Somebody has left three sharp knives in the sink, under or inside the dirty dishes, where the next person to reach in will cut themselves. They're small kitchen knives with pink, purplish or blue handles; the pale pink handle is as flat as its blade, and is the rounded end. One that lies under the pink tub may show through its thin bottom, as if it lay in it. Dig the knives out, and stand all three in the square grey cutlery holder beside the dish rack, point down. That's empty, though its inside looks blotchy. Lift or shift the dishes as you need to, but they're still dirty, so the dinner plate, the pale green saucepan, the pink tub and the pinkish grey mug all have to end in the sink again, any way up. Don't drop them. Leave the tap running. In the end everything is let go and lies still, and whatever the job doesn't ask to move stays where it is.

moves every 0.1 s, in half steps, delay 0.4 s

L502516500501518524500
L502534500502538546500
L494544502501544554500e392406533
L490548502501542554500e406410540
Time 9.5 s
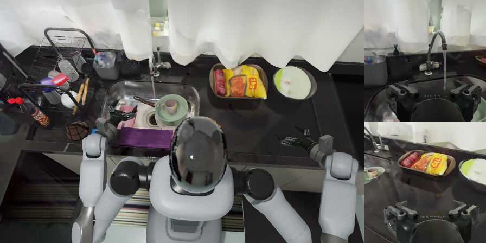C563 R619738361472555579594499535102e610705219 L431740405537525590592502462102e396743253

L492546500504542552488
L494544498504544552488
L494542498502544552480
L494540500504544552486
L494540500504546550481
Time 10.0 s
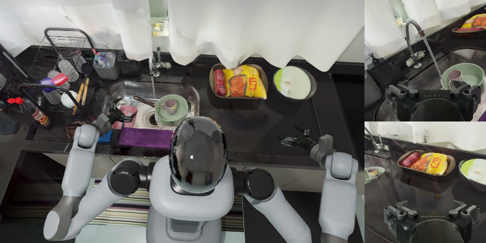C563 R619738361472555579594499535102e610705219 L431749405552542574564539434099e379728260

L496540500504546550487
L494538502504548550481
L496538500504548550487
L492538502504548548481
L496540498502550548487
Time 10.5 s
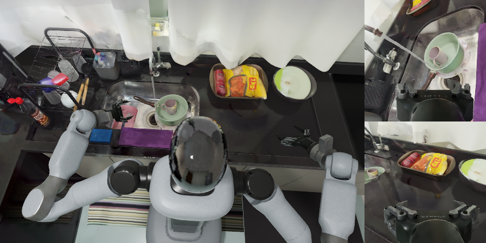C563 R619738361472555579594499535102e610705219 L430761404552568551500560420067e366710279

L494540500502550548482
L496538500502550546488
L494540500500550546489
L496540498500552548494
L496540498500552548500
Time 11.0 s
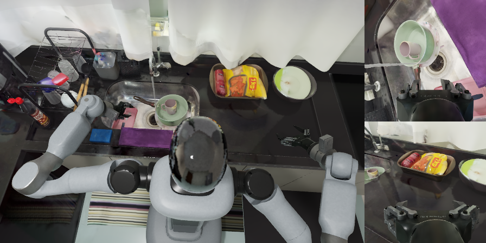C563 R619738361472555579594499535102e610705219 L429770404536587533439549437040e362696299

L498540494498552546500
L496540494498552546500
L496540496500552546500
L498542494500552546500
L498544494498552548500
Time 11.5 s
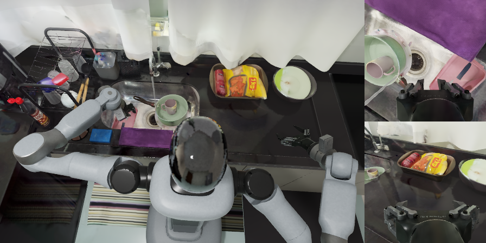C563 R619738361472555579594499535102e610705219 L427779405511597524406518472032e364684319

L492568504498536534500
L485590513499522518500
L482562507498508508500
L492518502e511492517
L500500504e508488508
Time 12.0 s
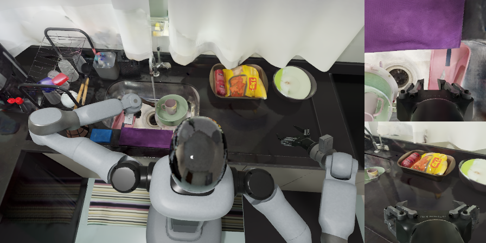C563 R619738361472555579594499535102e610705219 L426790406483595526404478516032e372676338

hold
hold
hold
hold
hold
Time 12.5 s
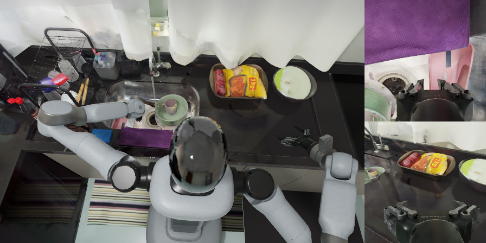C563 R619738361472555579594499535102e610705219 L424798407481595526405475519032e377676346

L498536506498494498500
L493570512498488496500
L483576511498490498500
L483562515
L489534512500500502468
L494510504500500502468
L498500502500500500480
L500502500500500500495
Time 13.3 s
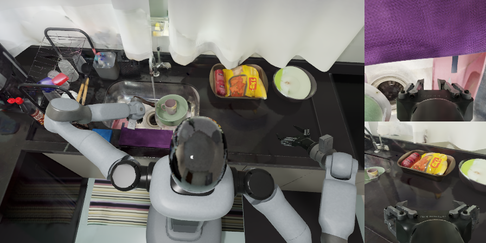C563 R619738361472555579594499535102e610705219 L423811410482595524403478514032e380679350

L500472502500500500495
L500444504500500500495
L504416510
L505404514
L505438514
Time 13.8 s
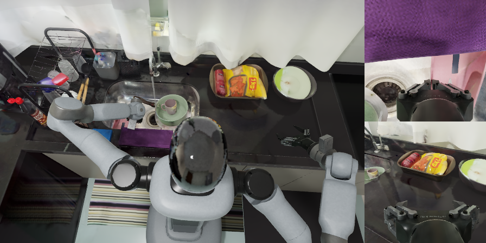C563 R619738361472555579594499535102e610705219 L422811410480595524404477514004e381679351

L502482506e500486496
L498502496e502492502
hold
hold
hold
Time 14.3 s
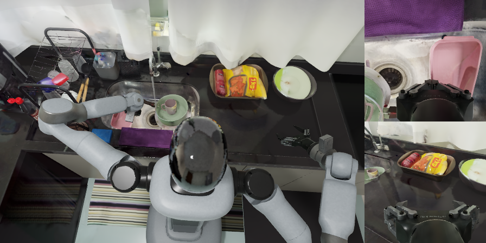C563 R619738361472555579594499535102e610705219 L422796412481595524404477514002e378673346

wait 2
L500448504
L500398506
L507374514502496500498
L512378509502488500498
L522380503502470504498e539414512
L530384495500456508498e572390533
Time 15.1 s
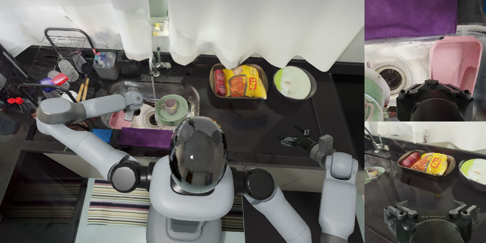C563 R619738361472555579594499535102e610705219 L422782413480595523404477513002e379667345

L531420487499446512498
L531458477500438510498
L536486464498436510498e600438551
L538494464498434510498e604442547
L534498462498434510498
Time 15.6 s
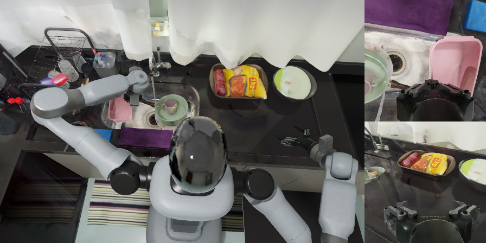C563 R619738361472555579594499535102e610705219 L429757410469594512407472476002e390650348

L536502458498434506498
L543506446498434504498e561478521
L545506440498434504498e558472511
L541506436500434504498
L545512428500432500498
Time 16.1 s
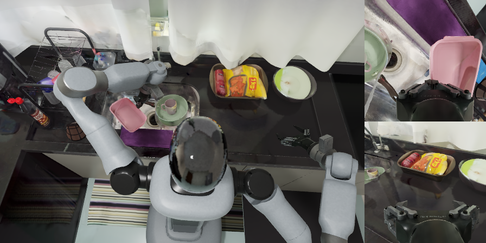C563 R619738361472555579594499535102e610705219 L441756396463592486440465428002e409640357

L535534442500452500498e514498505
L522552459500470500498e523500511
L505554480500486502498
L496550492
L498530496e521502511
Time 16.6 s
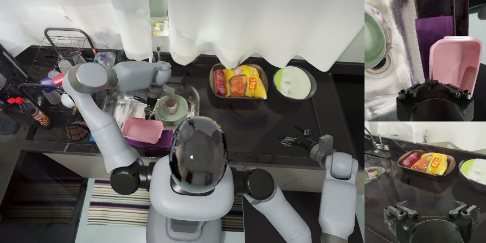C563 R619738361472555579594499535102e610705219 L452760381475592469484464408002e416638360

L498510500e520492503
L498506500
L498506500
L498506500
L498506500
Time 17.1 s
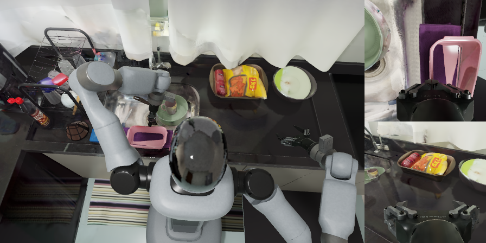C563 R619738361472555579594499535102e610705219 L453768378476591467491464407002e420639362

L498506500
L498506500
L498506500
L498506500
L498506500
L498506500
L498506500
L498502500500500500520
L498498500500500500520
L500498500500500500515e534476494
Le544470492
L503466516
L513432525
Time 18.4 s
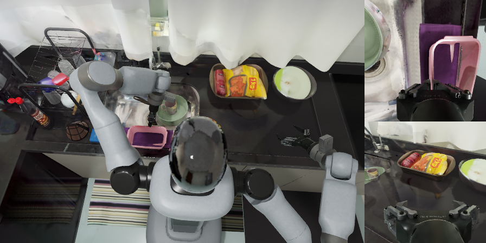C563 R619738361472555579594499535102e610705219 L453768378476591467491464407017e422637362

L528438547506518496500e545456472
L535460558508538490500e549466480
L537492560511552488500
L537516564513562485500
L541530556511566484500
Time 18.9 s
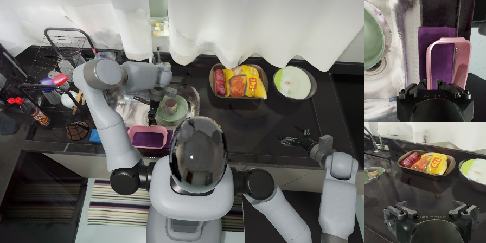C563 R619738361472555579594499535102e610705219 L457757384475592470481465408021e429630358

L540534552509566484500e477528521
L540538550507568484506e467534524
L542540548507566482506
L544540548509566484506
L542540548509564484500
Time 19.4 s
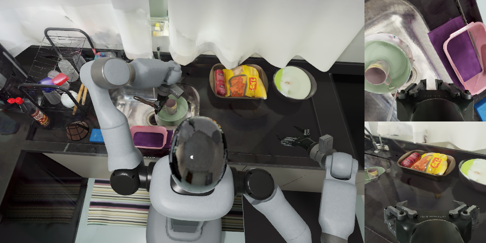C563 R619738361472555579594499535102e610705219 L466761400476597493434479428021e433629358

L542540546509564484500e469538521
L540540548509564484500e465542520
L544542546509566484500
L542540548511564486500
L530556541507550488500
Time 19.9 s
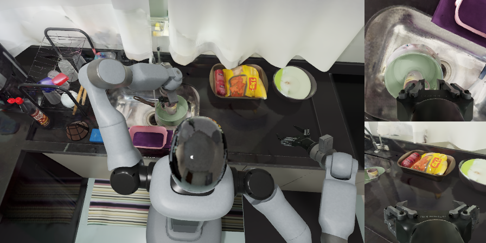C563 R619738361472555579594499535102e610705219 L476770415492599513402495480028e428637363

L522574533504538492500
L507550518502518496500
L500516502
hold
hold
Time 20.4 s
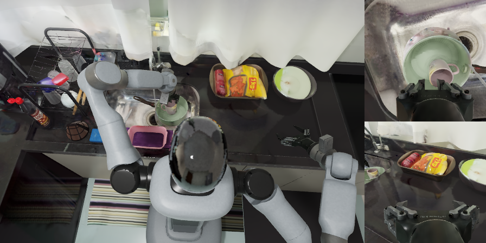C563 R619738361472555579594499535102e610705219 L487784427513597520406506533028e423647369

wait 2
L502534510502500502500
L505568518
L505578512
L503566516
L504534510500500502471
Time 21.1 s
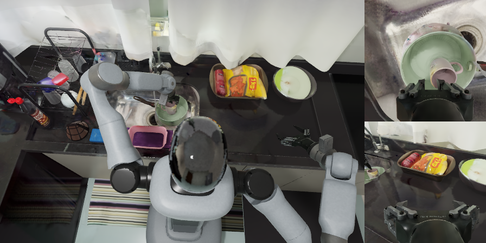C563 R619738361472555579594499535102e610705219 L487789429513597521406506534028e424653372

L500512502500500502471
L500500502500500500483
hold
L500482498
L500464498
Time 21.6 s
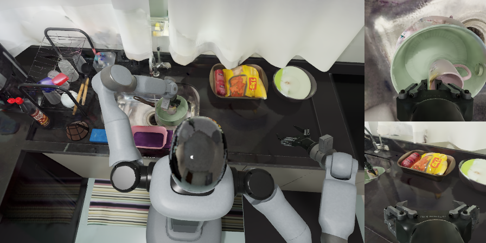C563 R619738361472555579594499535102e610705219 L488800431512597521406505534004e428660376

L500438498
L500426492e473460475
L502454494e479478485
L504486496
L500502494
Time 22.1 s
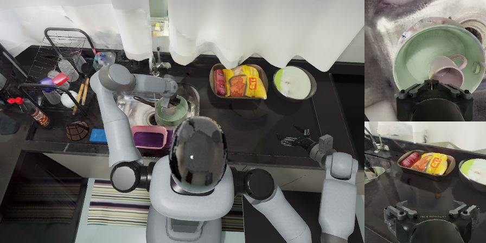C563 R619738361472555579594499535102e610705219 L488793430512597520406505534004e427657375

hold
hold
hold
R461512522499474486500 L493458484502496508496
R424522544497448470500 L486416465501492516496
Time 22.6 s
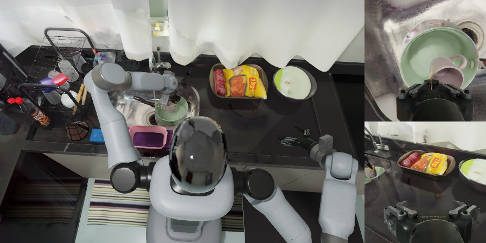C563 R619738361472555579594499535102e613704221 L488787429513597520406505534004e424651371

R403526555496436466495 L455412470503488514496
R405526554498436466495e597452607 L417436476502482508496
R405524554500436468487e588458620 L379468484500474504496
R403524551500436468489 L372480496500472502496
R403520551504436468480 L366494506498470500496
R403518551506436468486 L367498516500470500496
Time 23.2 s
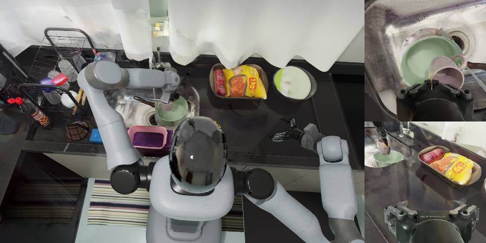C563 R600743372455566560564478573097e629698241 L475771424501598522402496522004e418642363

R405518552506436466479 L369502528500470502496
R405518554508436466485 L370502536502470502496
R405518554508438466478 L377508558502470500496e460532492
R405520554510438466484 L384514573500470500496e478538509
R405520556512436467478 L395518593502472500496
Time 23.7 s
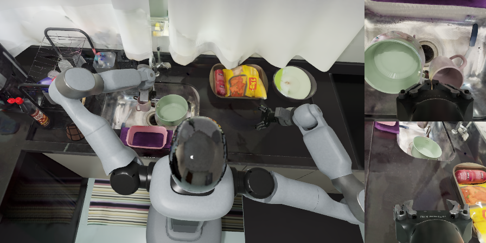C563 R576749386450580534504463593069e642690277 L441771426495598521400496495004e403643355

R407524556512438467485 L403518603502476502496
R405528558512440467482 L417540600502480502496
R405532558514440467489 L427558597504482500496
R401538559514438467492 L455580562502488500496
R399544561514438467500 L478586537502494502496
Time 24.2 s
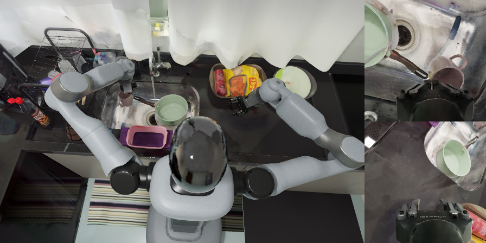C563 R552754400463591517443463573038e636684319 L415777446490598518404495472004e400653359

R397554561514440469500e380476620 L499586520
R397564559513440471500e373484606 L497584516
R401572557513442473500 L496564510
R401578555511446475500 L498544506
R428590543507462480500 L500518508
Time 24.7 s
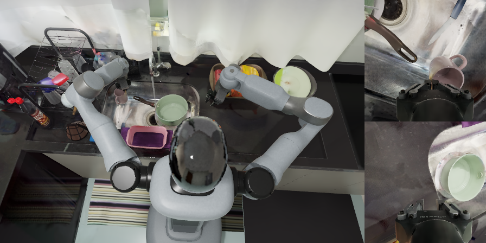C563 R526765416483597515405479524028e612680353 L408798456489598518406496465004e406667369

R452596534503478488500 L500508504
R485562517500492494500 L498508504
R498522504 L498508502
R502500504 L498508502
L498508502
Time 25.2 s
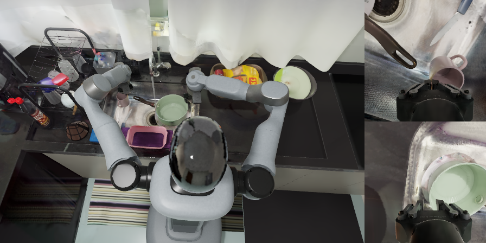C563 R507785428493598519401496487028e589683369 L408805457489598518406496465004e408673372

L498508502
L498508502
L498506502
L498506502
L498508502
L498508502
L498508502
L498508502
L498506502
R494532506498500502500 L498502502502500500518
R489562512496500504500 L498498500502500500518
R492574506 L498498496500500500514
R494564506e470512509
R494556504e470502509 L502466492
R500550508 L505430486
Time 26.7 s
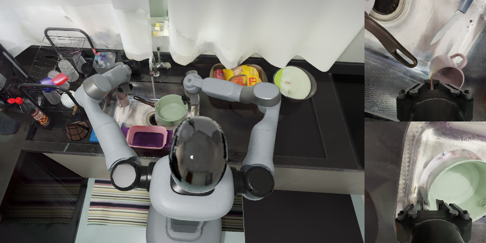C563 R506792430492598518401494487028e584688370 L408805458489598519406496465017e408672372

R500530504500500500471 L501416476500504500500
R498512498498500500471 L492424460500510500500
R498502500500500500482e488484503 L478450419498524496514
R492498498e488480503 L477470385494534494514
R494474504 L483494359482534491523e432462417
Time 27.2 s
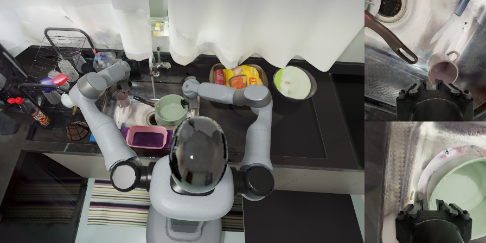C563 R505805431492598517401494487018e579692372 L408792456489597520406496466021e403665366

R490456502 L495498362474534491516
R488442497 L494524372462530494511
R490436494 L496552378454524498500
R487430487 L490578409460518504507
R485424487 L481596433468510508506e604536595
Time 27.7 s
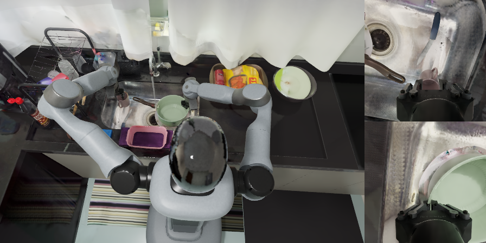C563 R506803431493598517401495488003e578689372 L402784429498599512400499493046e393654354

R488450493 L486606453482504505514e563560571
R492480500 L491596480496502502511
L492554490500500502507
L498516496e510510508
hold
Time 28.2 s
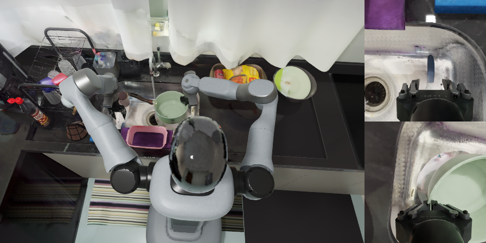C563 R504788429492598517401494487003e581682371 L403804408499598482400500507058e408653365

hold
hold
hold
hold
hold
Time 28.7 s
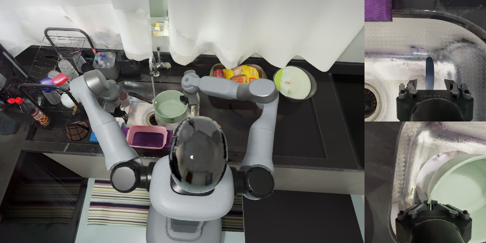C563 R504788428492598517401494488003e581679371 L402811406498598482400499507064e411660370

hold
R503458486 L500524496
R505414472 L498546492500502498500
R505390470 L499550486
R508390468 L496542490e529530523
R534406462500500500498 L498524496500500500460e539514522
R554416461502502500498e568462459 L494508496498502502460
R590444460502506500498e593478446 L494500500500500502460
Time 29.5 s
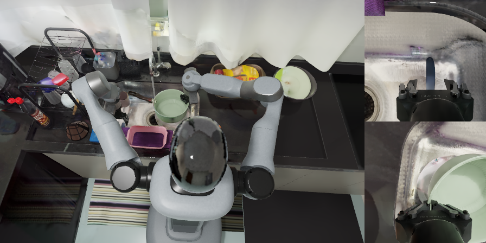C563 R505772422492598517401494488003e587672367 L402819405499598482400500507064e413663372

R608468453500508502498 L498502498500500502465
R628484452500508500498 L498502496498500500477e526500509
R630490452500508500498 L498500496498500500481e531500512
R630492454500508500498 L496480500500500502481
R632494456500508498498 L498458500500500500481
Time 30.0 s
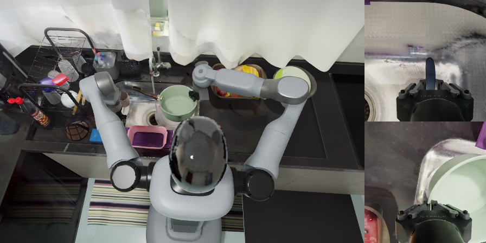C563 R522757413492598517401494491003e603664356 L402821405498598482400500507019e417665374

R634496460500508500498 L500438504
R634496464500508500498 L502432504e532448492
R634496468500510500498e563524389 L502458502e540468502
R633498472500510500498 L500486500
R635498474500512502498 L498500494
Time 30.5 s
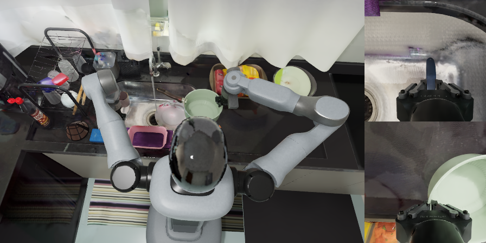C563 R559755401494598518400494499003e629666330 L401812405498598482400500508019e420660374

R637500475500512502498
R641496475500510500498e421282428 Le537502512
R672490468498512496498e403284437 Le541504514
R718486462498520492498e407326435
R730482459500522494498e425378444
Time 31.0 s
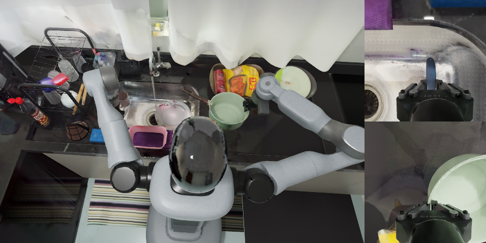C563 R585755396493598519400492505003e636662308 L401808405498598482400500508019e424656374

R652484471500516494498e459442468
R557494487498510496498
hold
hold
hold
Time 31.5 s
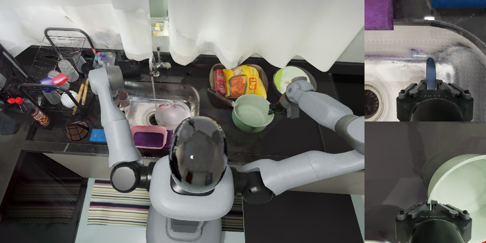C563 R621754389497598519401494513003e624634298 L401808405498598482400500508019e428656375

hold
hold
hold
hold
L497452512504506504490
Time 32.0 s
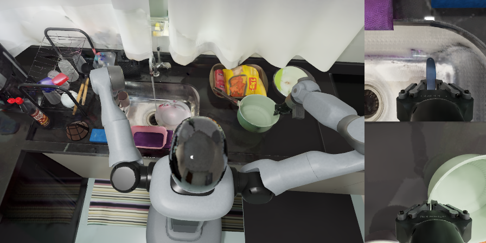C563 R620754389497598518401494514003e623632298 L401808405498598482400500508019e430653374

L495404522506510508490
L488380551515526519490
L477384559521540527490
L475386567524548533490
L471386571526552537490e523422441
L473388573522554539490e503432442
L478388577520554539490
L480388581518554541490
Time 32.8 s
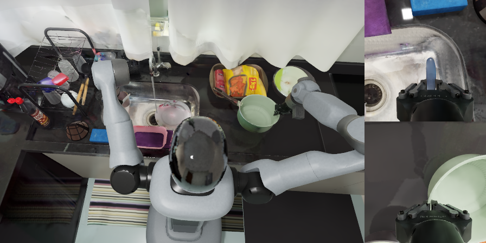C563 R620754389497598518401494514003e623632298 L396780419476597501408477533019e439637365

L476388581516554543490e496464460
L474390581516552547490e478472465
L480392581516550547490
L486396583512550551490
L478396581511546555490e500496496
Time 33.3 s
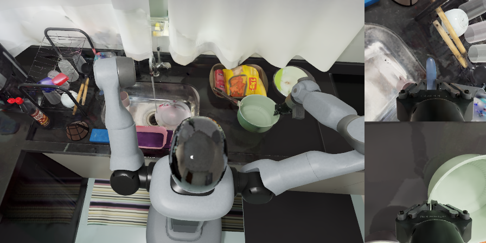C563 R620754389497598518401494514003e623632298 L388747443449576541458437565019e446623354

L476406579509544559490e484504505
L476412577509540557490
L476420577509538561490
L474426573509534564490e490534538
L479440567509532564490e478542541
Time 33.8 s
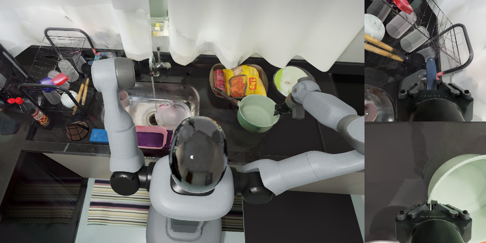C563 R620754389497598518401494514003e623632298 L383721465445542572524426562019e446623353

L485446565511532563490
L493470566509530564490
L495488566511528565490
L492540548506518538490
L481582529501506512490
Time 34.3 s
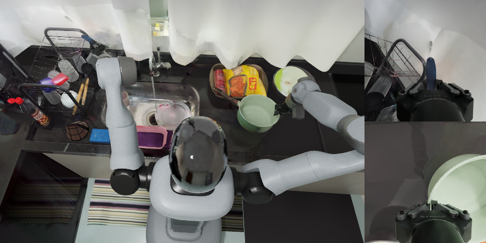C563 R620754389497598518401494514003e623632298 L380705482455509589574448543019e445632362

L485596523
L485596521
L487586521e496590534
L487578519e507590528
L497560520
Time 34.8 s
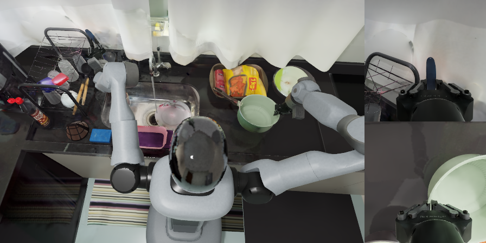C563 R620754389497598518401494514003e623632298 L377721493467494594591471530019e442655376

L495544516
L496518508
L498504502e508512502
L498494502e510506502
L504498502
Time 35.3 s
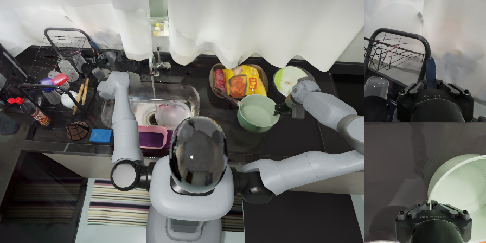C563 R620754389497598518401494514003e623632298 L374738496467494594591471530019e440671381

L502496502
L502496502
hold
hold
L500498500500500500520
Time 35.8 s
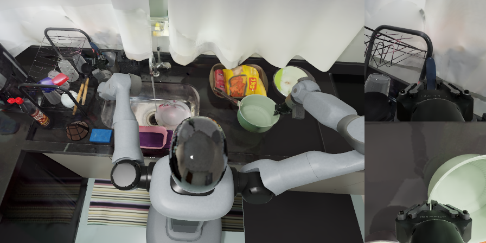C563 R620754389497598518401494514003e623632298 L374738497467494594591471530020e441674382

L500498500500500500520
L500500500500500500517
L500502498500500500505e518510503
L514498463500498498500e530486499
L529500427500498496500
L528492413501488474500
L526488415502480452500
L537476432505476440500e524388459
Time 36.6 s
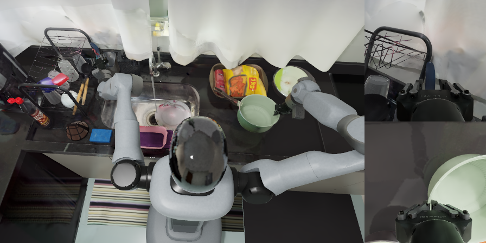C563 R620754389497598518401494514003e623632298 L376737495467493594591471529038e443670381

L535478436503472434500e514388449
L543486442501474432500
L541494442499474432500
L549514442493474432500
L557524445491474432500e441428431
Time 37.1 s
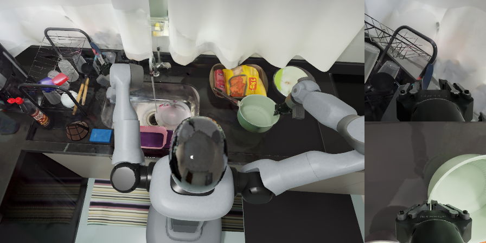C563 R620754389497598518401494514003e623632298 L384732476451507587565437541038e445648373

L561538449487476433500e429446439
L561548449483476433500
L564560451479476435500
L562566453475474437500
L560570457473474437500
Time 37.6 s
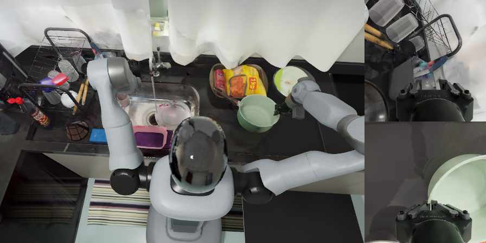C563 R620754389497598518401494514003e623632298 L397736463448545573506417556038e436628357

L560568461473474437500
L560568461471474439500
L562568461471474441500
L560568463469472442500e465544524
L560568463467472442500e468552533
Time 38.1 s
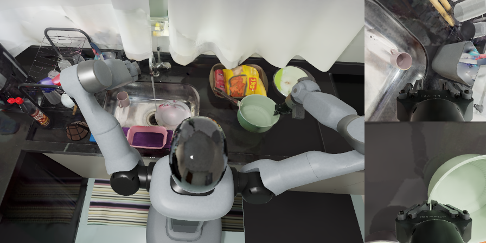C563 R620754389497598518401494514003e623632298 L414754449473584546449447568038e422626351

L558562469469470444500
L558560469469466444500
L561558471469466444500
L560560469467464446500e482576539
L560562467464462450500e494576540
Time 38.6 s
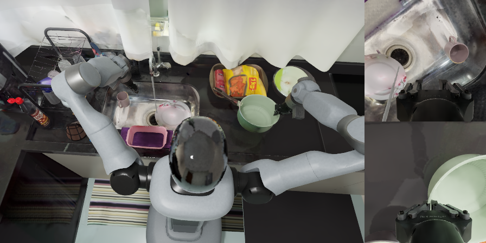C563 R620754389497598518401494514003e623632298 L432772438516597517419503559038e410638356

L558564465462460454500
L556578467466462458500
L552592468468466462500
L527602481481480479500e520596539
L502606496494492496500e532584538
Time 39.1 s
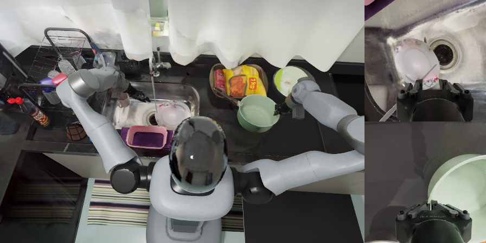C563 R620754389497598518401494514003e623632298 L450786428559581500421558521038e404658365

L498562506
L496520504
L500498510
L502500506
L502502504
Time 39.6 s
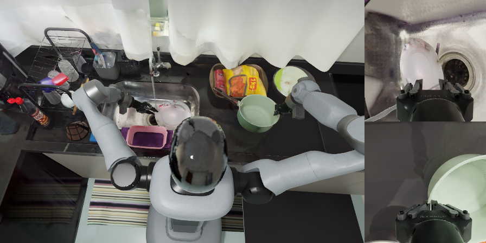C563 R620754389497598518401494514003e623632298 L457809423571570498430571500038e405678372

L502502504
hold
hold
hold
hold
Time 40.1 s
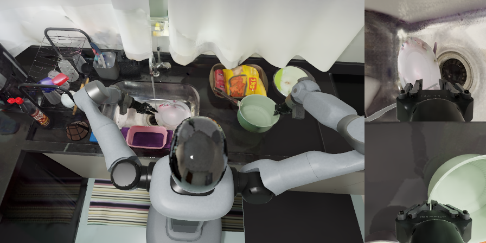C563 R620754389497598518401494514003e623632298 L457808424572570499430572500038e406679372

hold
L498524502
L498550502
L512548501
L528532505
L538516506e533510516
L538510500e533500516
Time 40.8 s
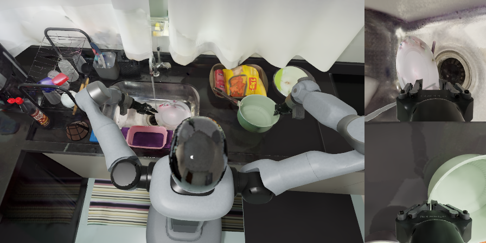C563 R620754389497598518401494514003e623632298 L457815424571570499430571499038e408682374

L522504497500502500461
L506500498500500500461
L500498500500500500474
L494506496500500502483
L494484494500500502483
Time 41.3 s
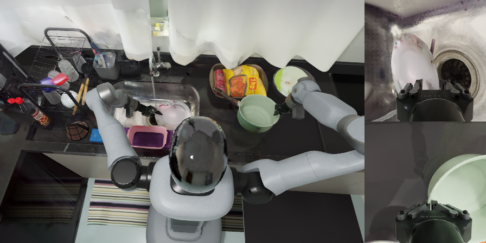C563 R620754389497598518401494514003e623632298 L464818424572570499430572500026e413686376

L496462494498500502483e506456500
L500448496e508446498
L502446496500502502487
L500468496500502502489
L500490496498500500491
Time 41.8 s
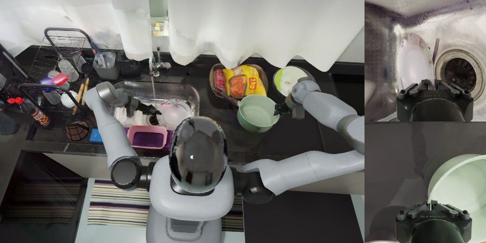C563 R620754389497598518401494514003e623632298 L465812425572569500431572500012e413682376

L498502496498500500492
L498502496500500500492
L498502498
L496500498
hold
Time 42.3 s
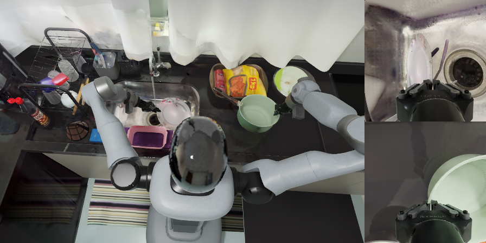C563 R620754389497598518401494514003e623632298 L465807425572570500430572500008e413676375

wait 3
L498460494
L498418492
L498396492502498506493
L495398486503498516500
L495394478507496526500
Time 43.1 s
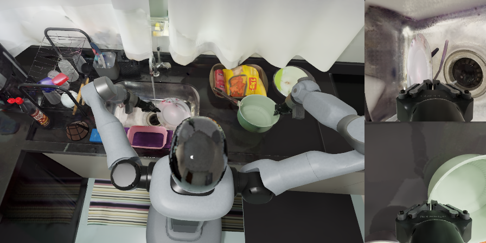C563 R620754389497598518401494514003e623632298 L464805423571570499430571500007e413670373

L491396474510494539500
L483406471514496547497
L475416469514498549497
L469430475514500551497
L467438482514500553497
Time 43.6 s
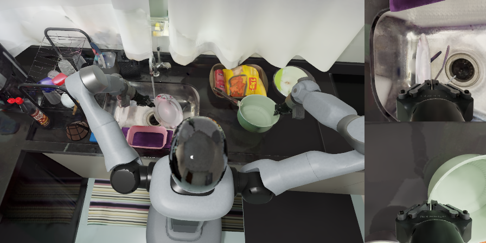C563 R620754389497598518401494514003e623632298 L457781420552585505415552500003e418643362

L465454488512502553497e565450449
L460464494509504555497e544472464
L464478496506504552497
L466486504504504552497
L460500508501502554497e559526533
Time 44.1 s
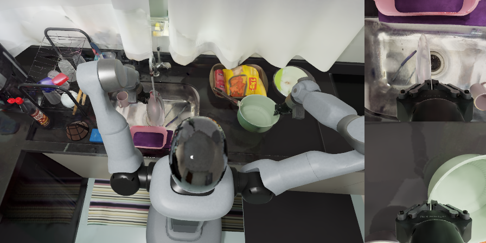C563 R620754389497598518401494514003e623632298 L444763415498599517400498504003e443619347

L459508512497502556497e513544559
L473524517494498552497
L479538519492496552497
L487552519492492550497e509626607
L495562522492488546497e503648604
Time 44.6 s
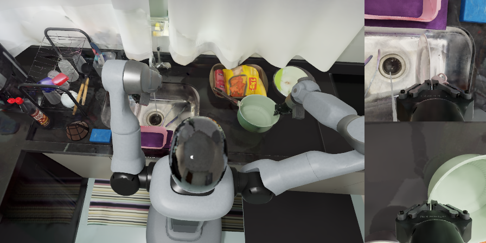C563 R620754389497598518401494514003e623632298 L430762415449584516415448505003e456626354

L519564517495490526497
L535558514499494512497
L544542510e495566528
L544542502500500498497e489552521
L542542500
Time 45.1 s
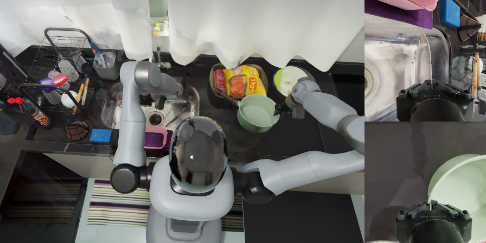C563 R620754389497598518401494514003e623632298 L426775417421561506440421506003e458649373

L540544498500498494497
L544564492501498488497e495550514
L545578488499498486495e487558515
L537586486497498488493
L533586488499498488490
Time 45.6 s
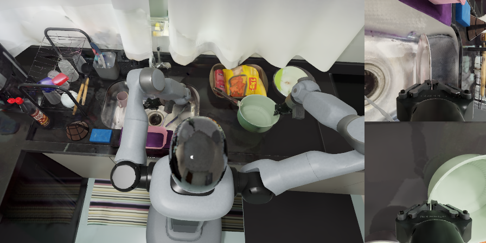C563 R620754389497598518401494514003e623632298 L436785419419559507442419505006e460667380

L528578491498498490504
L526566491498498492500e494556508
L522560495500498492500e490552506
L514554497500498492500
L514554499500498494504
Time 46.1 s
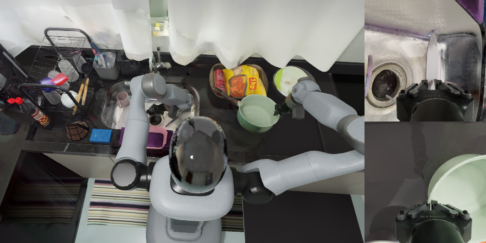C563 R620754389497598518401494514003e623632298 L442803417423564506436423506018e460679382

L512552499500498494500
L510532500
L506508502
L508502502
L508502500
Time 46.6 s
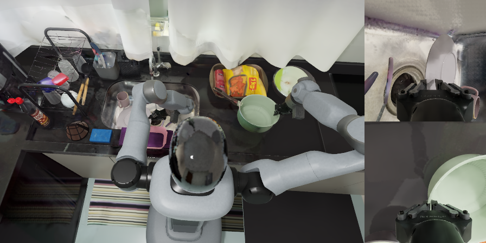C563 R620754389497598518401494514003e623632298 L444816416426567505433426506023e460689383

L508502498
L506502498
L504502498
hold
hold
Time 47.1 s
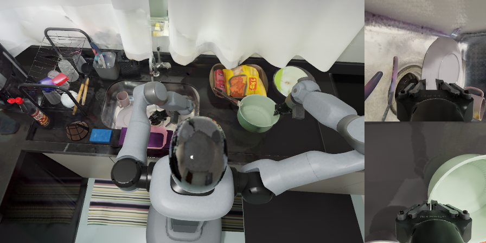C563 R620754389497598518401494514003e623632298 L445817416426567506433426506023e460690383

hold
L520494499498500494500
L540490496498500490500
L546468498495508480500
L544452498489518473500
L542432502488530461509e390404495
L550430494486538449509e351406481
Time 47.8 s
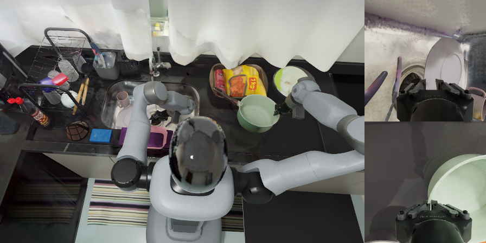C563 R620754389497598518401494514003e623632298 L449816416429570505430429506023e456686382

L559448487489538445517
L569470485491540445512
L567486483484544451514
L567488487482546457509
L564500491477546473511e492500498
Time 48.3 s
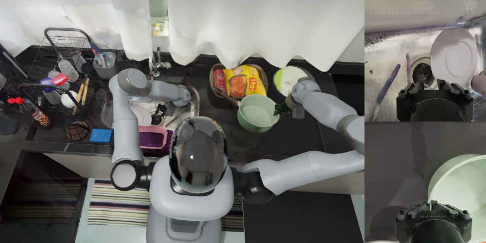C563 R620754389497598518401494514003e623632298 L465801418469594513413467536038e434669380

L556514493475546489507e577474516
L528550505488528499517
L495580516500504504514
L486564499498498502509e531526514
L494520500e522496503
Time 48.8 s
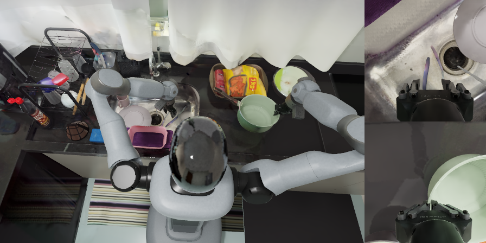C563 R620754389497598518401494514003e623632298 L482802414500600500430500571054e422666376

L496494510
L496500502
hold
hold
L496524500
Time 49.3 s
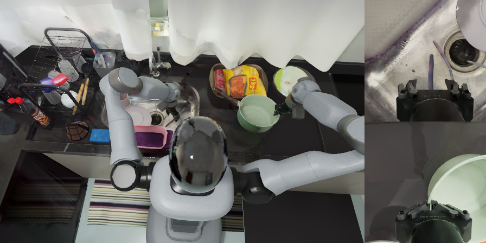C563 R620754389497598518401494514003e623632298 L482812416499600499432500573067e433669380

L496546500
L496552496e532522510
L498542500e536516508
L498522504502502502460
L494508500500502502460
L500500502500500500460
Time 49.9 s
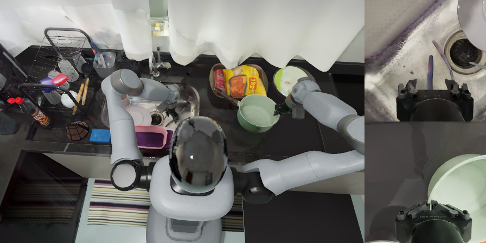C563 R620754389497598518401494514003e623632298 L482819415499600499431500573067e434671381

L500500502500500500462
L498500500500500500474
L498500498500500500489e514492501
L500478500500500500489e510474496
L500458500500500500489
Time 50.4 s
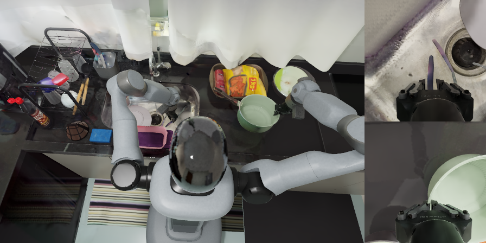C563 R620754389497598518401494514003e623632298 L482821416499600500432500573011e438672381

L502440504
L500434504
L502458502
L502486500e510484496
L500502494e514494499
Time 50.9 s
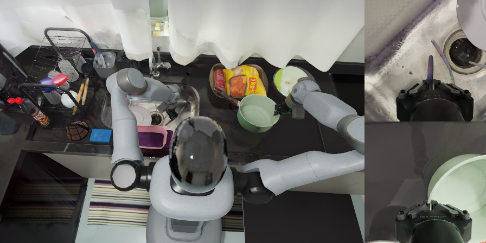C563 R620754389497598518401494514003e623632298 L481814416499600500432499573011e439667380

hold
hold
hold
L494450502500492496490
L484404503500484494490
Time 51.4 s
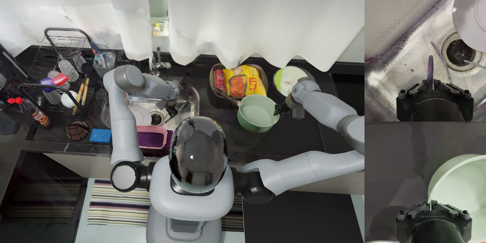C563 R620754389497598518401494514003e623632298 L482809417499600500432500573011e436658377

L461390516505460486490
L445402513503442480490e427422440
L429414515501436476490e423432434
L431416521503434474490
L425422522503432474490
L429422525505434472490
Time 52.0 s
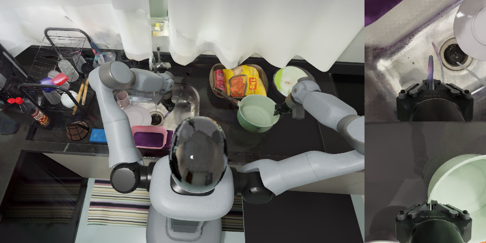C563 R620754389497598518401494514003e623632298 L475789419509600502414507551011e425648369

L429422529505434472490
L429424529505434470490
L430424533506436468490
L430426535506436466490
L430426539506438464490
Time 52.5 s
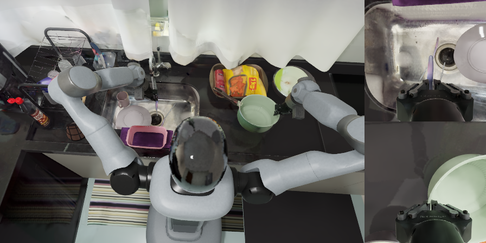C563 R620754389497598518401494514003e623632298 L457767425529594518405531493011e403638350

L430428539506440462490
L428428545506440458490e428548422
L428428549508440456490e433558427
L425430555508442456490
L425428557508444454490
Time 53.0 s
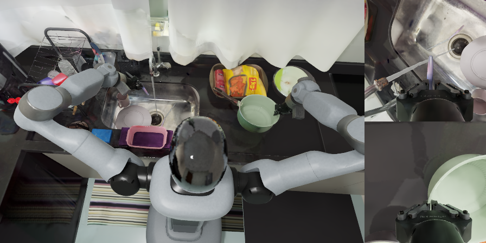C563 R620754389497598518401494514003e623632298 L440747436540581544439559447011e384640329

L421430560508446452490
L423430564510448450490
L420430572512448449490e467578480
L422432574511450446490e472580493
L428434579513454445490
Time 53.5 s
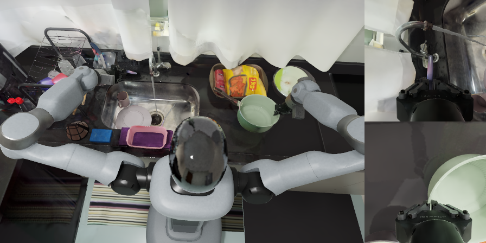C563 R620754389497598518401494514003e623632298 L420727451539557573508576436011e369656314

L430436583513458443490
L436448583511462440490
L440448587513462441490
L450466590515466441490
L454482590515468441490
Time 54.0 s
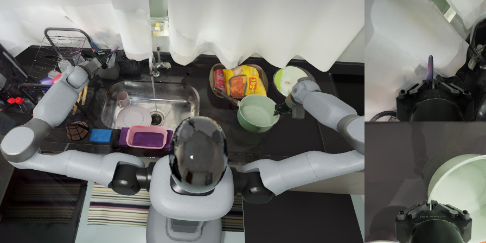C563 R620754389497598518401494514003e623632298 L404711469528533590564563457011e365668315

L473544561506480466490
L498588532502494492490
L507612518
L507608516
L509594514e520530547
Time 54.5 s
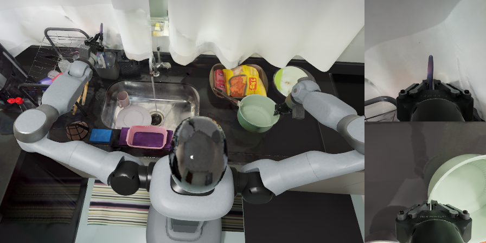C563 R620754389497598518401494514003e623632298 L394704491513511599596525485011e370668329

L505590514e518534543
L505570512
L504554510
L500524506
L498508502
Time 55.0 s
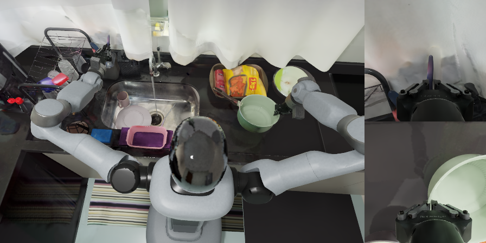C563 R620754389497598518401494514003e623632298 L397731495513511599596524485011e375672342

L498496502
hold
hold
L500498500500500500520
L500498500500500500520
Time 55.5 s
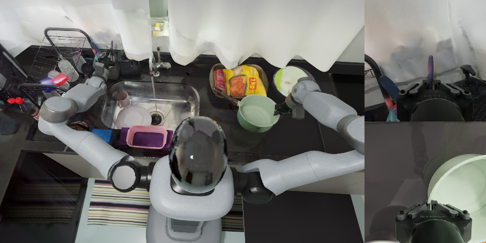C563 R620754389497598518401494514003e623632298 L397738496512511599596525485011e378675346

L500500500500500500516
L500502498500500500505
L496494460
L494486422498500500500
L507492398488500491500
L533494391485500485500
L575504397475504485500
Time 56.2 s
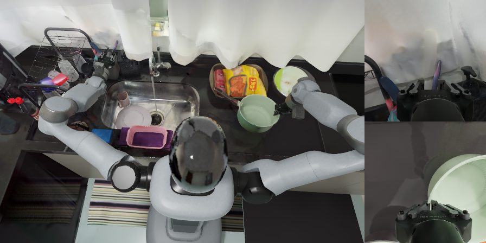C563 R620754389497598518401494514003e623632298 L396735491512511599596525486030e374676339

L609522403465510484500e468552412
L626532420460512492508e488524463
L625550434456512498508
L619564438454514504510
L605578435451512510506
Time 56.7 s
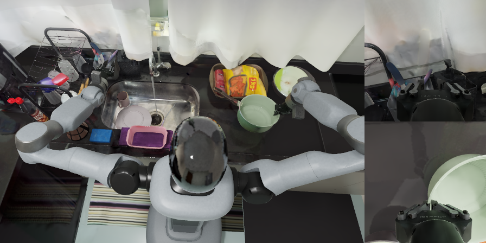C563 R620754389497598518401494514003e623632298 L408739466515533593597511480032e365677322

L589588430449508514508
L582592424449506516505
L576594420453504516505
L572594417455504516500
L572592413459502514500
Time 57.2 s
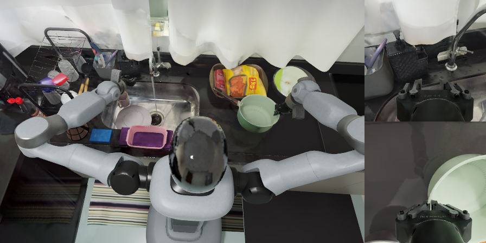C563 R620754389497598518401494514003e623632298 L433756450519568571595505470044e370671329

L568586415463500512500e588466588
L571586407466498508500e586476580
L566582411468494506500
L562592417472494503509
L557596435478494501509
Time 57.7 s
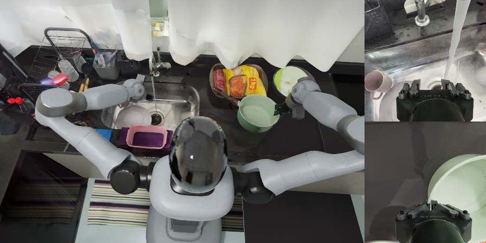C563 R620754389497598518401494514003e623632298 L453780428510592538594503467049e387660351

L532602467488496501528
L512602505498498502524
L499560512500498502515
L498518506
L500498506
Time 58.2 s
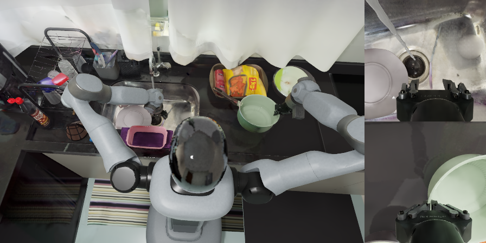C563 R620754389497598518401494514003e623632298 L468804410506598517596499471064e404663367

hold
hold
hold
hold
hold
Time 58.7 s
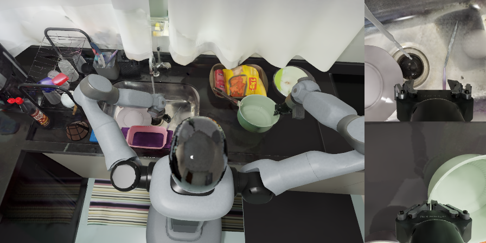C563 R620754389497598518401494514003e623632298 L468811411505598517596500472079e408669371

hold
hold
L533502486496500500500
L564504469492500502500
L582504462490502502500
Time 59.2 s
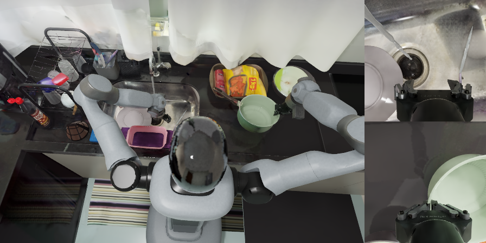C563 R620754389497598518401494514003e623632298 L468811411505598518596500472079e409670372

L578506464492500502500e539532524
L561522475494498502500e527550519
L547540478494500502500
L522548493
L508548502e506550506
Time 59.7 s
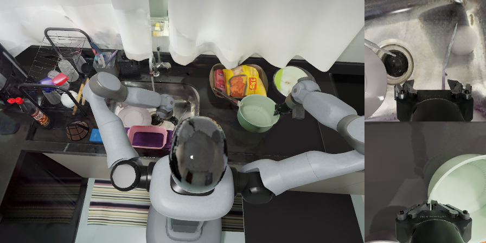C563 R620754389497598518401494514003e623632298 L482812405504599512596500472079e417673376

L498530504500498500460e492538502
L498510500498498500460
L500498502500498500460
L498500500500498500460
L500500498500500500462
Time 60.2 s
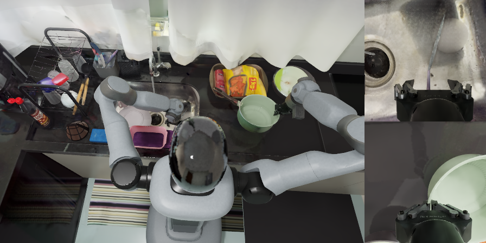C563 R620754389497598518401494514003e623632298 L488822402503600509596500472068e422682379

L500502498500500500476
L500502498500500500494e492510498
L500500498500500500494e490512498
L498478498498500500494
L500456500
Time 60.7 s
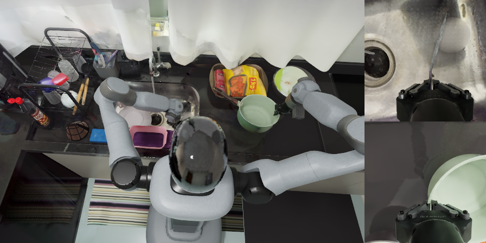C563 R620754389497598518401494514003e623632298 L488821403503600509596500472006e421683379

L502438508
L502434506
L502458504
L502486502e486506495
Le488516497
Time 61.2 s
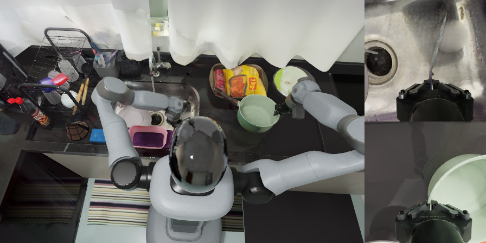C563 R620754389497598518401494514003e623632298 L488814403503600508596499472006e418681378

hold
hold
hold
hold
hold
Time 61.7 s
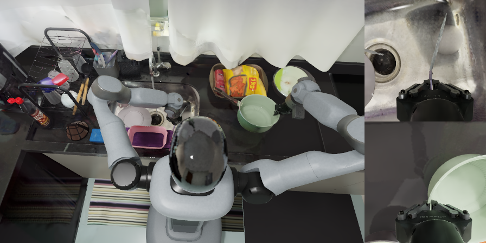C563 R620754389497598518401494514003e623632298 L488809403503600509596499473006e416678377

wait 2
L491454512506504500494
L483408523510510502494
Re469470519 L460392546524526503494
Re457460526 L435404553536540506494
R506500498 L416414548538548510494
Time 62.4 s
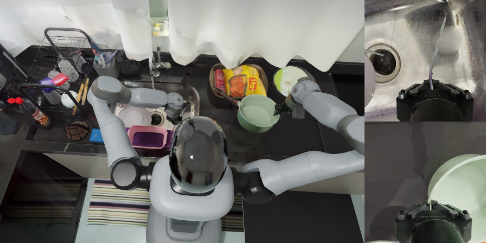C563 R620754389497598518401494514003e621631299 L486803405502599511595501470006e410675373

L420414546540552510494
Re455466528 L420412548541552514494e416452408
Re440456537 L422412542539554516494e427452400
R506498498 L422410544539554522494
L418414544537550526494
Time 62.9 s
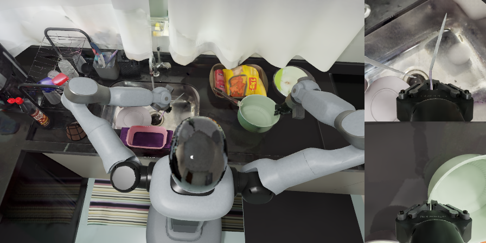C563 R621754389497598518401494514003e617627301 L469780420505591540578521442006e395664360

R442504507504500500498e432460537 L424416544537546530494e462462410
R385506513506502500498e405446552 L424418548540544534494e484448421
R356508503502498498498 L422420548540540540494
R358512503502498498498 L420424548540534542494
R357512507502500498498 L420422550540528546494
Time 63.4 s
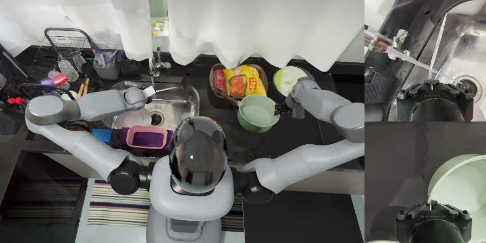C563 R617754391497598520401494516003e609622306 L449757433514573567535560428006e378656336

R359512509504500498498 L413422554542524552494e527442479
R359512511e454498544 L415418556541520554494e536442496
R361514513504498496498e470508547 L413422554539514556494
R357514523 L417420554539510558494
R357516527504498500498 L417422554539506560494
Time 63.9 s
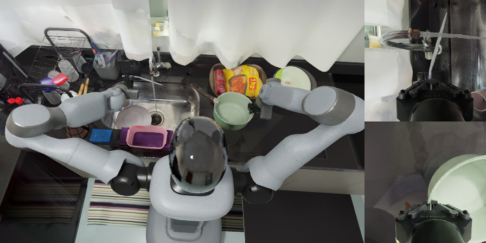C563 R581755393498597524402494519003e591615317 L429735447513548587482587455006e378645323

R364518542e466536582 L421426552535502564494
R367518550e484552589 L423428552531500566494
R357520555 L429430555525498567494
R357518561 L427434559515500565494
R416514542e481550563 L460458536514496541494
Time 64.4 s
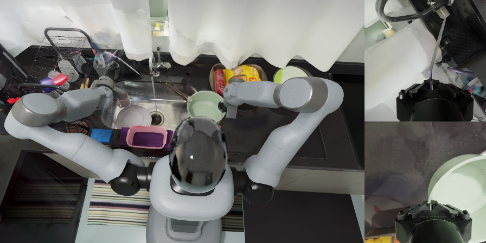C563 R545758400501597525402496519003e579618332 L407713463503516599428569491006e389634329

R418524540e495566570 L460478532516490543494e819502691
R392538545 L460492540517488563494e889560737
R382574542 L482518533517492563494e860614727
R414602536e454608584 L519536525519502553494e783656686
R461624516e490622578 L549568512516508539494e706672640
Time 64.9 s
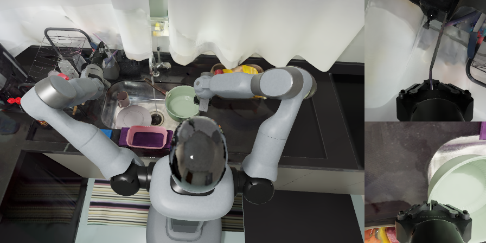C563 R523760409502597526402497520003e573630349 L394704471498508600410542495006e409631343

R470628499 L556602499509508524494e633666598
R480624497 L541612488500506510494e569628557
R484624499e492610542 L519592487
R484614497e500612534 L508560492
R480604493 L512550495
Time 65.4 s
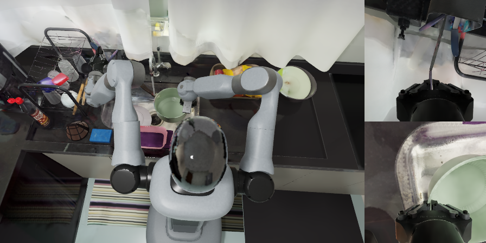C563 R506782416500597526402495519003e567653365 L394718473493498600402517494006e450648373

R478576495 L508524498
R482556495e502566510 L506506502
R482530497e508550506 L502494504e516512501
R478516493 L502494504e516510501
R480512491 L504498502
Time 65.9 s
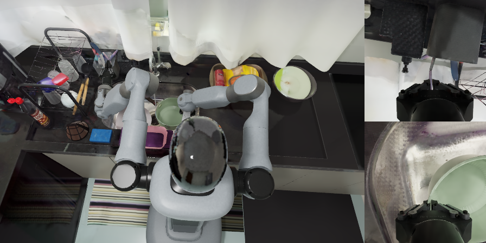C563 R507807417501597526402496519003e568674373 L396735470494500600402517494006e459667380

R482512491 L502496502
R482512491 L500496502
R488510491
R492508492
R498506494
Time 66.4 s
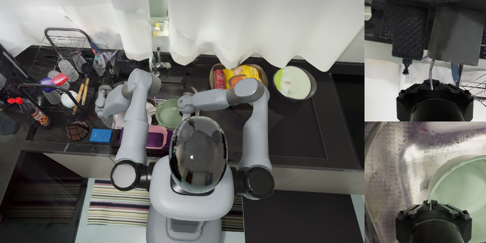C563 R505809417500596526402495520003e569679373 L397735470494499600402516494006e460669380

R498506494
R500506494
R500506494
R500506494
R500506494
R500506494
R500506494
R500506494
R500506494
R500506494498498498520 L500500500500500500520
R500506494498498498520 L500500498500500500520
R500502496500500500516e522528499 L500500498500500500516
R500496502500502500505e530534499 L500500498500500500505
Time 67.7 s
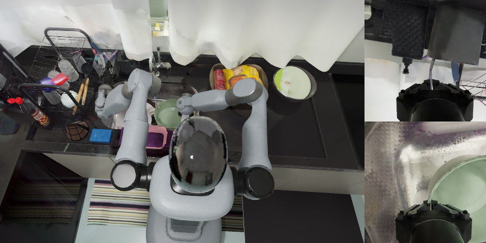C563 R504810417500596527402494519004e569681373 L397735471494499600402516494008e460669380

R497464488 L498494460e506490496
R497428486 L496486424496500496500e502470492
R497408484e549474488 L469470404487496485512
R497410480502498502500e555484487 L451452402479494477512
R488408463502496510500 L433436399475494471520e450372452
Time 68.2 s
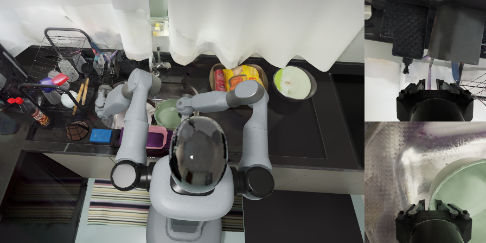C563 R504809415500597525402496519021e572682373 L397734468495498600401516496025e459665379

R486402453501494512500 L427434398473494469514e435360435
R479398437497494512500 L445452437489492481509
R473396429495494514500e557480477 L481484479498494496500
R468398422495494514509e549488478 L502506498e467470480
R466404416491494514509 Le455462474
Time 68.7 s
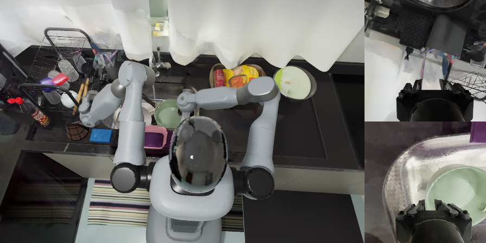C563 R501784404494597524402490517021e583673369 L385721443495519598408536488048e454646372

R460408414489492512511 L498496500
R458412418489492512507
R452420416489490516500 Le461474478
R450426414489488518500 Le449466470
R453474436493490514500 L498494500
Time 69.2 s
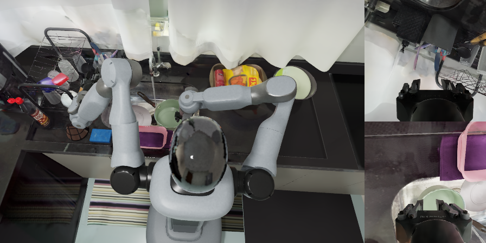C563 R493764383483598513403481514031e590666365 L384720441494520598408537486049e447635365

R456520462498494510500
R479526481
R498506498 Le475486487
R502494510 Le477488489
R502494510
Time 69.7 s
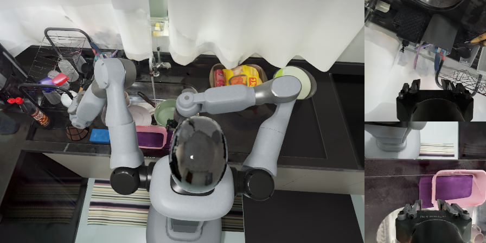C563 R480755363470596501405470509035e590665365 L384720441493520598408537486049e443633363

R502494510
R502494510
R502494506
R502496504
hold
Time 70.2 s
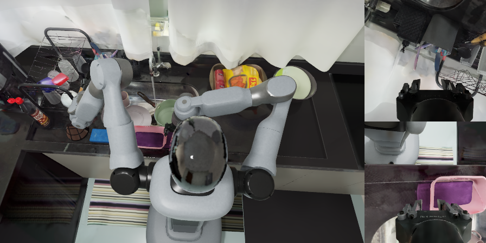C563 R479757362471596501405471509035e588667366 L384720441494520598408537487049e441631362

hold
hold
hold
R486528501
R470558503
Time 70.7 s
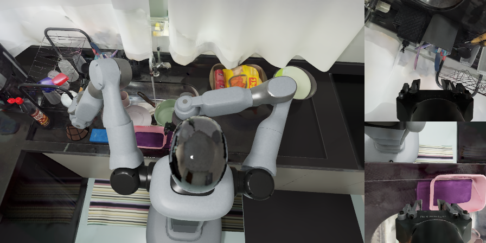C563 R479757363470595502405470509035e587670367 L384720441494520598408537487049e440631361

R474568497
R482560499
R492534502498500498464
R498512500498500498464
R498500502500500500476e502520502
R498500500500500500495e504522502
R498478500
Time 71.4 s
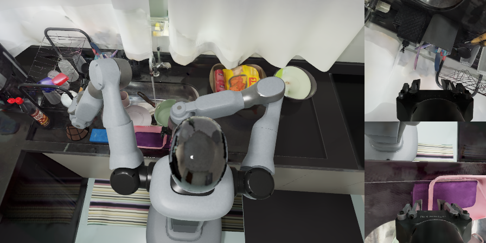C563 R474768363471596501405471509024e582674370 L384720441494520598408537487049e440631361

R500456502
R500436510
R501432512
R501456512
R500484510
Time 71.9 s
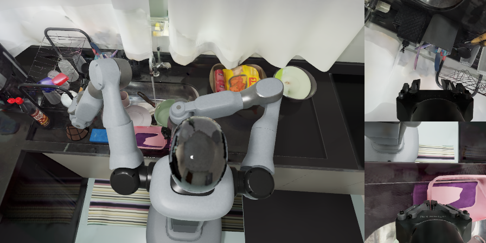C563 R474765363471596501405471509002e583675370 L384720441494520598408537487049e440631361

hold
hold
hold
hold
hold
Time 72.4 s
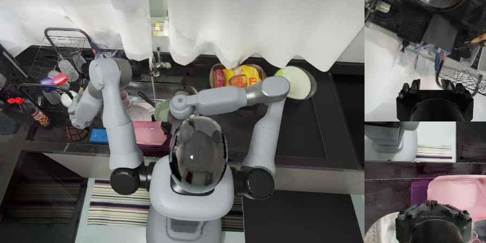C563 R475756364471596501405471509002e585671368 L384720441494520598408537487049e440631361

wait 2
R526500549500522500498
R553500597500546502498
R570502621500558502498
R568504617498556502498
R565524613498554502498
R563542611498552502498
R548578576498536500498
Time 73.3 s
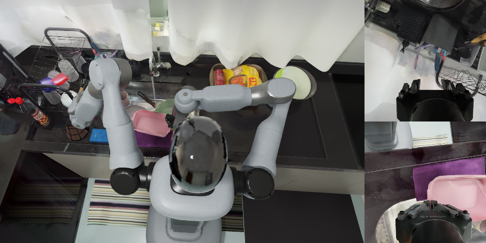C563 R484756380471595509411470533002e591673366 L384720441494520598408537487049e440631361

R534600552500522500498
R519618517498510498498
R512618507e485538511
R504600498e481524511
R504580498
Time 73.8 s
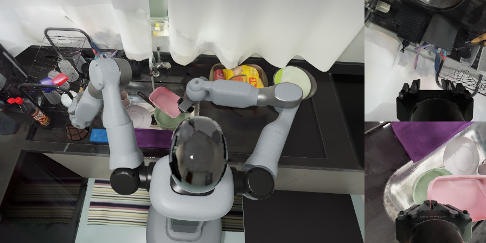C563 R497772404475595520429468563002e598680364 L384720441494520598408537487049e440631361

R502558500
R500546496
R500524498e490494506
R502512496e492486504
hold
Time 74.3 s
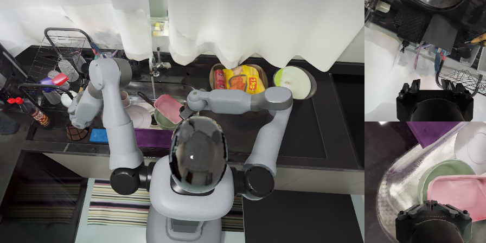C563 R498792404475595519430469564002e596688366 L384720441494520598408537487049e440631361

hold
hold
R502500500500498500526
R502500500500500500526
R502500500500500500520
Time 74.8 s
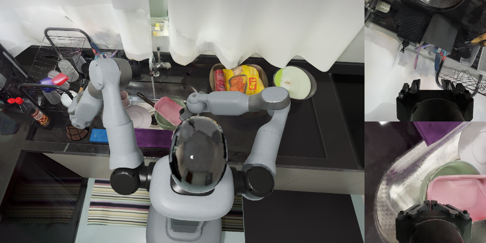C563 R498795404475595519430469564002e594688366 L384720441494520598408537487049e440631361

R500498500500500500506e494482502
R508462492e506456494
R517426487
R523408485
R527410483
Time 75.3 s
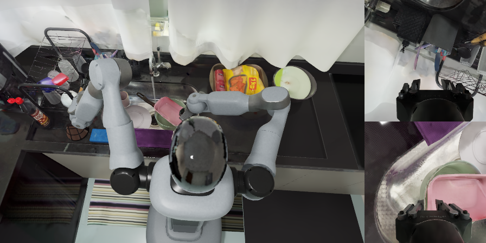C563 R499794404475595519430469565027e596684365 L384720441494520598408537487049e440631361

R541402476
R551392472
R565392473
R575400474
R595416475
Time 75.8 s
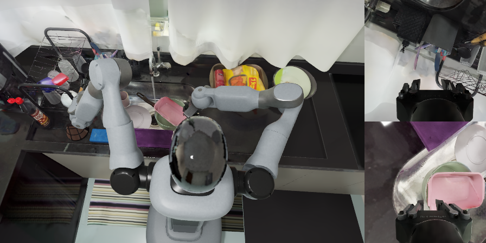C563 R507771399476595519430470564027e606673357 L384720441494520598408537487049e440631361

R605426477
R615436477
R619440478
R571466487
R518488497
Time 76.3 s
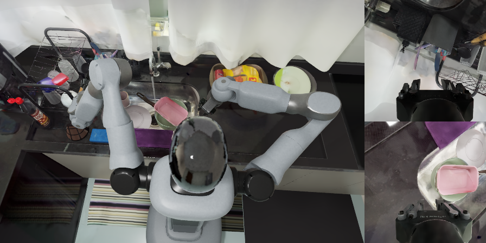C563 R528751393476595519429470564027e622664340 L384720441494520598408537487049e440631361

R496502496
R496502496
R498500498
hold
hold
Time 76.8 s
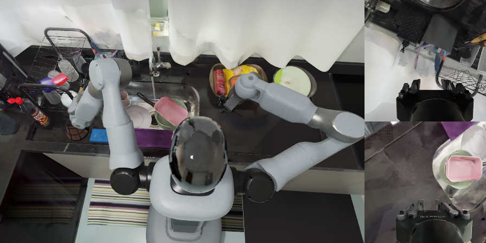C563 R544743391476595519430469564027e633665324 L384720441494520598408537487049e440631361

hold
hold
hold
hold
hold
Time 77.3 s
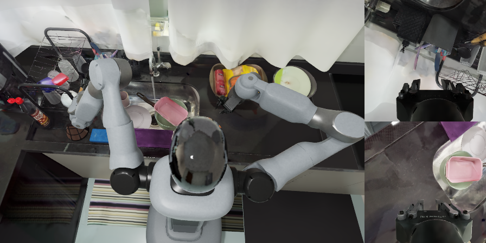C563 R543743390475595519430469564027e633665324 L384720441494520598408537487049e440631361

hold
hold
hold
hold
hold
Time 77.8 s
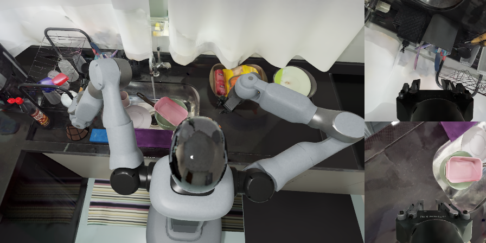C563 R543743390475595519430469564027e633665324 L384720441494520598408537487049e440631361

hold
hold
hold
hold
hold
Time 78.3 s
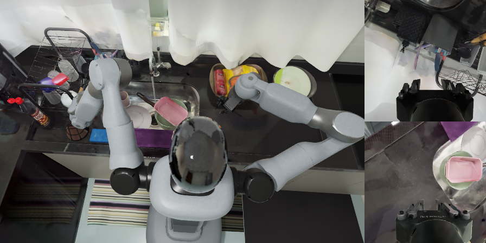C563 R543743390475595519430469564027e633665324 L384720441494520598408537487049e440631361

done
